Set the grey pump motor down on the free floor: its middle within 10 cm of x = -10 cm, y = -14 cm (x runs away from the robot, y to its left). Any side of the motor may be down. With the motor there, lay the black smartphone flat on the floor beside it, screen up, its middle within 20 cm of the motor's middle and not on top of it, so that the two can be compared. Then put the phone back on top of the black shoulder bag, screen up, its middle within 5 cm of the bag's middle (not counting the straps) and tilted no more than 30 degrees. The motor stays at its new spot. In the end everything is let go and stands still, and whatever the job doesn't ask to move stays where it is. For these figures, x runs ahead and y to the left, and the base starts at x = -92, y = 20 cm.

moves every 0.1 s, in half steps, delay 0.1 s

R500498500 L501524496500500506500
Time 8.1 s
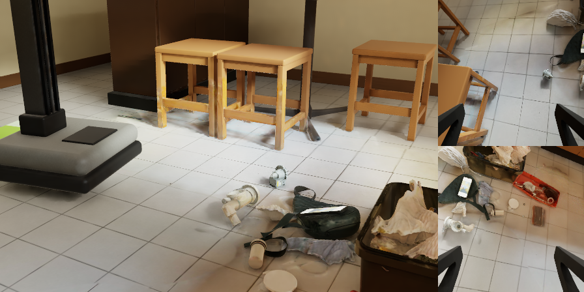C520 R454518641564568463470477407089e349463690 L500517782574566492469524408089e386464805

R497498497500504500500 L496552495500498513500
R495502497 L497572491499498517500
R496510499502504499500 L499572485497500516500
R494514496e506508519 L503562484498500513500
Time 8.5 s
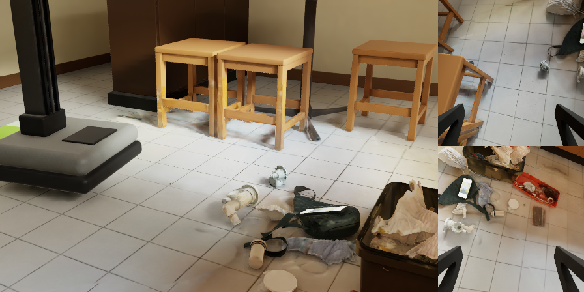C520 R455518642564567462469477408089e349463691 L499527781568573493469520407089e390462801

R494524496503506501500e509508522 L504562486498498513500
R494536502 L503566484499498515500
R496534501 L504560488499498515500
R497538499500502500500 L505556484499500515500
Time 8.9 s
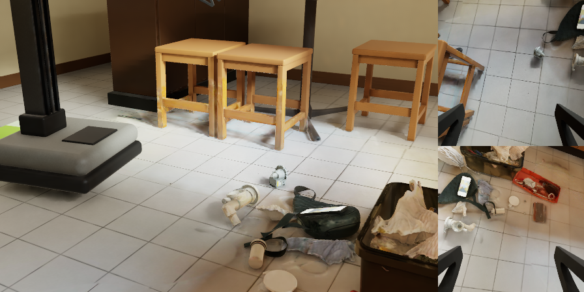C520 R454523641562568462467479408089e351465693 L499542778560580493468516407089e400457793

R497550499500504500500 L505550477496502512500
R497540497 L511536469496502508500
R494542494e499562515 L503550478497500509500e503546472
R496556493500504500500e504564518 L488562496497500511500e499552479
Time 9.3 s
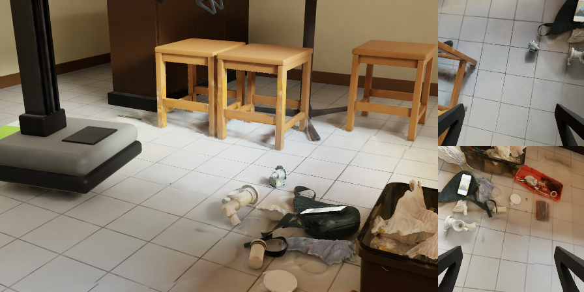C520 R454528642562568461465479409089e351470695 L500549774555583491467512407089e409452784

R495554497 L497552499499500511500
R493570504 L494554489499500511500
R498546501 L504540488501500508500
R497558499500502500500 L497550492499500509500
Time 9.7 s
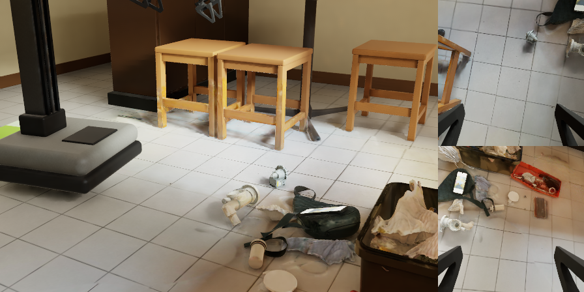C520 R453536641561568460463479409089e351480697 L500557774549587491467509406089e410460781

R497540499 L499544496499498509500
R496558499 L490556495499500511500
R497542497 L496546493499500511500
R495562497e504564513 L492556494497500509500
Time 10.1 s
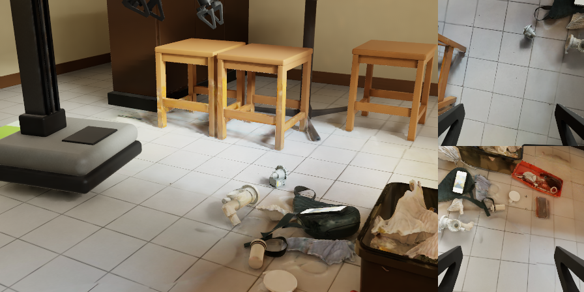C520 R454543641561568459462480410089e351490697 L500563773545589491467507406089e412466781

R497546499e503564514 L499544496499498509500
R497564503503502501500 L492554494499500511500
R496548501 L497542499501498510500e503556497
R495562497500504500500 L496552495499498509500
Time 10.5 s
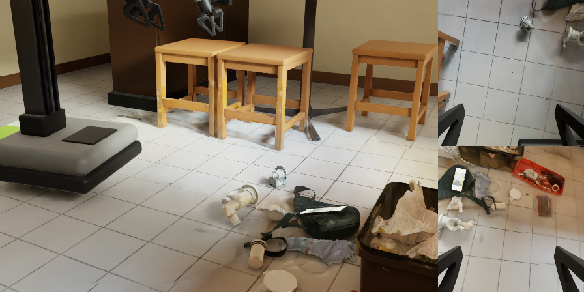C520 R454550641561568459462480410089e351500699 L500570771540591491467505406089e414473780

R496544495 L498546494499498509500
R495562497 L491558490497500509500
R495546497 L502542493499500511500
R492560496501502502500 L495550491497500509500
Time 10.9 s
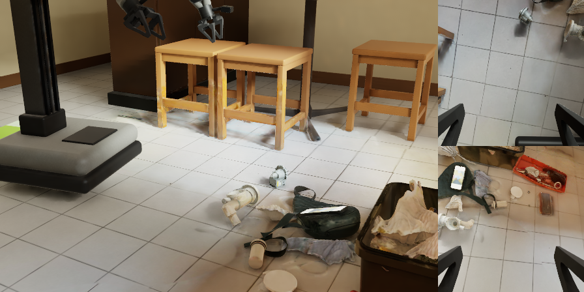C520 R454558642561568459461480410089e351509699 L499577770535593491467503406089e415481779

R494544496 L502542493499498511500
R495560497 L496554493500498506500
R499544496 L503544495500498506500
R497562497501504502500 L497556492
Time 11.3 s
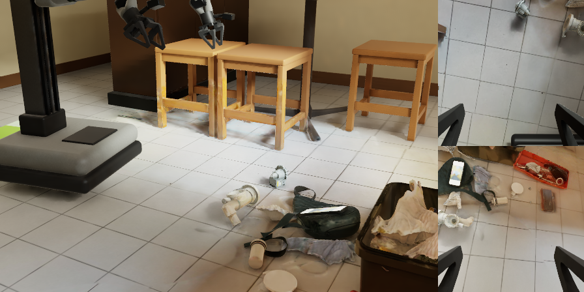C520 R453566642560568459460481410089e351520699 L499584768531594490468501405089e416489778

R497544497 L501542497500500506500
R497558497 L500554494500500506500
R497572497501502497500 L497564492498500501500
R497560497e502566512 L498556494501500504500
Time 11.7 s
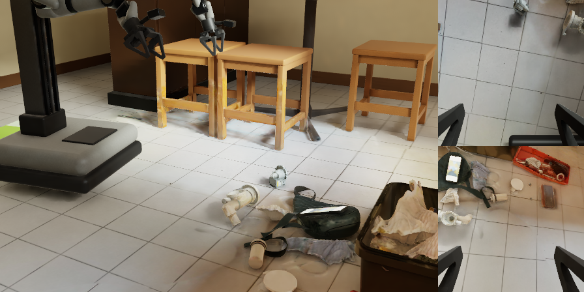C520 R453573641559568458459481411089e351530700 L500590767530595489468500405089e417497778

R493566498e504566513 L496564493
R497574499501502502500 L494570494500500500500
R496560499 L500554494501500502500
R497562497500504500500 L501558496
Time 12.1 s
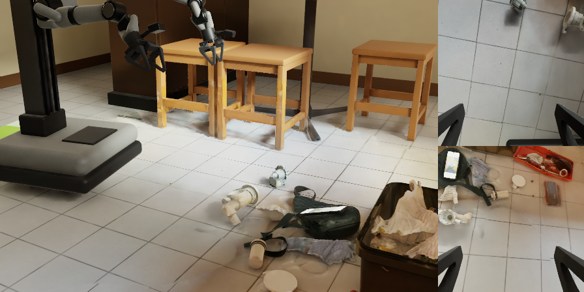C520 R453584642559569458458482411089e352540702 L499600765529595488467498405089e417507777

R498570494 L497568497502500499500
R497560497 L499554496503498501500
R492564494501504502500 L501558496
R494574494 L496568495502500499500
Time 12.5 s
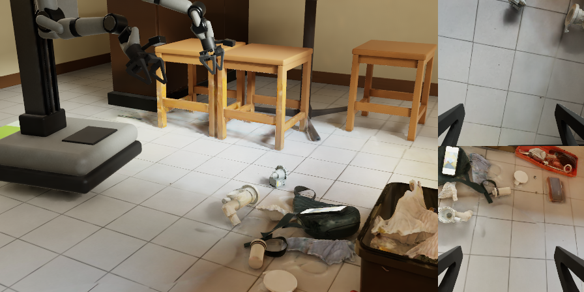C520 R453593642559568457457483412089e352550702 L499609763529595489467499405089e417516776

R494558496 L499552496501500502500
R496562495 L501558496
R496570495500504500500 L498566494500500500500
R496558495e505566509 L498554494501500504500
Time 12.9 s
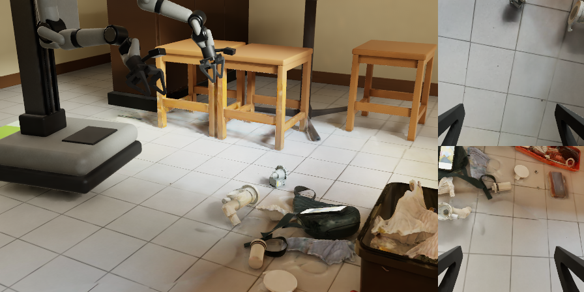C520 R453603642558569457455483412089e353559703 L500617761529595489467499406089e417525775

R497560497 L499560496
R497572497500502500500 L496570495502498499500
R495562497 L499556496503498501500
R494564496500502500500 L500560494
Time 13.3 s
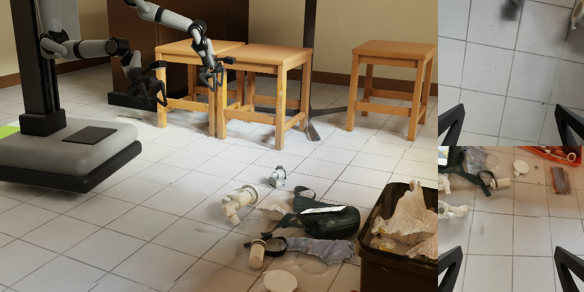C520 R452613642558569456454483413089e354569704 L500626760529595489467499406089e417535774

R496574495500504500500 L496570495500500500500
R495560497 L499554496501500502500
R495562497 L500558494
R498570494498502501500 L497568492500500500500
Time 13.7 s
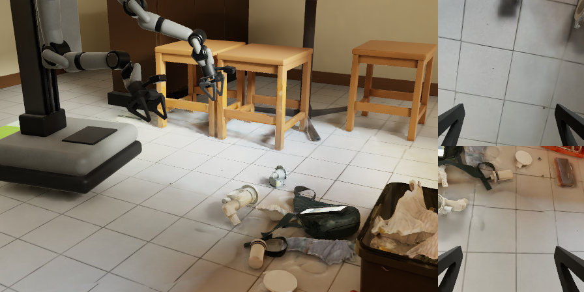C520 R452624642557569456453484413089e354579705 L500635758529595489467499406089e417544774

R497558497e506566511 L498554494501498502500
R494562496500504500500e507568515 L498560494
R497572497 L496568493502500499500
R497562499 L500554494501500502500
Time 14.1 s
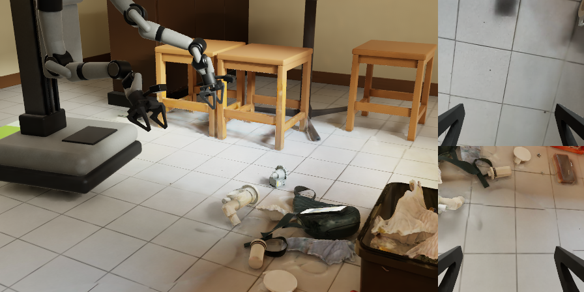C520 R452632641556569454451483415089e355589707 L500644756529595489467500406089e417553773

R496564499501502502500 L500558494
R497574497 L497568492500498500500
R497558499 L498554494501498502500
R494562496500504500500 L499558492
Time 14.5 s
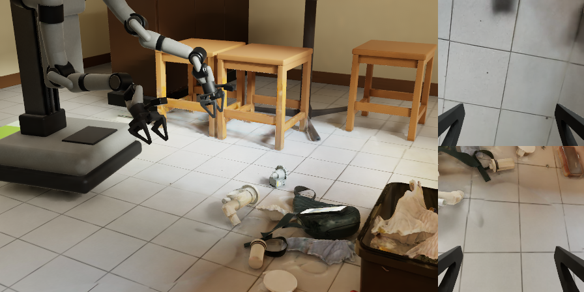C520 R452644642556570455451484414089e355599707 L500653755529595490467500406089e417563772

R496570495 L496568493500500500500
R497560497 L498554494501498504500
R492564496501504502500 L498560494
R494574496 L497570492500500500500
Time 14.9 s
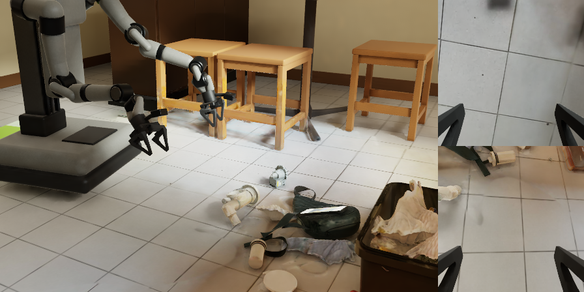C520 R452653642556569454449485415089e356609708 L500661753529595490467500406089e417572771

R495560497 L499556492501500502500
R494562496501502502500e506566513 L499560492
R496570495500504500500e509566516 L496568493500498500500
R500556500 L498554494499498504500
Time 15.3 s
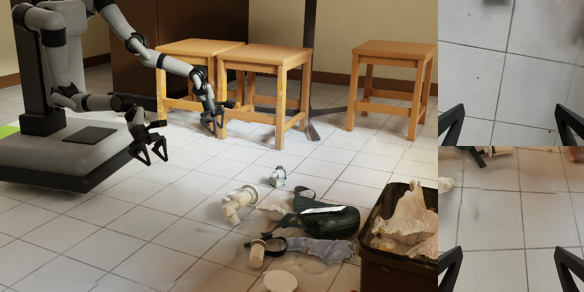C520 R451662641554569453447484417089e356619709 L500670751529595490467500406089e417581771

R498554501 L498552494
R497554497 L500554494
R497558497501502502500 L500554494
R496550499 L496550493
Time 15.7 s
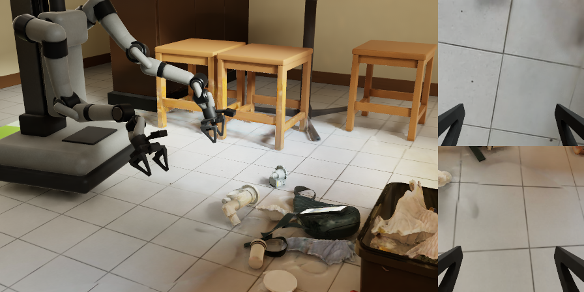C520 R451671641554570453446485417089e357629710 L500678750529595489467500406089e417590770

R497536499 L499540496
R499528498499502498500 L499534496
R499526498e505526509 L497530499
R499522498 L496526499
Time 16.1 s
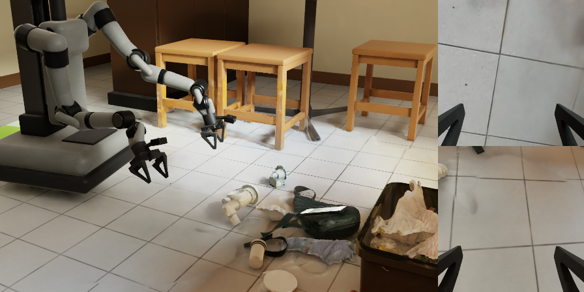C520 R450677641553570452445486418089e357637711 L500684749528595489467499406089e418597769

R500520500 L496522499
R497520499 L496522499
R497520497 L496522499
R497516499 L496516501
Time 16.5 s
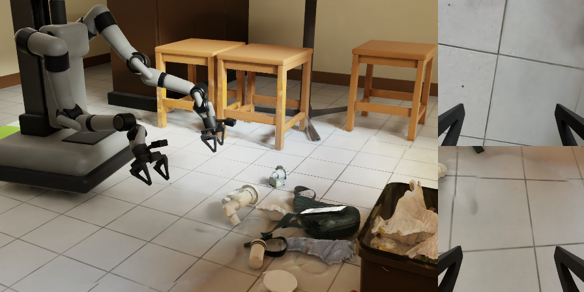C520 R451679641554569452445486418089e358640712 L500687748528595489467499406089e418600769

R497510499 L494512502
R497506499 L497510503
R497506499 L496508501
R497506499e503496503 L495508504
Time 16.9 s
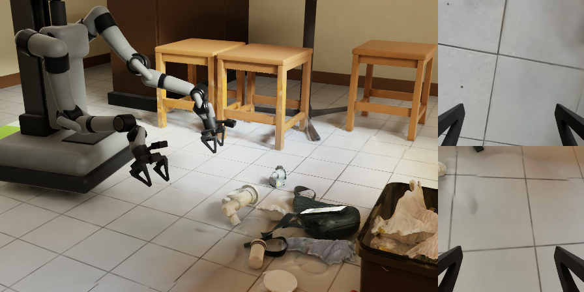C520 R451680641554569452445486418089e358641712 L500688748528595489467499406089e418601769

R497506499e503492503 L496506501
L497504503
R497502499 L499502503
hold
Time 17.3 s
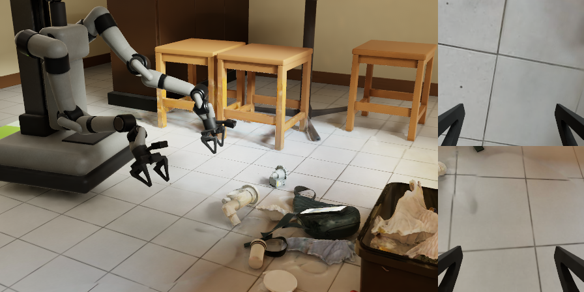C520 R451680641554569452445486418089e358641712 L500688748528595489467499405089e418602769

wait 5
L504498505501500497500e501502502
L517494520503502495500e501506508
L533488542505502490500e499514517
L549478566506504485500e499522528
L559470577509508482500e496530537
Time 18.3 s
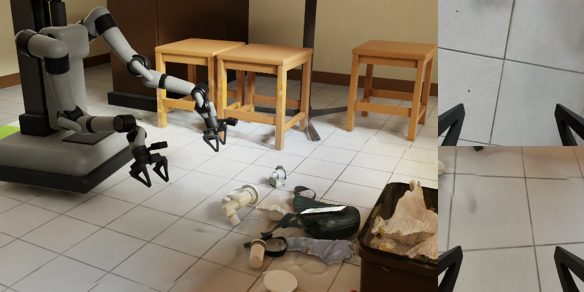C520 R451680641553570452445486418089e358641712 L504686751532594490467502406089e417603771

L559462582512512479500e494536544
L556458578514516479500e490540552
L544456563515522480500e487542557
L532454546515528480500e483546563
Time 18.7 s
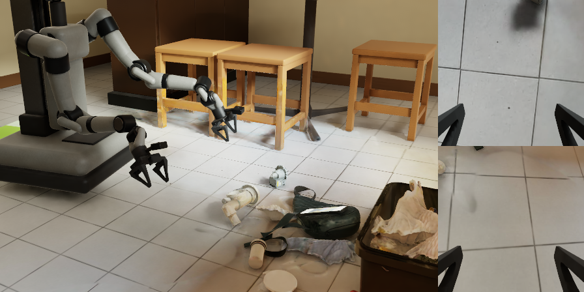C520 R451680641553570452445486418089e358641712 L516678764545589493459514410089e416610779

L514454523515536482500e477548569
L487468500515540489500e471546573
L458486476515546495500e467542572
L432500455513550500500e463540573
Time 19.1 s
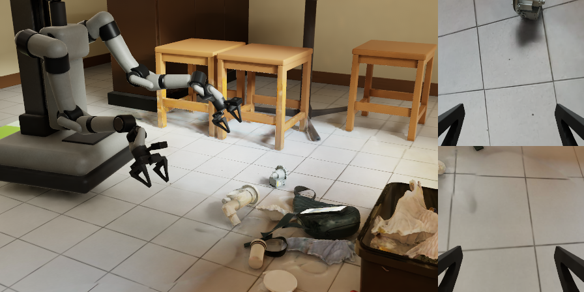C520 R451680641553570452445486418089e358641712 L518668764553584487439527426089e412618791

L405514441510552505500e461534574
L376528438510554511500e459528573
L353538437509554516500e458524571
L337540440507552521500e459518566
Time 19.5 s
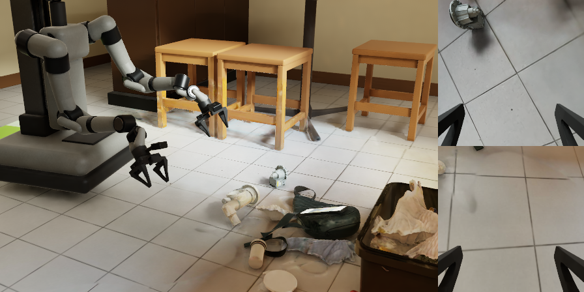C520 R451680641553570452445486418089e358641712 L497670749542587473415528456089e404624805

L327540448506548523500e459512562
L327534461504544524500e462508557
L335526473502540525500e466504551
L351520484501534523500e470500544
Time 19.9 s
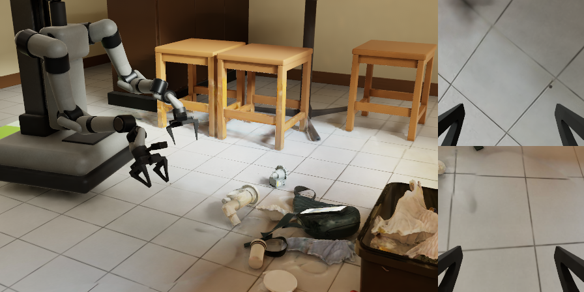C520 R451680641553570452445486418089e358641712 L463677737517592464402514488089e397626815

L377512490502526518500e478498535
L406506497501520515500e483498525
L446500501501512510500e491500516
L478500503501506504500e496500508
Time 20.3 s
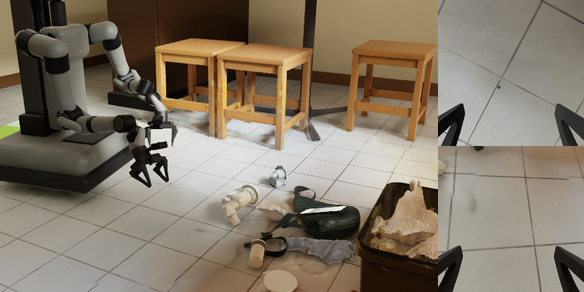C520 R451680641553570452445486418089e358641712 L441679735500593463400501504089e393626821

L494498500
L496498501
L496498501
L496498501
L497496499
L498498501
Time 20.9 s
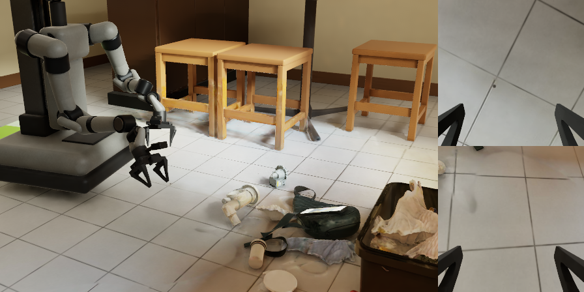C520 R451680641553570452445486418089e358641712 L440680735498593463400500505089e392626822

hold
B505502500
B509504500
B514505500
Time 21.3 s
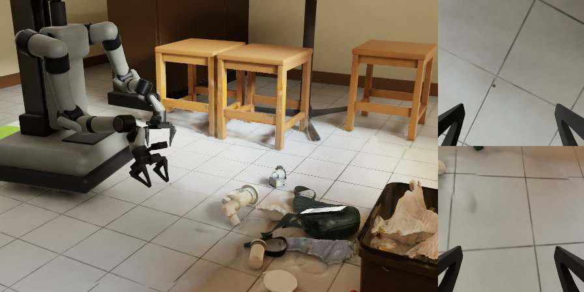C520 R451680641553570452445486418089e359641712 L440680735498593463400500506089e392626822

B517507500
B518507500
B518507500
B518507500
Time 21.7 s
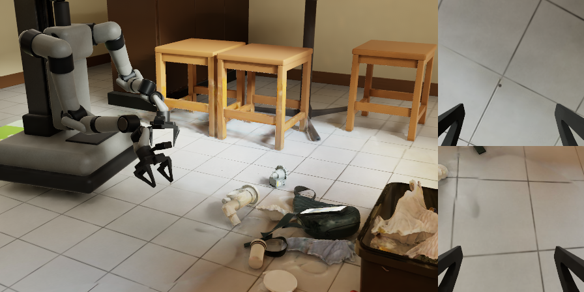C520 R455680641553570452445486418089e363641712 L444680735498593463400500506089e396626822

B518507500
B518507500
B519507500
B519507500
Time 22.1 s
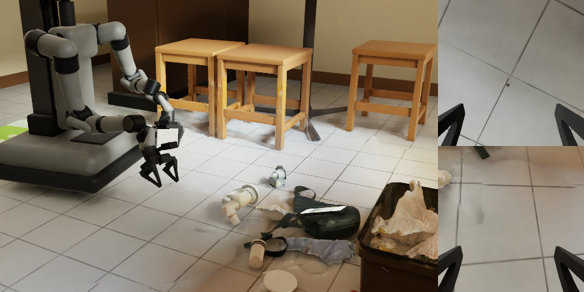C520 R460680641553570452445486418089e367641712 L449680735498593463400500506089e401626822

B519508500
B518508500
B518508500
B518507500
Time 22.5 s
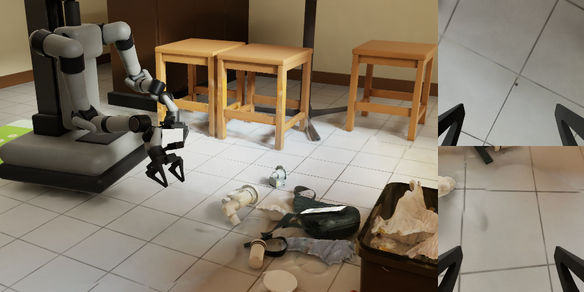C520 R465680641553570452445486418089e373641712 L454680736498593463400500506089e406626822

B518507500
B518507499
B518507499
B518507500
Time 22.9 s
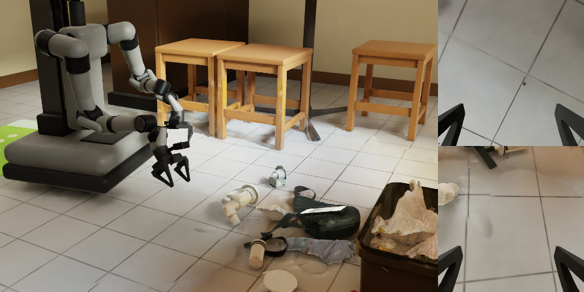C520 R470680641553570452445486418089e377641712 L459680736498593463400500506089e411626823

B518507500
B518508500
B518508500
B518508500
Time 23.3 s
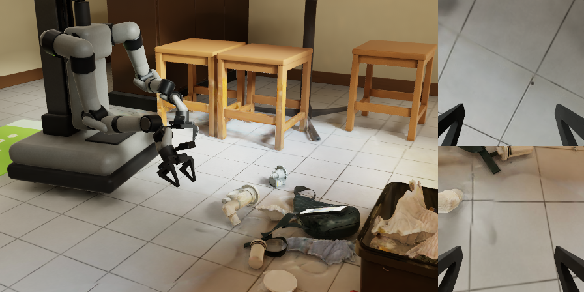C520 R475680641553570452445486418089e382641713 L464680736498593463400500506089e416626823

B519507500
B519507500
B519507500
B518507500
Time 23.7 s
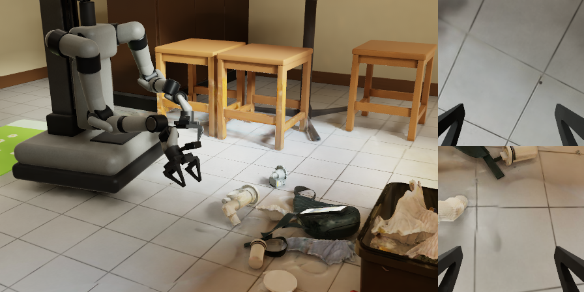C520 R480680642553570452445486418089e387641713 L469680736498593463400500506089e421626823

B518507500
B518507500
B518507499
B518508499
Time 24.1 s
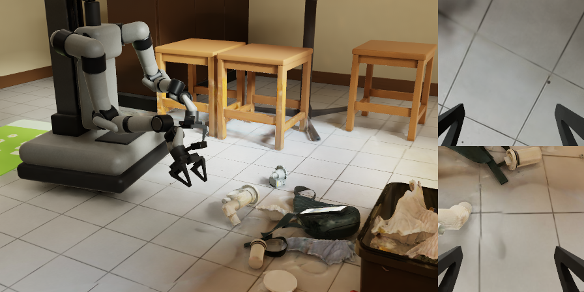C520 R485680642553570452445486418089e392641713 L474680736498593463400500506089e426626823

B518508500
B518508500
B518507500
B518507500
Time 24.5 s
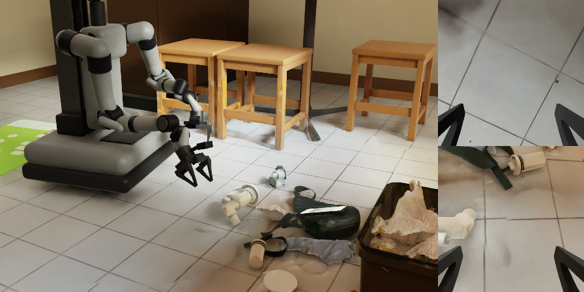C520 R490680642553570452445486418089e397641713 L479680736498593463400500506089e431626823

B518507500
B518507500
B519507500
B519507500
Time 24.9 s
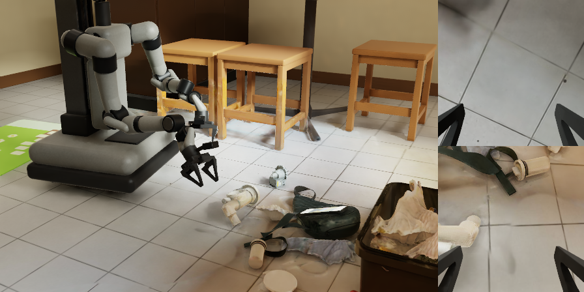C520 R495680642553570452445486418089e402641713 L484680736498593463400500506089e436626823

B519508500
B518508500
B518508500
B518507500
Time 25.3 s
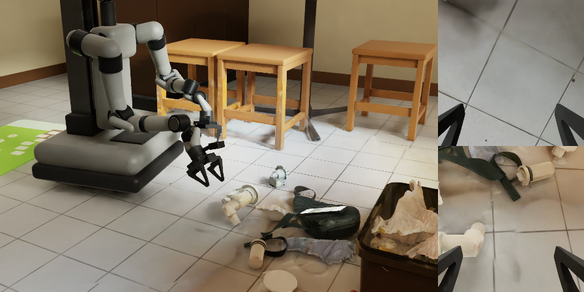C520 R500680642553570452445486418089e407641713 L489680737498593463400500506089e441626823

B518507500
B518507499
B518507499
B518507500
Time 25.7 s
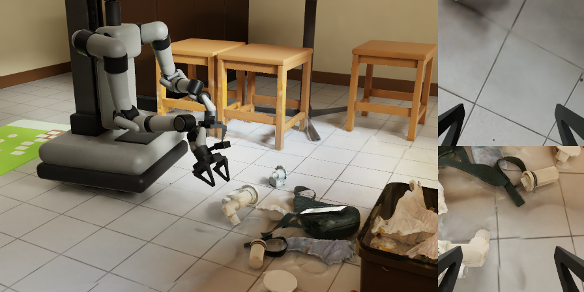C520 R505680642553570452445486418089e412641713 L494680737498593463400500506089e446626823

B518507500
B518508500
B519508500
B519508500
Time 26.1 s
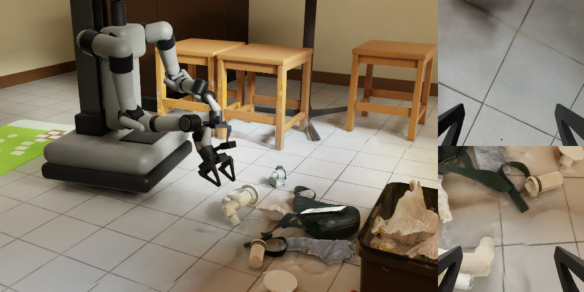C520 R509680642553570452445486418089e417641713 L499680737498593463400500506089e451626823

B519507500
B518507500
B518507500
B518507500
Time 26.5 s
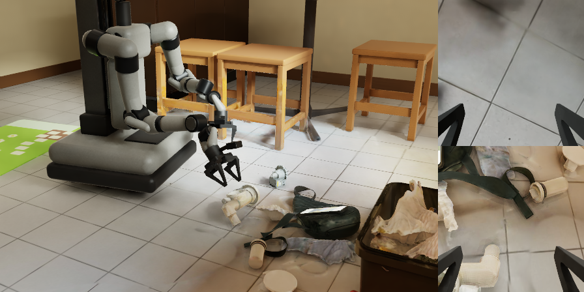C520 R515680642553570452445486418089e422641714 L504680737498593463400500506089e456626824

B518507500
B518507499
B518508499
B518508500
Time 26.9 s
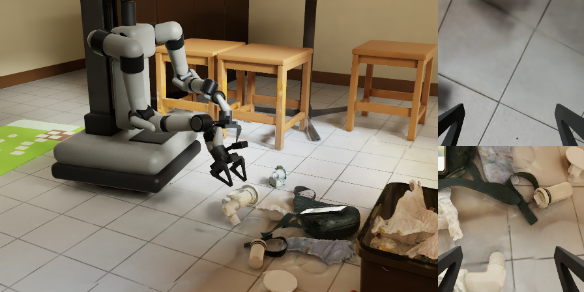C520 R519680642553570452445486418089e427641714 L509680737498593463400500506089e461626824

B518508500
B518507500
B518507500
B518507500
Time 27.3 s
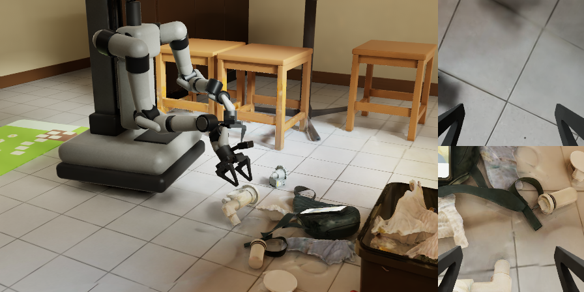C520 R524680643553570452445486418089e432641714 L513680737498593463400500506089e466626824

B519507499
B519507499
B519507500
B518508500
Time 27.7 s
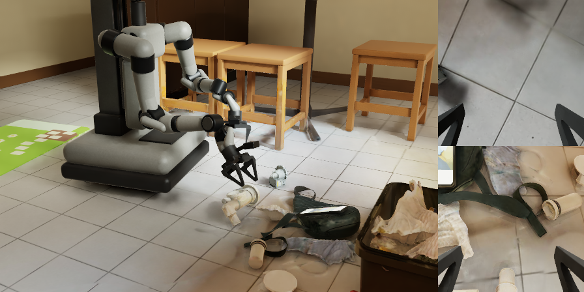C520 R529680643553570452445486418089e437641714 L518680737498593463400500506089e471626824

B518508500
B518508500
B518507500
B518507500
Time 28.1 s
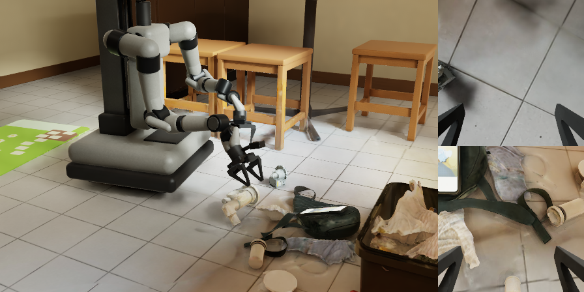C520 R534680643553570452445486418089e442641714 L523680737498593463400500506089e476626824

B518507500
B518507500
B518507499
B518507499
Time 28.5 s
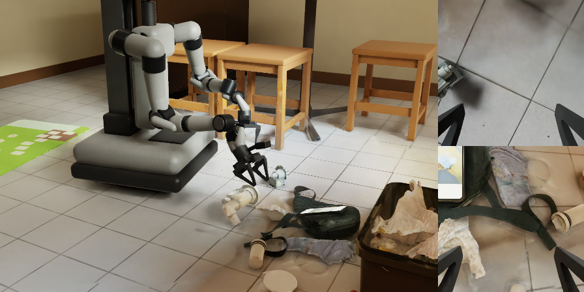C520 R539680643553570452445486418089e447641714 L528680737498593463400500506089e481626824

B518507500
B518508500
B519508500
B519508500
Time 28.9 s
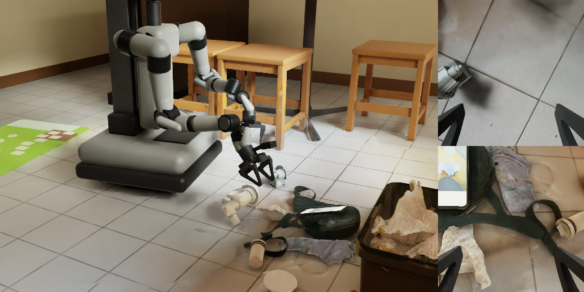C520 R544680643553570452445486418089e452641714 L533680737498593463400500506089e486626824

B519507500
B518507500
B518507500
B518507500
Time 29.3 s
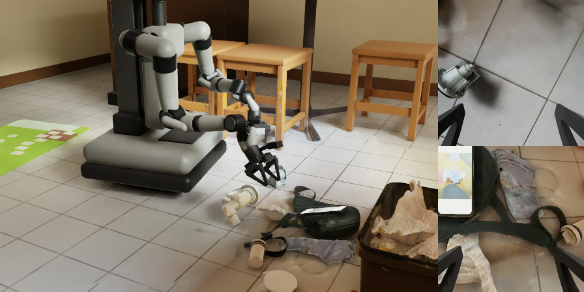C520 R549680643553570452445486418089e457641714 L538680737498593463400500506089e491626824

B518507499
B518507499
B518508500
B518508500
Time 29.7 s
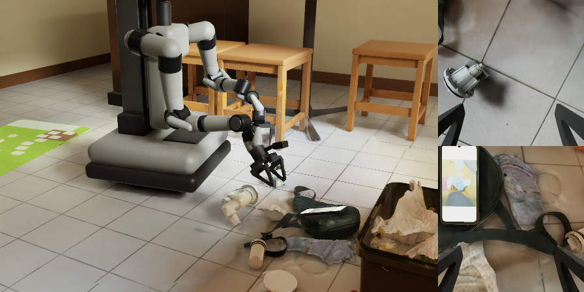C520 R554680643553570452445486418089e462641714 L543680737498593463400500506089e496626824

B518508500
B518507500
B518507500
B518507500
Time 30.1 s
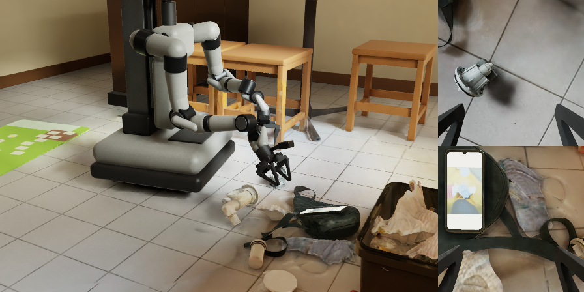C520 R559680643553570452445486418089e467641715 L548680738498593463400500506089e501626825

B519507500
B519507500
B519507499
B518508499
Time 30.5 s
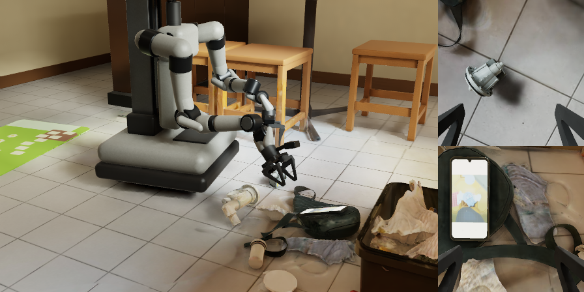C520 R564680643553570452445486418089e472641715 L553680738498593463400500506089e506626825

B518508500
B518508500
B518507500
B518507500
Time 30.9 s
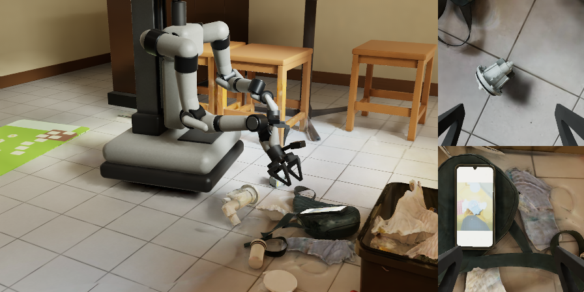C520 R569680643553570452444486418089e477641715 L558680738498593463400500506089e511626825

B518507500
B518507500
B518507499
B518507500
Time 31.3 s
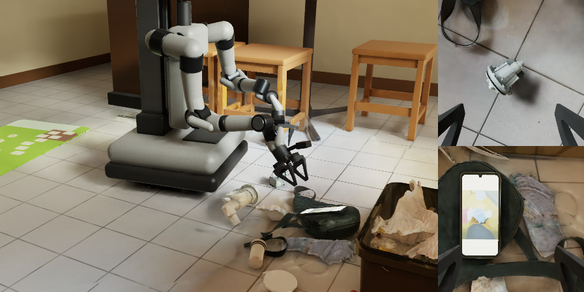C520 R574680643553570452444486418089e482641715 L563680738498593463400500506089e516626825

B518507500
B519508499
B514506500
B509504500
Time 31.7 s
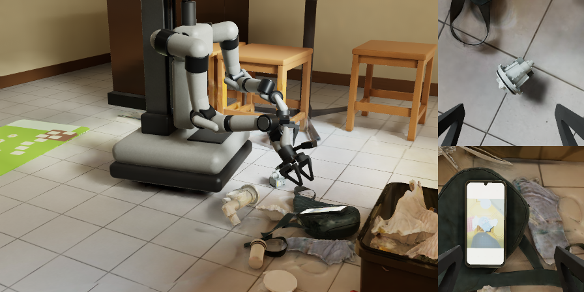C520 R578680643553570452444486418089e486641715 L568680738498593463400500506089e520626825

B505502500
hold
hold
hold
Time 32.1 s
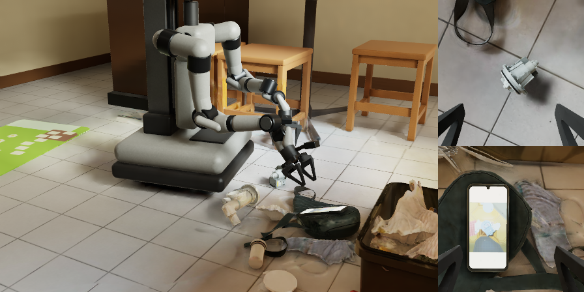C520 R580680643553570452444486418089e488641715 L570680738498593463400500506089e523626825

hold
R505510503503502501500 L497508497502512499500
R510520505503502503500 L494516494504524499500
R513528508504502505500 L492526494506532498500
R516520505 L499526496507534496500
R518522504503502503500 L496528495508536497500
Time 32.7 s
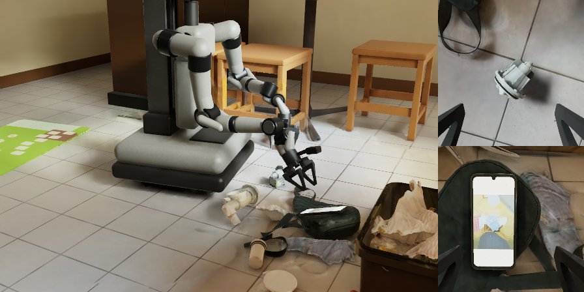C520 R582686645551572454445487418089e491640715 L567683735492594466403501524089e524625825

R516526503 L496528495508536497500
R517524501501504504500 L499526492505536496500
R516522503501502504500 L498522488503532497500
R511512502 L501512491504522499500
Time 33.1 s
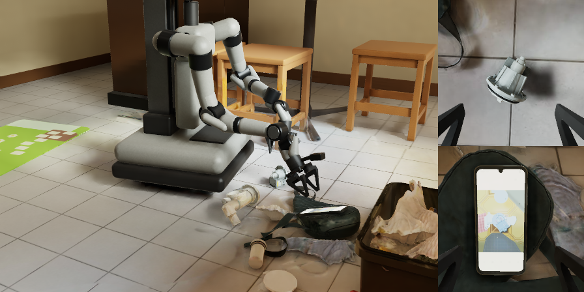C520 R585693647548575455444487418089e495638715 L566690735486595473412501548089e528622824

R509508497500502500500 L502510493504518499500
R507510496e521486506 L502508493501518497500
R508510497503502501500e522486507 L500510494502516499500
R509506501 L501508496502512499500
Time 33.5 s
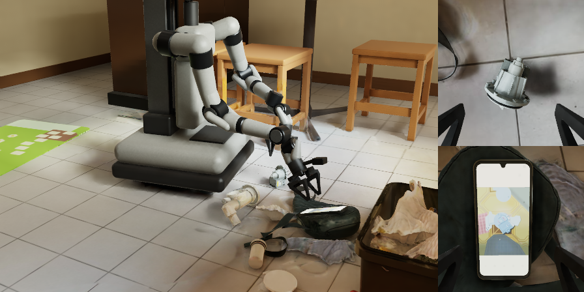C520 R586696646546576454443486419089e498636715 L565693734484596477419501559089e530621822

R510502499 L502508493501514497500
R508506497501500502500 L500508494501516497500
R505510496 L501510496502514499500
R505502496 L503504497502508499500
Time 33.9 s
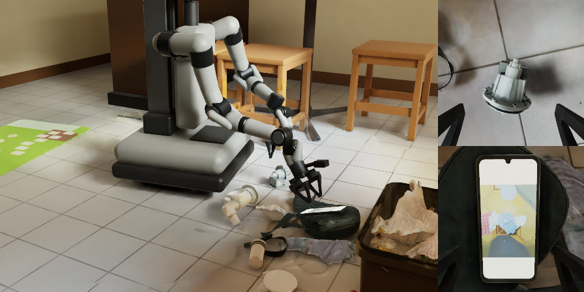C520 R587699647546577456443487419089e501634715 L565695733482596479426501567089e531621820

R504494494 L505498496
R501494496 L503496495
R499496496 L501496497
R499496498
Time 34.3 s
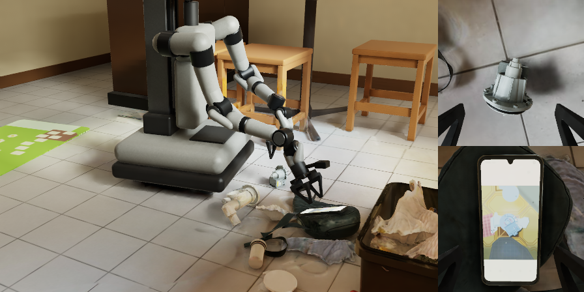C520 R588699647546577456444487418089e502634714 L565696733482596480427501569089e531621819

R499496498
R499496498
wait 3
L499504498
L497510497
L494512496
L494512494
L494512494
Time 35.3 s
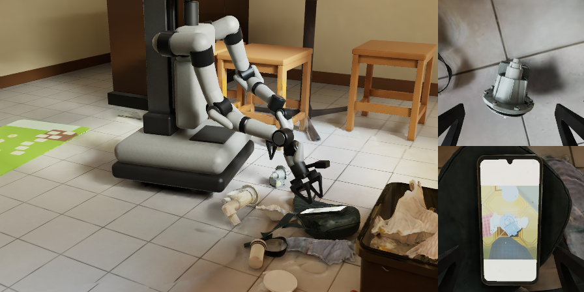C520 R588699647546577456443487419089e502634714 L565697733482597481428500569089e532621818

L494512494
L492514494
Re508494510 L492514494
Re508494510 L492514496
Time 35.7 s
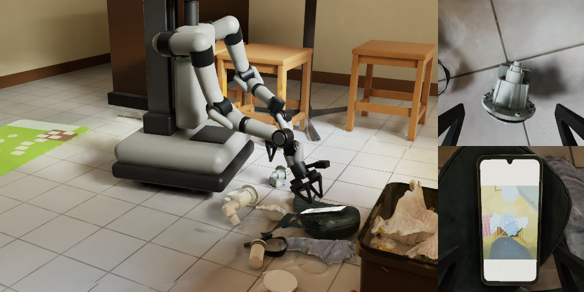C520 R587699646545577455443487419089e502633714 L565699732482597482428500569089e531622817

R507502502 L494514494
R508508497 L494514494
R505508496 L494512494
R502508493 L492514494
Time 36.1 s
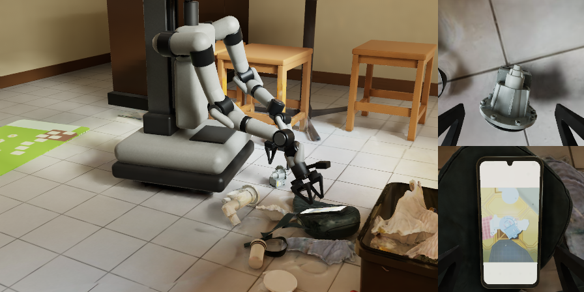C520 R588700646546577456443487419089e503632715 L564702731482597482428500569089e531623816

R502508493 L492516496
R502508493498500501500 L492514496
R501508491 L494514494
R499510492 L494514494
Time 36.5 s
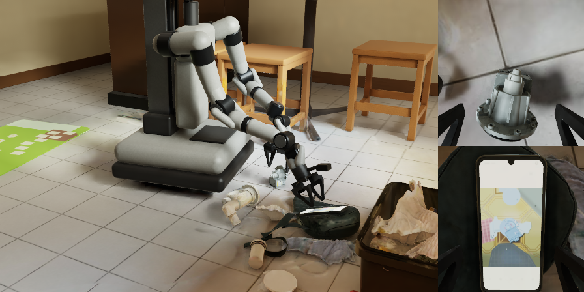C520 R589701646546577456443487419089e504631713 L563704731482597482428500569089e530624815

R499508492 L494512494
R499508492e514486497 L492514494
R502510493e518482496 L494514494
R503508495 L492514494
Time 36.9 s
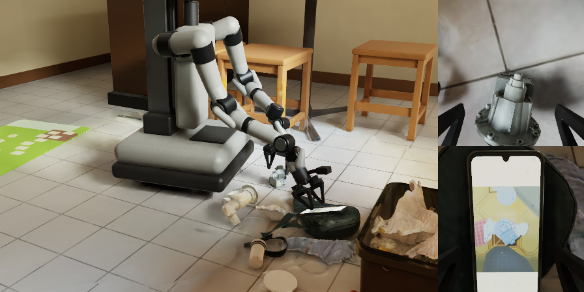C520 R588704643545577454442486419089e506630712 L563707730482597482428500569089e530625814

R510506503 L492514494
R506504500 L494514494
R503506497 L494514494
R501506496 L494514494
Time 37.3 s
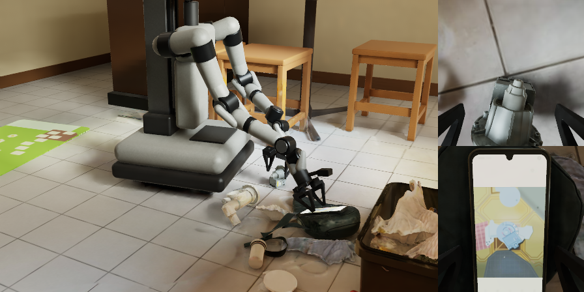C520 R590705644546577455443487419089e508627710 L562709730482597482428500569089e529626812

R498506494 L494514496
R500504494 L494512496
R499504496 L497506497
R501502496 L499502496
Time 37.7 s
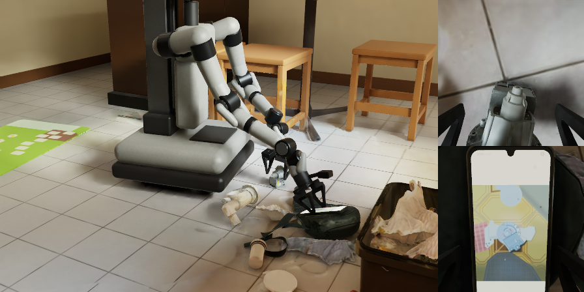C520 R590707644546577456443487419089e509626708 L561712729482597482428499569089e529627811

R501500496
hold
hold
hold
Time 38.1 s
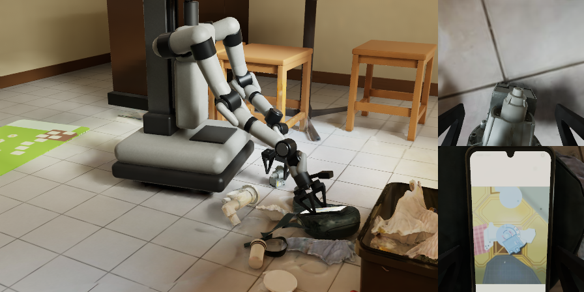C520 R591707643546577455443487419089e510625707 L561712729482597481428500569089e528627811

hold
hold
hold
hold
R500498500500500500473 L500498500500500500460
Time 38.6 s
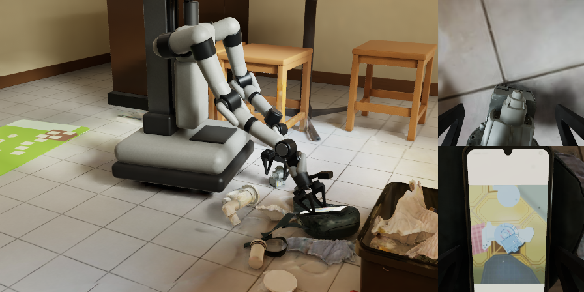C520 R590708643546577455443487419089e510625707 L561712729482596481428500569089e528627811

R500498500500500500473 L500498500500500500460
R500498500500500500485 L500498500500500500460
R500498500500500500487 L499498503501500502460
R500498500500500500487 L499498503501500502460
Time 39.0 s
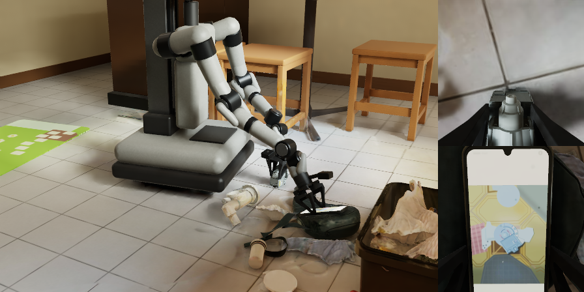C520 R590708643546577455443487419077e510625707 L561712728482596480428501569039e528627811

R500498500500500500487 L499498503501500502464
L499500503501500502464
L501500502500500500464
hold
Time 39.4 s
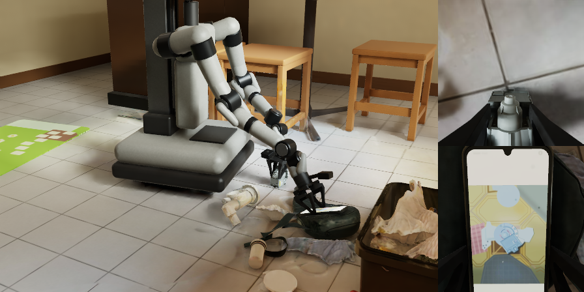C520 R590708643546577455443487419077e510625707 L561712728482596480428501569038e528627811

hold
R499486496 L500486500
R498476494 L500474500
R499456490 L501452497
R499446492 L504430488
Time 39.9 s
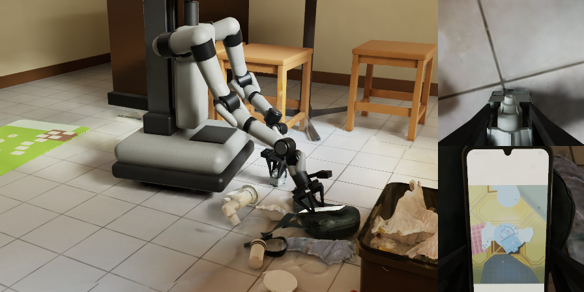C520 R588705641545577454442486420077e508627709 L560711730481597482428499569038e528627812

R501432491 L509412476493486498490
R494430487503498495490 L514404472489472498490
R482430485504498494490 L509408470487466500490
R475434483505498496490 L504414467488464502490
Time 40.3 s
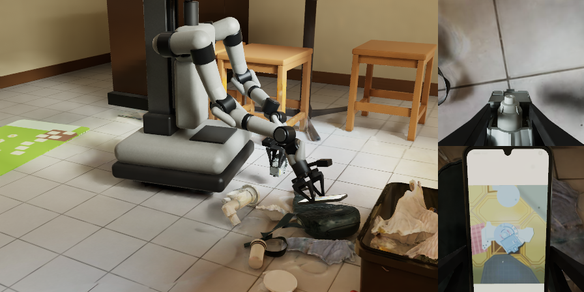C520 R587692638547576455442488419077e504631713 L560697727484596476420501560038e528625816

R466442482505496496490 L506420460488462502490
R458444476 L502422451486462503490
R446456476503498497490 L507424432485462501490
R440464480505498496490 L507428422484462501490
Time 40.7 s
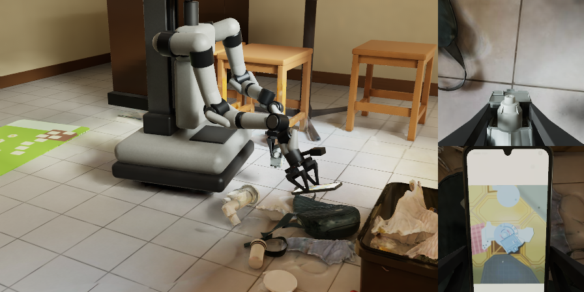C520 R580681634549577459443493418077e498635713 L560686722488594468407500536038e527627815

R463480489 L508446442487478498490
R459490491 L505456439489478498490
R448492490505496496490 L508462432489468498490
R461492492 L507464439489478498490
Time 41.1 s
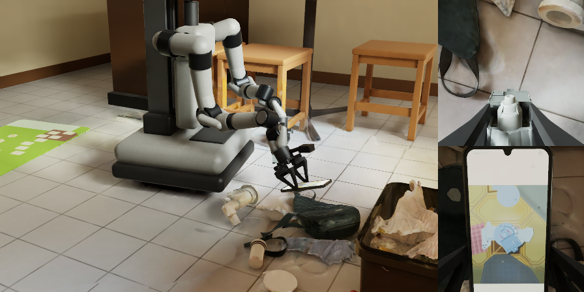C520 R570677631551577461444495417077e491639711 L561680712494592461401500517038e525630806

R455502492 L503468434489478498490
R454502495503498497490 L510478437490470497490
R463502496503498497490 L508476442490476497490
R463510496504500499490 L503476446489482499490
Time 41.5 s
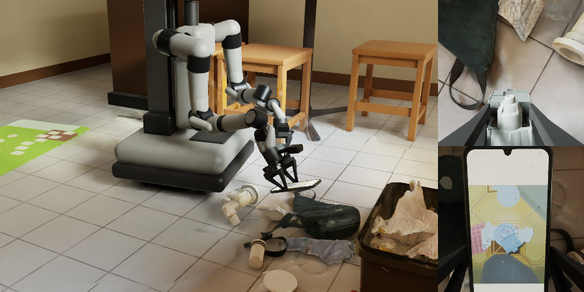C520 R561678629552577462444497417077e484642710 L561678701501590457400501500038e522634794

R473506501505498496490 L512482456491480499490
R475502500502498495490 L513484458491480499490
R477504500 L510482463493482498490
R486502503501496497490 L511482469495486498490
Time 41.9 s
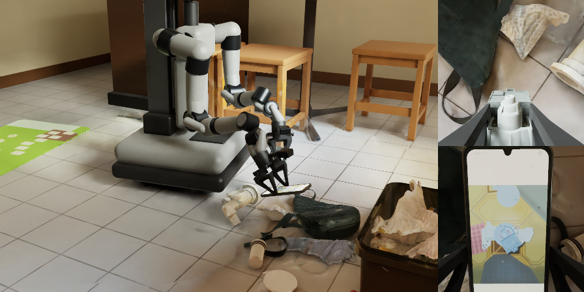C520 R554681628552577464444499417077e479643711 L561678694504589454401499489038e517636786

R492500501 L511482475495488498490
R493496498 L512482479494488496490
R494498500501498496490 L513484481494488496490
R494498502 L510484480495490498490
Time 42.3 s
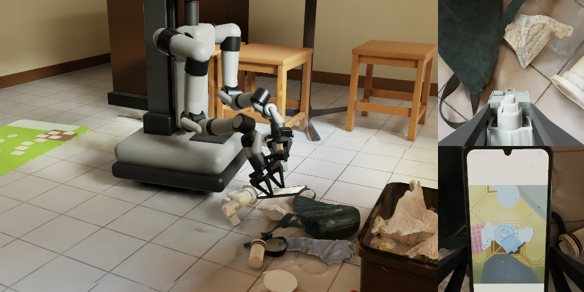C520 R551682627553577465445500417077e476644711 L561679690507588453402499483038e514637781

R492498501 L512482479495490498490
R499496503 L514480485495492498490e486500477
R503492501 L514478491497496497490
R507490502 L510480492
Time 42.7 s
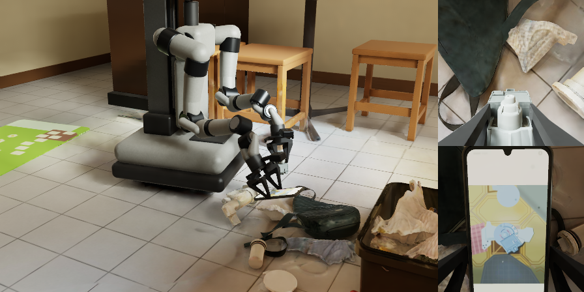C520 R549683627553577465444500417077e475645712 L561680689510588453403499477038e511638778

R507490502 L508478491
R507492502 L509476490
R507492502 L509476490495498498490
R505494502 L510478492
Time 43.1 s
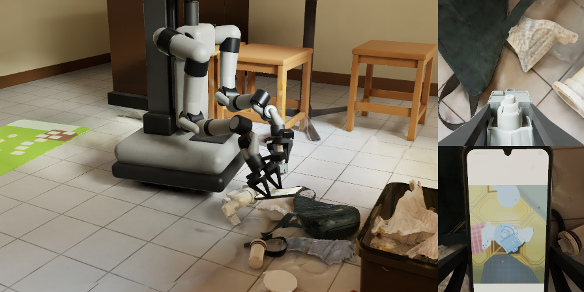C520 R549683627553577465445501417077e475645712 L561679688510588453403499477038e511638777

R504494501 L507484496
R503496501 L504492499
L503494501
L502496499
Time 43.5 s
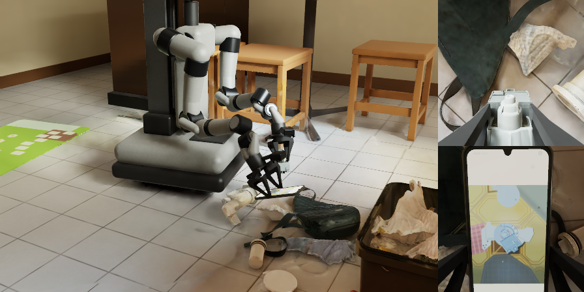C520 R549682627554577465445501416077e475645712 L562678688510587452403499477038e511637777

hold
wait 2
B501497494
B501492489
B501488484
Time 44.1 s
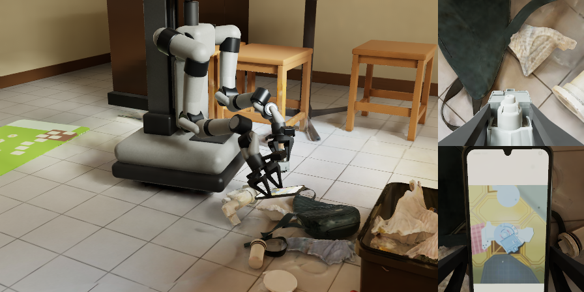C520 R549682627554577465445501416077e474645712 L562677687511587451403499477038e511637776

B501484482
B501483481
B501483481
B501483481
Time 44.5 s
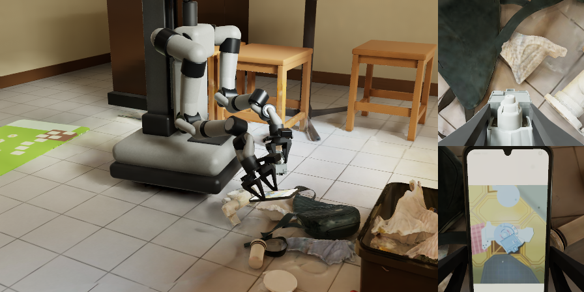C520 R543682621553577463442501418077e472645708 L559677681509587451402499480038e510637772

B501483482
B501483482
B501483482
B501483482
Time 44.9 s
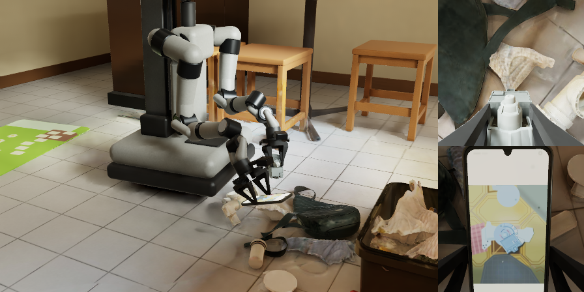C520 R537682614551577461439501421077e468645704 L554677673507587451401499484038e509637766

B500483481
B500483481
B500483481
B500483482
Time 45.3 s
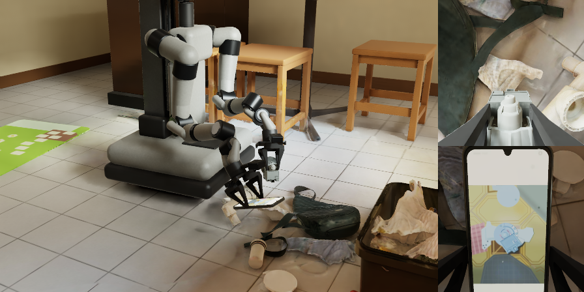C520 R530682607550577459436501423077e465645700 L549677665505587451401499488038e508637760

B500483482
B500483482
B499483482
B499483481
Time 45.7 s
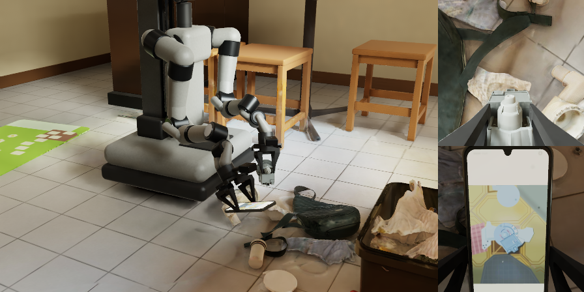C520 R522682601548577458433501426077e461645696 L544677658503587451400499492038e507637754

B499483481
B500483482
B500483482
B500483482
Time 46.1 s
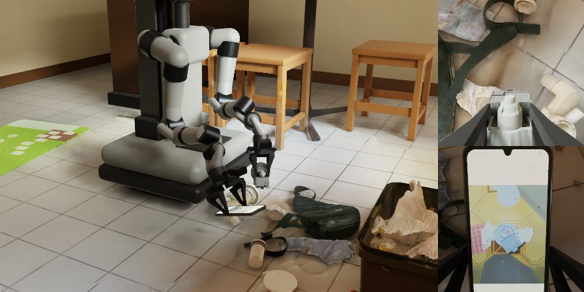C520 R515682595547577456430501428077e457645692 L539677651501587450400499496038e505637749

B500482482
B499482482
B499482481
B499483481
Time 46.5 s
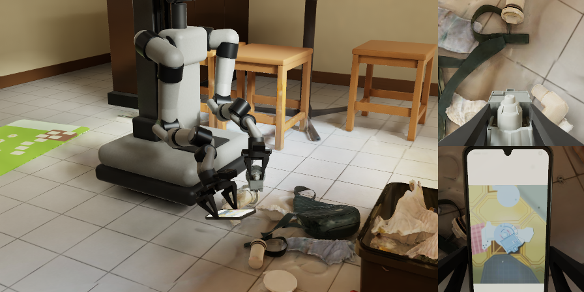C520 R507682589545577454428501431077e454645688 L533677644499587450400499499038e503637743

B500483481
B500483482
B500483482
B500483482
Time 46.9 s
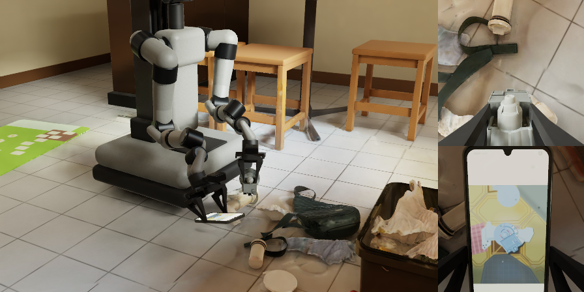C520 R499682583543577452425501434077e449645685 L527677638498587451400499503038e501637737

B500483481
B500483481
B499482481
B499482482
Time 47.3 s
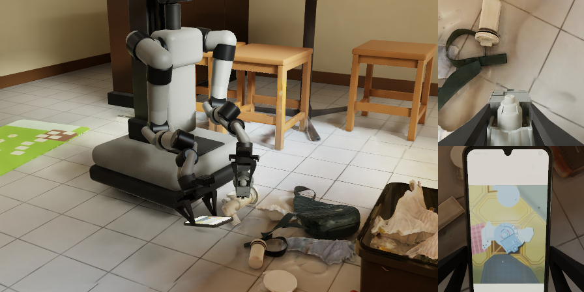C520 R490682578541577451422501437077e445645681 L521677631496587451400499507038e499637732

B499482482
B500482482
B500483482
B500483481
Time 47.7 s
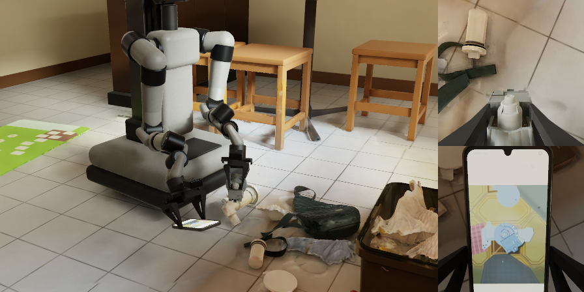C520 R482682573539577449420501440077e440645678 L514677625494587451401499511038e496637727

B500487487
B500492493
hold
hold
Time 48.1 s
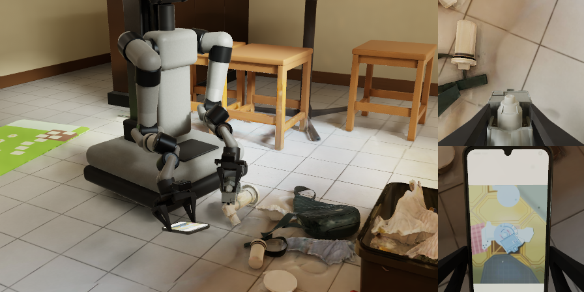C520 R475682570538577448418501443077e437645676 L509677621492587451401499514038e494637723

hold
hold
L496528501509500498490
L490558501516500497490
L490574501520502496490
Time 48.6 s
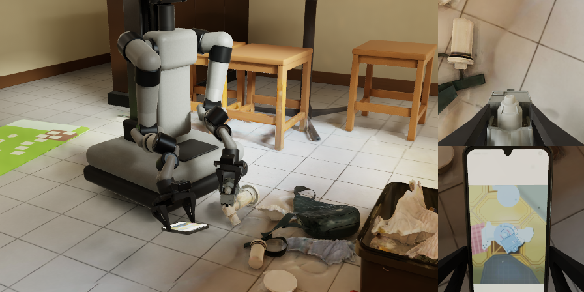C520 R475682570538577448418501443077e437645676 L508681621492589455401498515038e494637721

L496542495512500495490
L499536490512500495490
L501546489513500494490
L498556494516502494490
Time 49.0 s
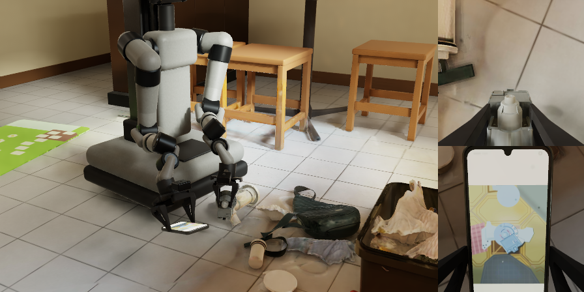C520 R475682570538577448418501443077e437645676 L506693621493594466401498515038e492635716

L497544497513500494490
L501528489505500496490
L504518486
L503522495
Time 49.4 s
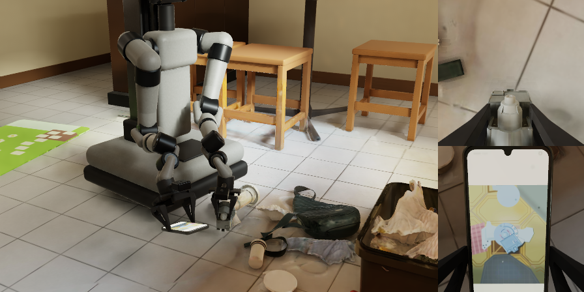C520 R475682570538577448418501443077e437645676 L506703621495596473401499515038e490632710

L500522500502500499490
L499518498
L499512496
L502504493
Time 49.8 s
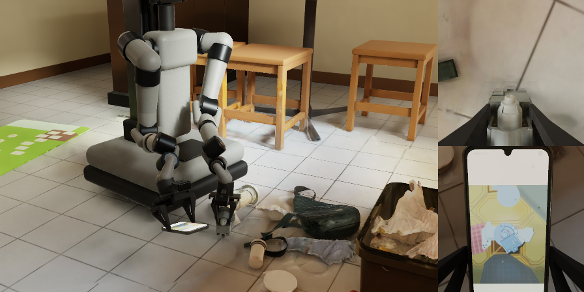C520 R475682570538577448418501443077e437645676 L505708621494597474401498515038e490631708

L502508496
L502512499
L503512497
L502504496
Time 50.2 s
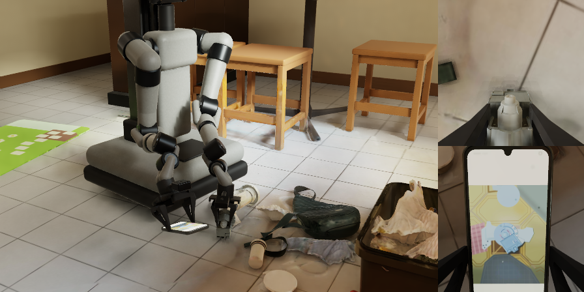C520 R475682570538577448418501443077e437645676 L505710621494596474401498514038e489631708

L502496496
L502494496
L505496496
L505496496
L505496496
L502496496
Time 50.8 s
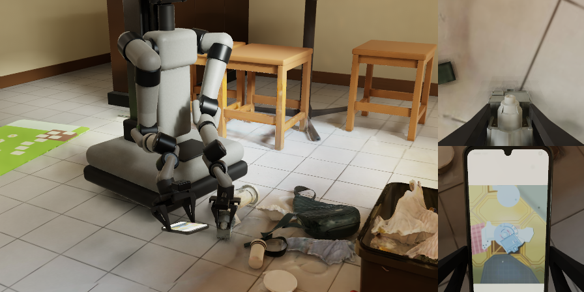C520 R475682570538577448418501443077e437645676 L506711621495596474401498514038e489631707

hold
hold
hold
L501498502502500499540
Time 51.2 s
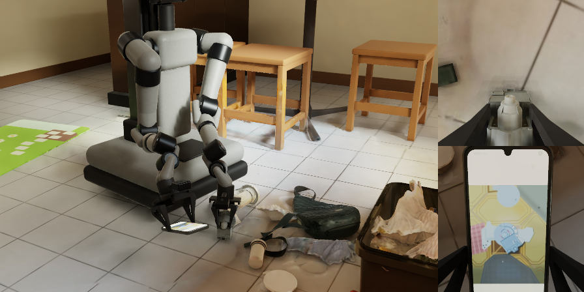C520 R475682570538577448418501443077e437645676 L506710621495596474401499514038e489631707

L500498503502500499540
L498500501500500500540
L499506508503500500529
L499504508503500500514
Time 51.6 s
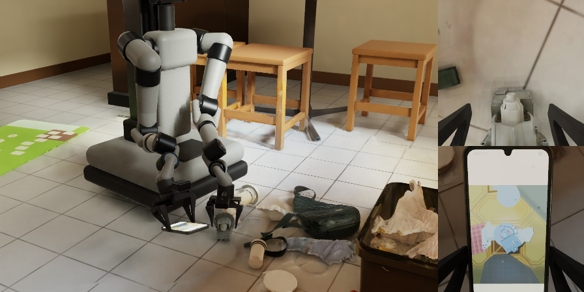C520 R475682570538577448418501443077e437645676 L506709620496596473401500514079e489630707

L500504506503500500507
L501502504
L498502504
hold
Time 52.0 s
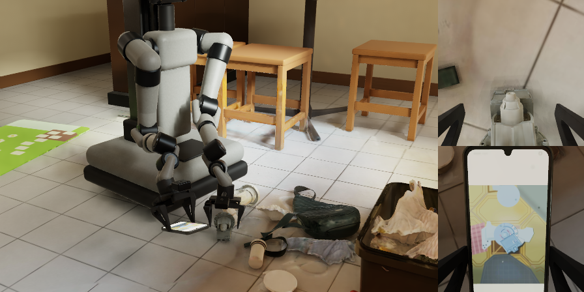C520 R475682570538577448418501443077e437645676 L506710620496596473401500515089e489630707

L502478506
L503458510
L510440518
L518436527
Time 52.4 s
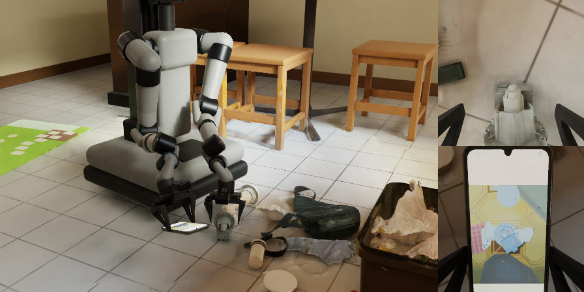C520 R475682570538577448418501443077e437645676 L507704621497596473401501515089e490632709

L519444528
L524452535498498501500
L527450538496494501500
L535450544494492500500
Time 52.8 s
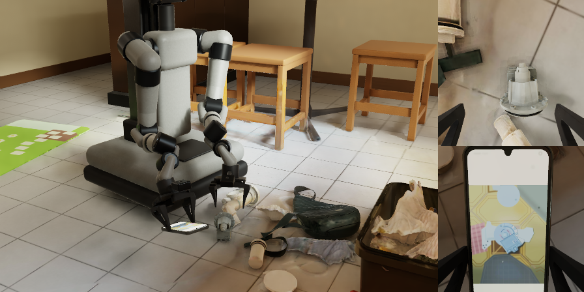C520 R475682570538577448418501443077e437645676 L511692626498596472401501513089e496634716

L519470531
R503510513504498502490 L523474533493494501500
R506520526508498503490 L529470541489488502500
R507528536511498507490 L542464549487484500500
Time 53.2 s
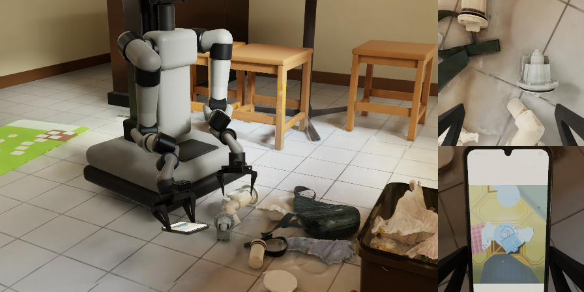C520 R475683570538577449418501442077e437645676 L518684631501594466400504508089e500636724

R502520524508498506490 L527488540494488502500
R502528533509498508490 L527492540494490502500
R504538541512496511490 L536484545490488501500
R510552555515496511490 L550478552486484499500e473520552
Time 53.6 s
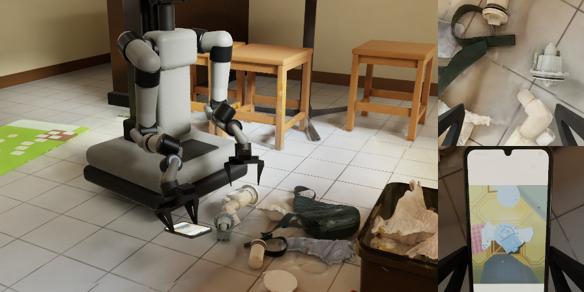C520 R477688577536581454420502440077e436645677 L525679639504591459400505499089e500639733

R497540537511498509490 L530492541493490501500e471516533
R497542534512498511490 L523496536491492502500
R504550541513498512490 L537490540487488500500
R509554548513496512490 L553488552486484499500
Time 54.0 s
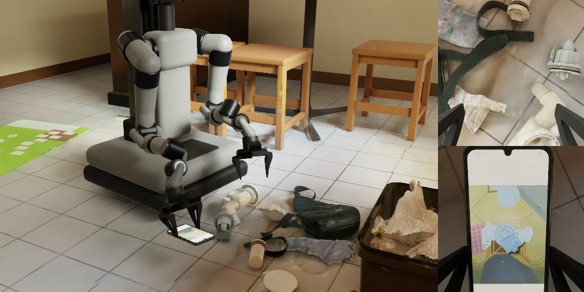C520 R479696585532587462421502438077e435646679 L533676647509588453401505490089e496642740

R502538533511498509490 L528496536493490501500
R498538528511498509490 L529498533493490501500
R500542524511498509490 L541494539487488500500
R506548529512498511490 L555492553485484497500e449510520
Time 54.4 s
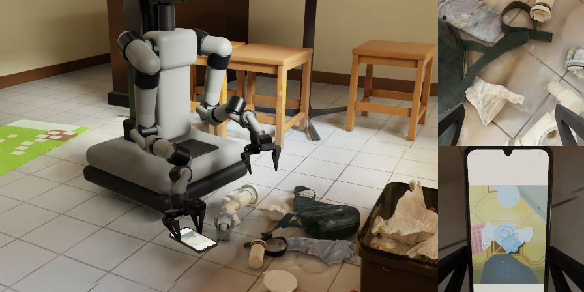C520 R479705591527591470423502436077e435646680 L543674654515584448402505481089e491644745

R501532520508498506490 L526498533492492499500e459506511
R503524513505498503490 L523502530491490502500
R503528510 L541496536486488502500
R503538513503500503490 L554494548483484499500
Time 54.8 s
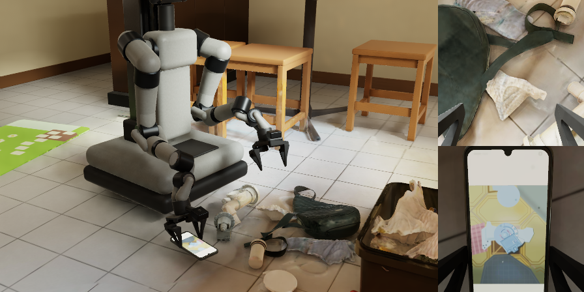C520 R480712595523594475424502435077e436645679 L552673663522580444404506472089e484646748

R502526511 L525498526489492502500
R500520506 L526498525487490500500
R500516500 L541496533486488499500
R500518500 L549500545486484499500
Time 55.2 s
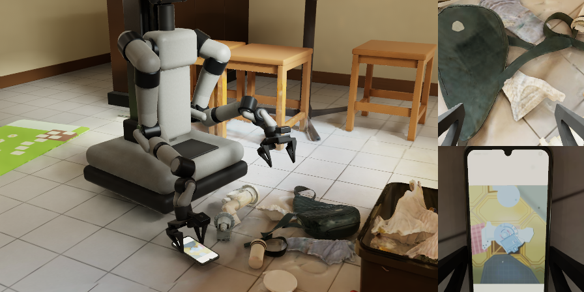C520 R480717597523594476424501435077e438645680 L561673670527575439407504464089e479647747

R503514503 L532500528487490500500
R502506499 L525498520489492499500
Re504498499 L513498510494496500500e498498501
L512502511496496501500
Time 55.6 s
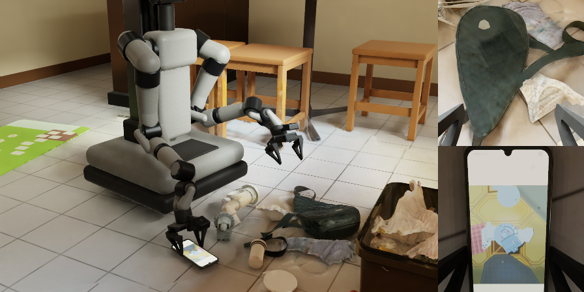C520 R480720597522595476424501435077e439645680 L568673676533570436410503457089e476647746

L513502512496496501500
L517502517496494501500
Re502498499 L505500503e500498503
L505502503496498501500
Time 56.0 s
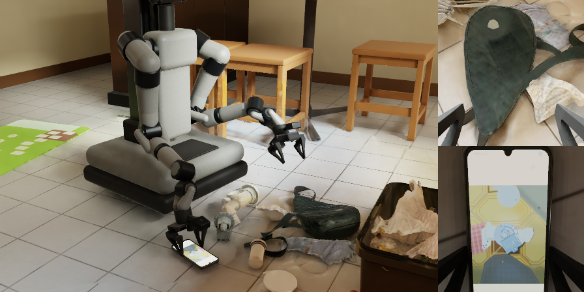C520 R480720597522595476424502435077e439645680 L571673678534568436411502454089e476647746

L507504508497498500500
L510504512497496500500
L508502506
Re500498500 L505502503e503498503
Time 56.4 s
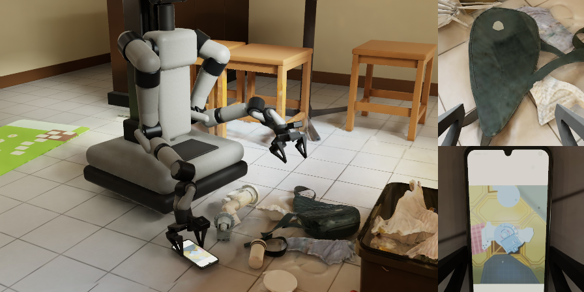C520 R480720597522595476424501435077e439645680 L573673680536567435412502453089e476647746

L505502503496498501500
L505500503
L503500503
hold
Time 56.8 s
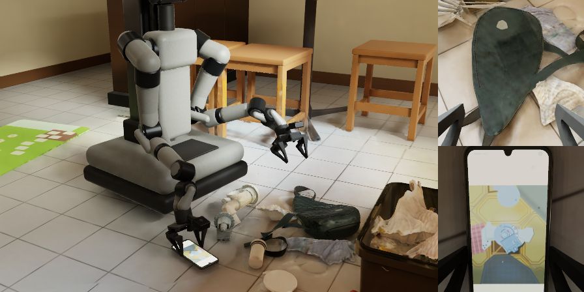C520 R480720597522595476424501435077e439645680 L574674681537567435413501452089e476647746

hold
hold
hold
hold
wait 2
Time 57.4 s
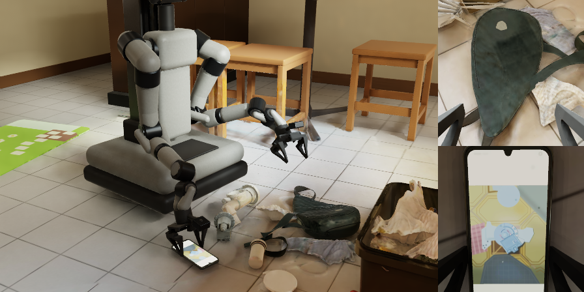C520 R480720597522595476424501435077e439645680 L574674681536566435412500452089e476647746

hold
R501504502
R501510502
R500510500
R498510501
R498508501
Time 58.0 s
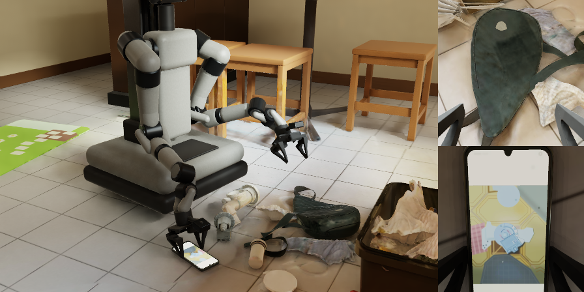C520 R480722597522594476424501435077e440645679 L574674681536566434412500452089e476647746

R500506500
R498508501
R500500500
R500500500500500500490
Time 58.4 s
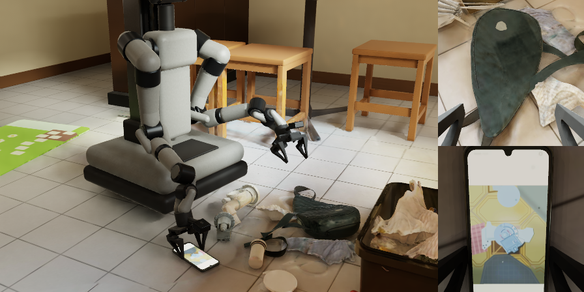C520 R481722596523594475424501435077e440645679 L574674681536566434412500452089e476647746

hold
R498498501
hold
R498500504500500500514
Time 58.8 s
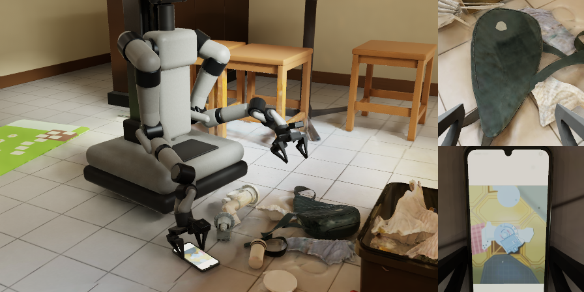C520 R481722596523594475424501435077e440645679 L574674681536566434412500452089e476647746

R498500504500500500514
R498500504500500500512
hold
hold
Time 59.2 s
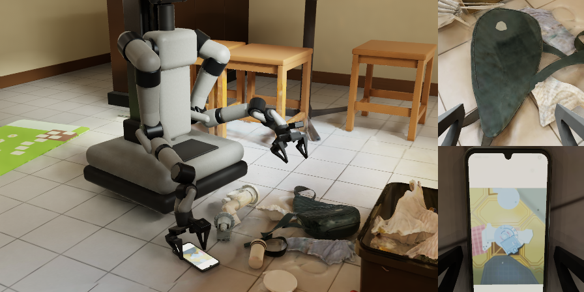C520 R481722596523594474424501435088e440645679 L574674681536566434412500452089e476647746

hold
hold
R498484501
R498470501
R494452505497500497500
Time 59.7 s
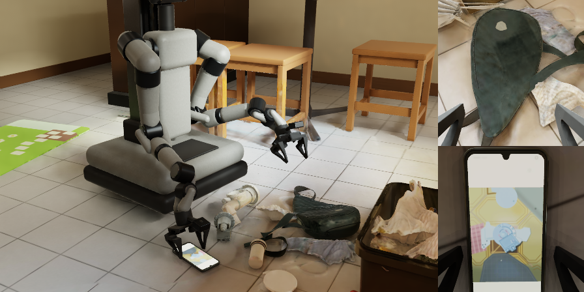C520 R481720596523594474423501436088e439645680 L574674681536566434412500452089e476647746

R492444512493498492500
R482452518493500495500
R480466523495500497500
R487482516
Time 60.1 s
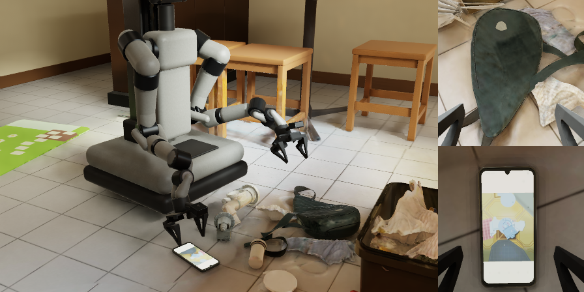C520 R480709597528591469423501436088e435646685 L574674681536566434412500452089e476647746

R492496507
R497504505
hold
hold
R505514496507498505500
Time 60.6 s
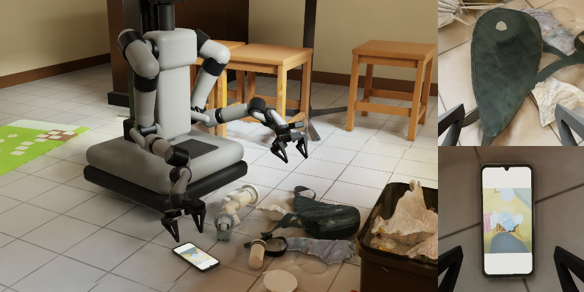C520 R479707598528590467423501436088e433647687 L574674681536566434412500452089e476647746

R508526493508496506500
R511522488507498505500
R510512487505498503500
R507512489
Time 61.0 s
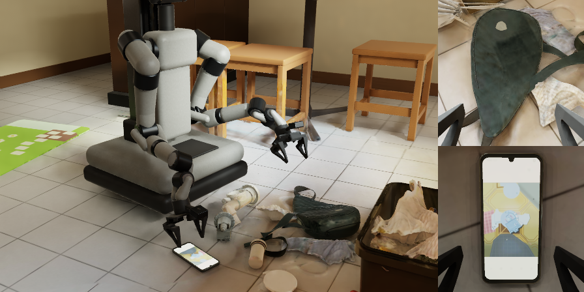C520 R480713598525593473424502435088e435646683 L574674681536566434412500452089e476647746

R502510490503500503500
R499512493504500505500
R500512494
R501508492503500503500
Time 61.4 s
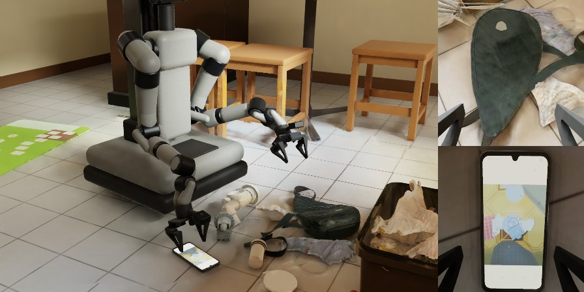C520 R481716598524594477425503434088e437645680 L574674681536566434412500452089e476647746

R498508494
R499502493
R498498494
R499498496
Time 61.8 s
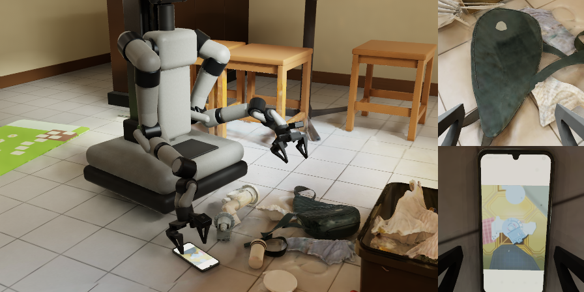C520 R481717597523595478425503434088e438645678 L574674681536566434412500452089e476647746

R497498497
R496498495
R496498495
R497498497
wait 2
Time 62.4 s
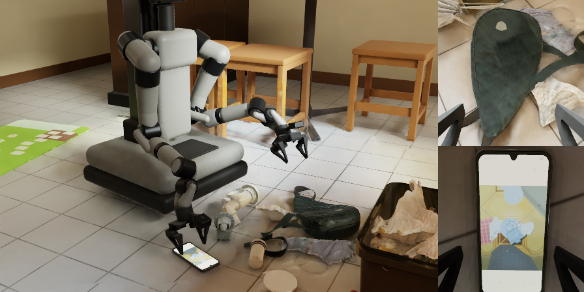C520 R481717597523595478425503434088e438645678 L574674681536566434412500452089e476647746

R499502496
R499504493497502497500
R499506493
R499508498
R501514504
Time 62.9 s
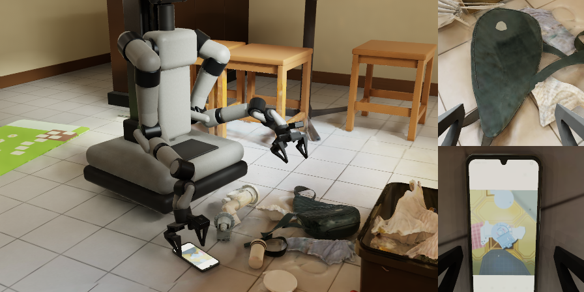C520 R480718595523594476424502435088e439645678 L574674681536566434412500452089e476647746

R501512502
R504510502
R506506500
R506506500
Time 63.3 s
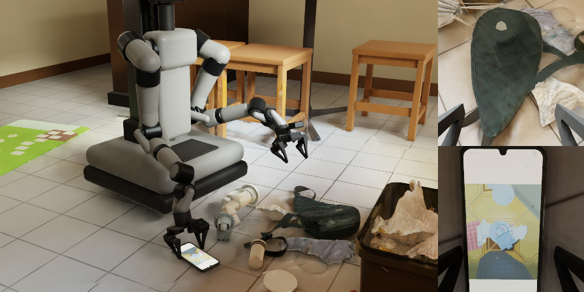C520 R480721595523595477424502435088e439645678 L574674681536566434412500452089e476647746

R503506500
R504502502
R506498500
R506496500
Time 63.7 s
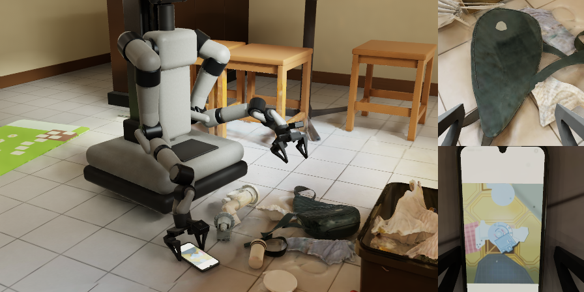C520 R480722595523595477424502435088e440645678 L574674681536566434412500452089e476647746

R504496499
R503496500
R503496500
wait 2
R501498502500500500474
R501498502500500500474
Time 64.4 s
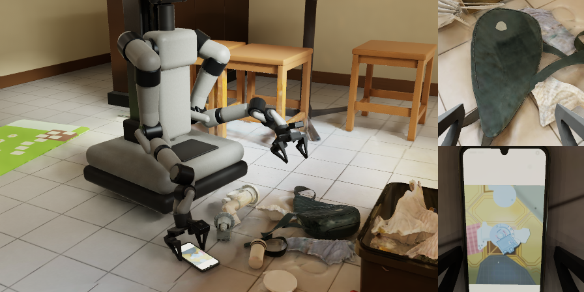C520 R480722595523594477424503435083e440645678 L574674681536566434412500452089e476647746

R498500501500500500485
R497500500500500500487
R500500500500500500487
R500498500500500500487
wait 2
R500482500
R500464500
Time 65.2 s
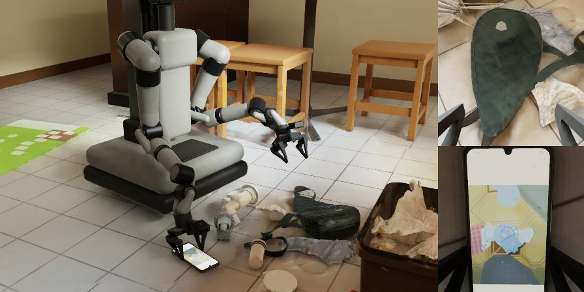C520 R480722596523594477424503435077e439645678 L574674681536566434412500452089e476647746

R507432496493498498490
R516412494488494495490
R525402495484492493490
R530400498484492493490
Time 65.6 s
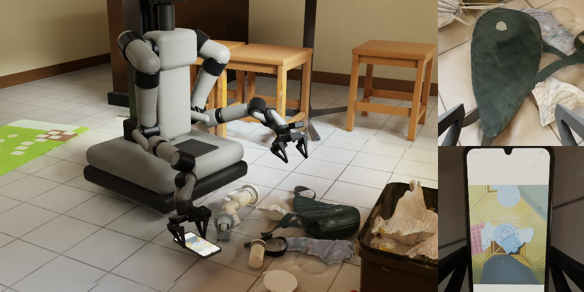C520 R482709595526592472425501434077e437646680 L574674681536566434412500452089e476647746

R551404498484492493490
R567408495484492493490
R573430493486492493490
R569444488485494495490
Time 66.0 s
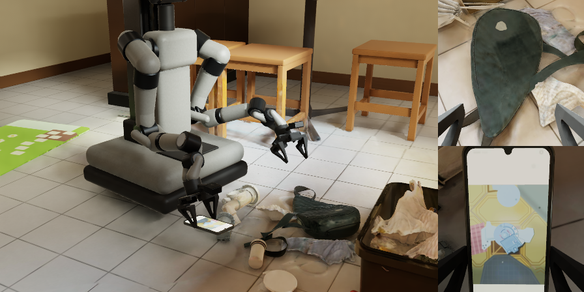C520 R493692596532588465429498430077e436646681 L574674681536566434412500452089e476647746

R565456489488496495490
R574468494489496493490
R577472489486496493490
R580476492486494493490
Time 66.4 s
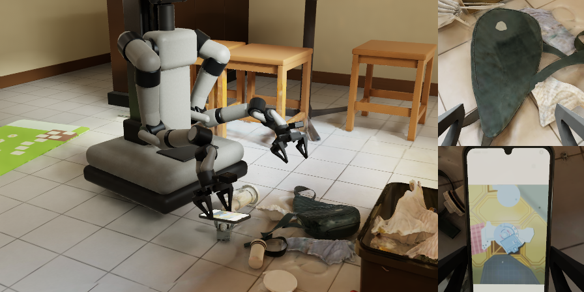C520 R505686594536584459431494428077e442644680 L574674681536566434412500452089e476647746

R576482493488494495490
R566486491488496495490
R557486493490496495490
R546488495493498495490
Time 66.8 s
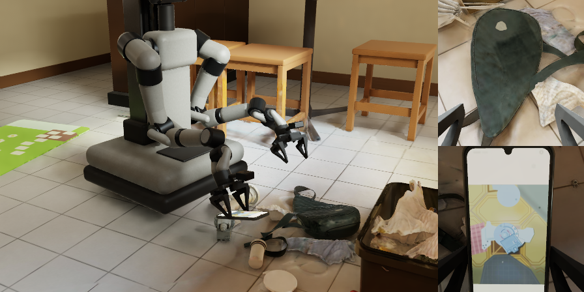C520 R518685594539580455433492426077e450643680 L574674681536566434412500452089e476647746

R539488493492498497490
R532490494493498498490
R526492493495498497490
R523490493495498497490
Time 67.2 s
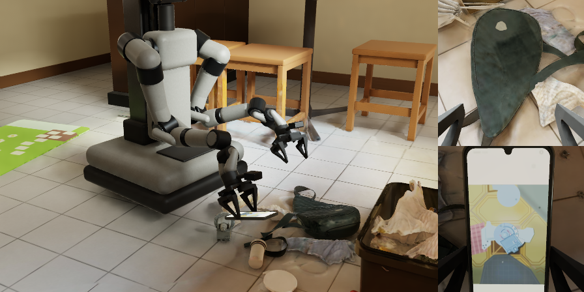C520 R524686594541578453434490426077e453641680 L574674681536566434412500452089e476647746

R522488495
R522490495
R522490495495498497490
R518488493495498497490
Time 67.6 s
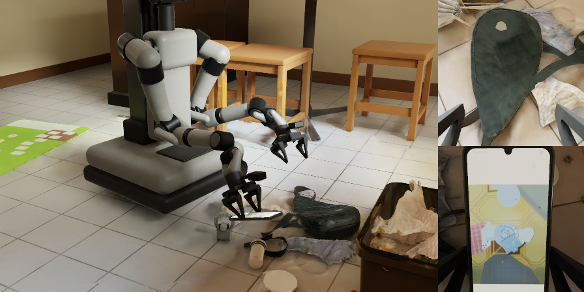C520 R528686594542577452434490425077e455640680 L574674681536566434412500452089e476647746

R510488494
R506490495
R506488495
R506488495
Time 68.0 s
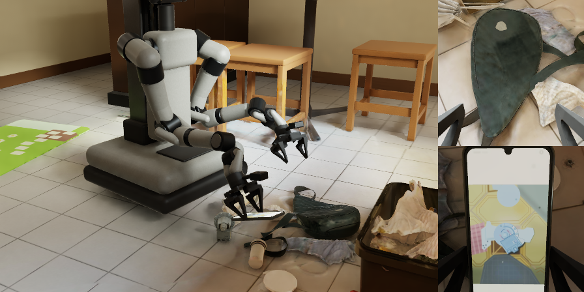C520 R529686593542577452434489425077e456640680 L574674681536566434412500452089e476647746

R506488495
R505490496
R503494497
R500496497
R502496499
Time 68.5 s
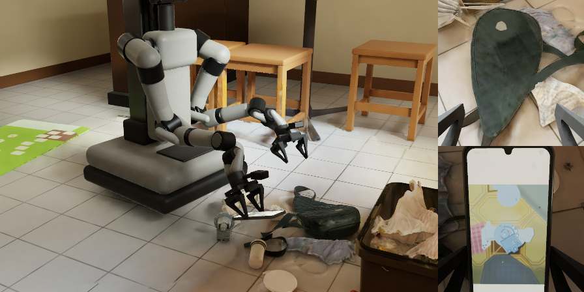C520 R529685593543576451434489425077e456640680 L574674681536566434412500452089e476647746

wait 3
B499504504
B499509508
B499513511
B499517513
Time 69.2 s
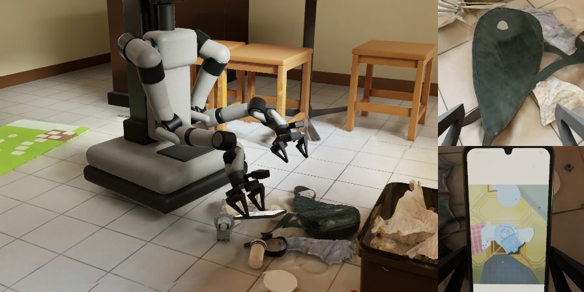C520 R531685594543576451435489425077e457640680 L575674682537566435413500451089e476647747

B500519513
B500519513
B500519513
B500519513
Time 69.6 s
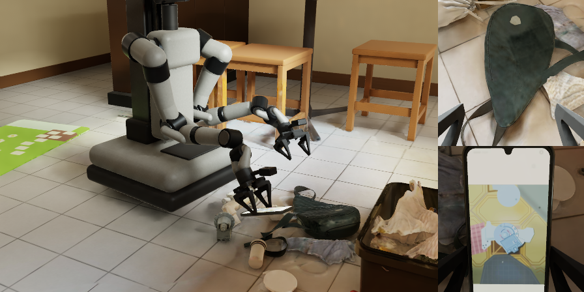C520 R537685600545576453437489423077e461640684 L578674690539566436414500449089e478647751

B500519514
B500519514
B500519514
B500519513
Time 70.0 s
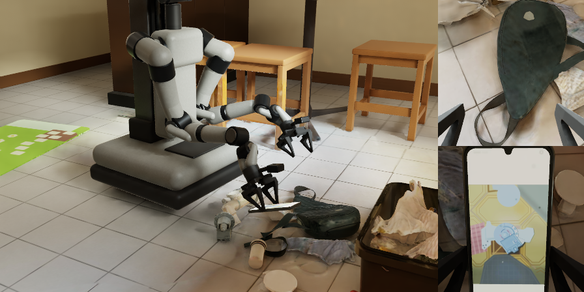C520 R544685606546576454439489421077e465640688 L582674697541566437416500446089e480647755

B500519513
B500519513
B500519514
B500519514
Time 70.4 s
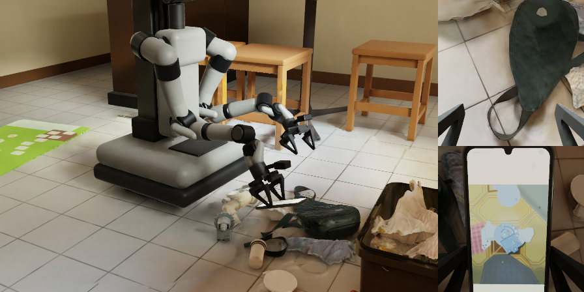C520 R550685613547576455442489420077e469640692 L586674705542566438417500444089e482647760

B500519513
B500519513
B500519513
B500519514
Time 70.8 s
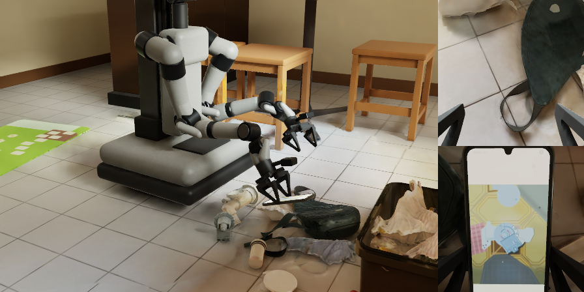C520 R556685620549576457444489418077e473640697 L589674712544566439419500441089e484647765

B500519514
B500519513
B501519513
B501519513
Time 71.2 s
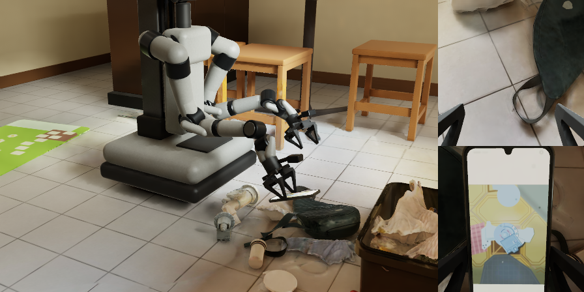C520 R562685626550576458446489416077e476640701 L593674720546566441421500439089e486647770

B501519514
B500519514
B500519514
B500519513
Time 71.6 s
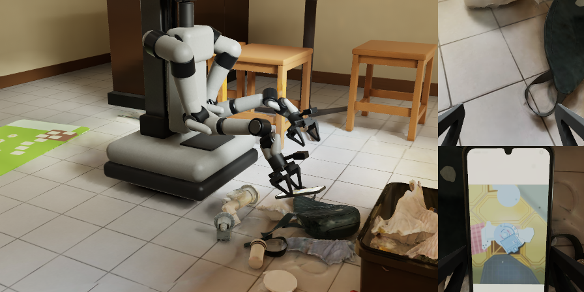C520 R568685633551576460449489415077e480640706 L596674728548566442422500437089e488647774

B500519513
B500519513
B500519513
B500519514
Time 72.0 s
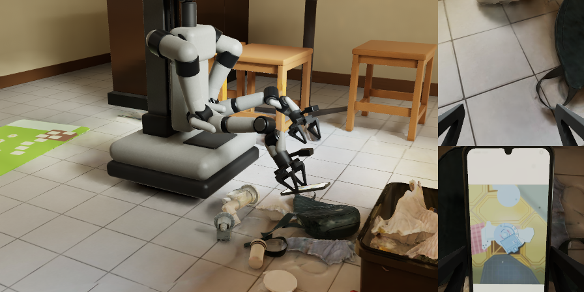C520 R573685641552576461451489413077e484640710 L599674736549566443424500435089e489647779

B500519514
B500519513
B500519513
B501519513
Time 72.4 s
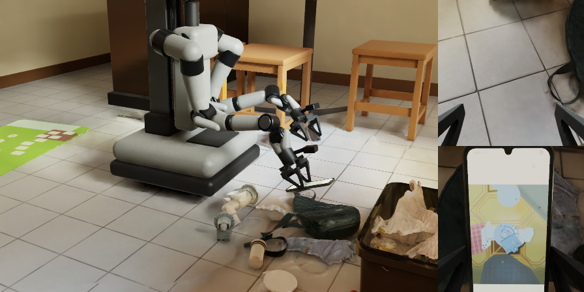C520 R579685648553576463454489412077e487640715 L601674744551566445426500432089e491647784

B501514510
B501509506
hold
hold
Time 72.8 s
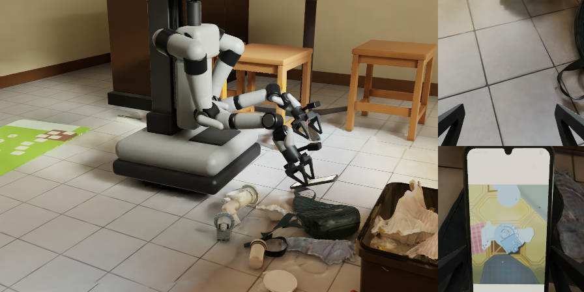C520 R583685654554576464456489411077e489640719 L603674750552566446428500431089e492647788

hold
hold
R505528497500500504490
R511558495501500511490
R507552497501502511490
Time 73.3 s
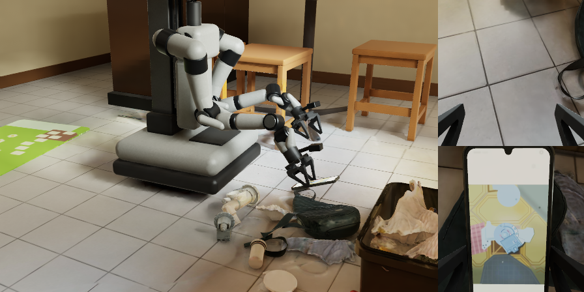C520 R584688654553577464457488411077e491639718 L603674750552566446428500431089e492647788

R508542494499502507490
R514538489498500505490
R514540493501500506490
R506528495
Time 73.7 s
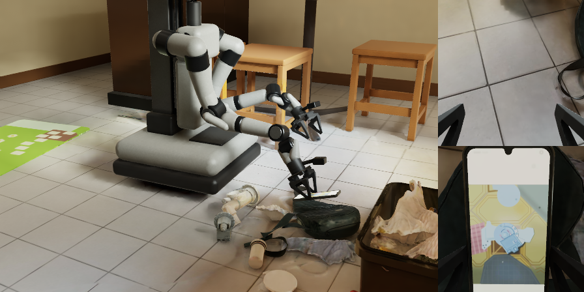C520 R585699653548580464457485411077e496636716 L603674750552566446428500431089e492647788

R509520496
R510516493498500501490
R507516492
R505514496
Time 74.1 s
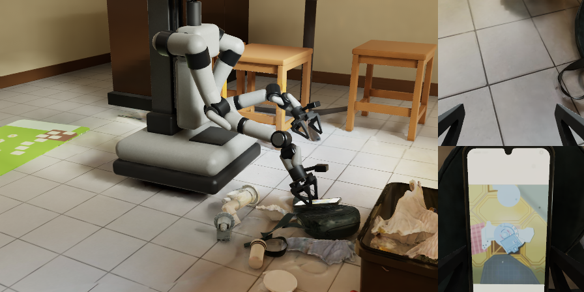C520 R587705652546581464458484411077e500634714 L603674750552566446428500431089e492647788

R505510496
R505506496
R505508496
R504508494
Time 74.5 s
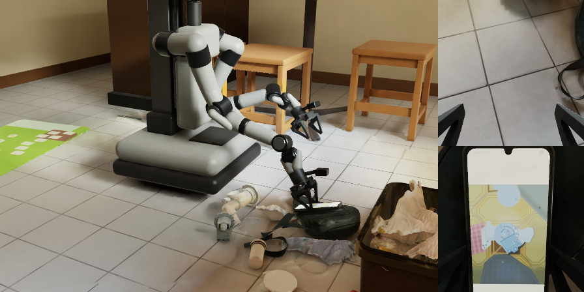C520 R587708651546581464458484411077e502632712 L603674750552566446428500431089e492647788

R504508494
R500504496
hold
hold
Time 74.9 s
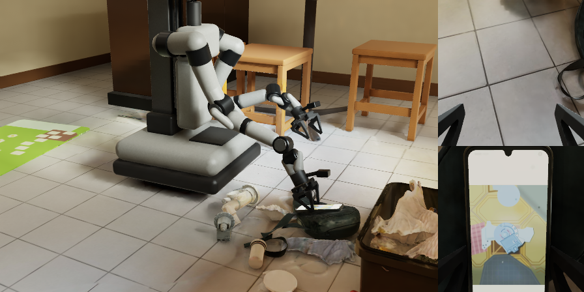C520 R588709651546581464458484411077e503630710 L603674750552566446428500431089e492647788

R496504502
R496504502
hold
R497502499
R497502499
R497502499501502502514
R496500500501502502514
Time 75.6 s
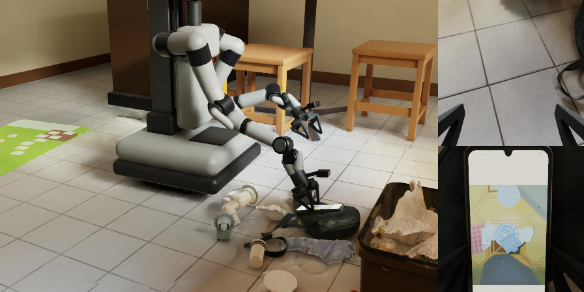C520 R588709651546581464457484411077e503630710 L603674750552566446428500431089e492647788

R496500500500500500511
R497502504
R495504504
hold
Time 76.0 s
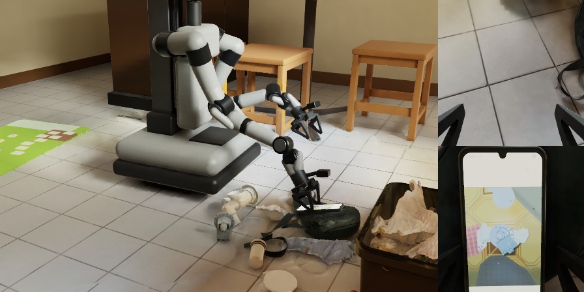C520 R588708650546580463456484411088e503630710 L603674750552566446428500431089e492647788

hold
R496482502
R494462505
R483438502498500496500
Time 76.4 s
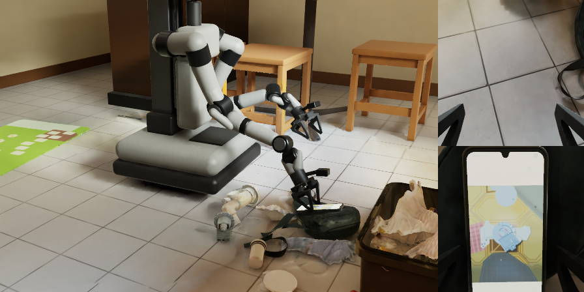C520 R588706651547580463457484411088e501632712 L603674750552566446428500431089e492647788

R471428500497500495500
R461424492497500495500
R455426486498498496500
R461432483496498497500
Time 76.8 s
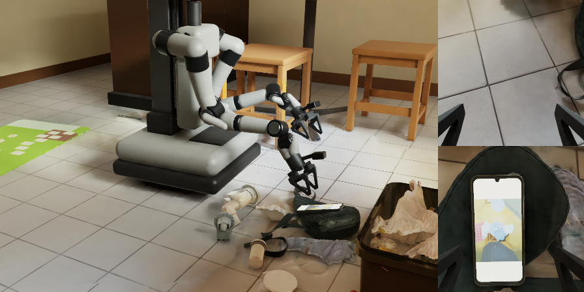C520 R584690650551577462456486411088e493638716 L603674750552566446428500431089e492647788

R467438483496500497500
R480468492
R489492496
R496504502
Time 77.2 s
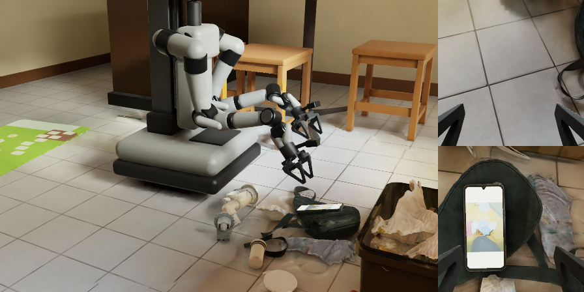C520 R579680647553575461456485412088e488640715 L603674750552566446428500431089e492647788

R496502502
hold
hold
hold
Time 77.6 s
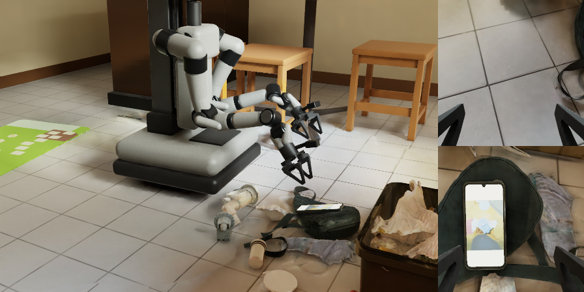C520 R579681648552576461456485411088e488640715 L603674750552566446428500431089e492647788

hold
hold
hold
hold
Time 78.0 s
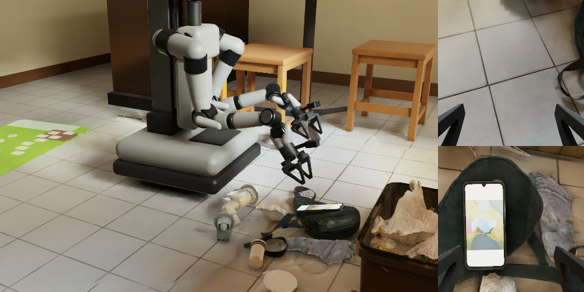C520 R579681648552576461456485411088e488640715 L603674750552566446428500431089e492647788

hold
hold
hold
hold
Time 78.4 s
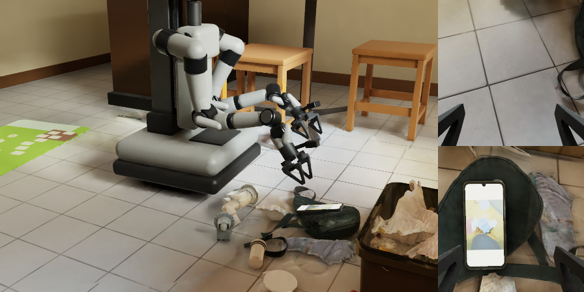C520 R579681648552576461456485411088e488641715 L603674750552566446428500431089e492647788

hold
hold
hold
hold
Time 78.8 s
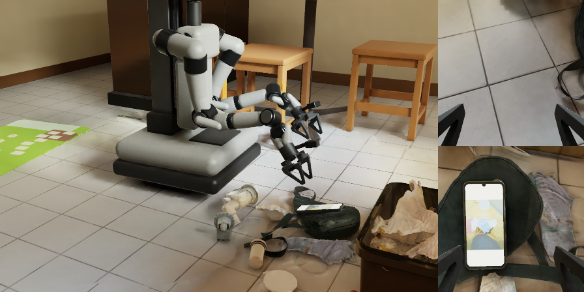C520 R579681648552576461456485411088e488641715 L603674750552566446428500431089e492647788

done
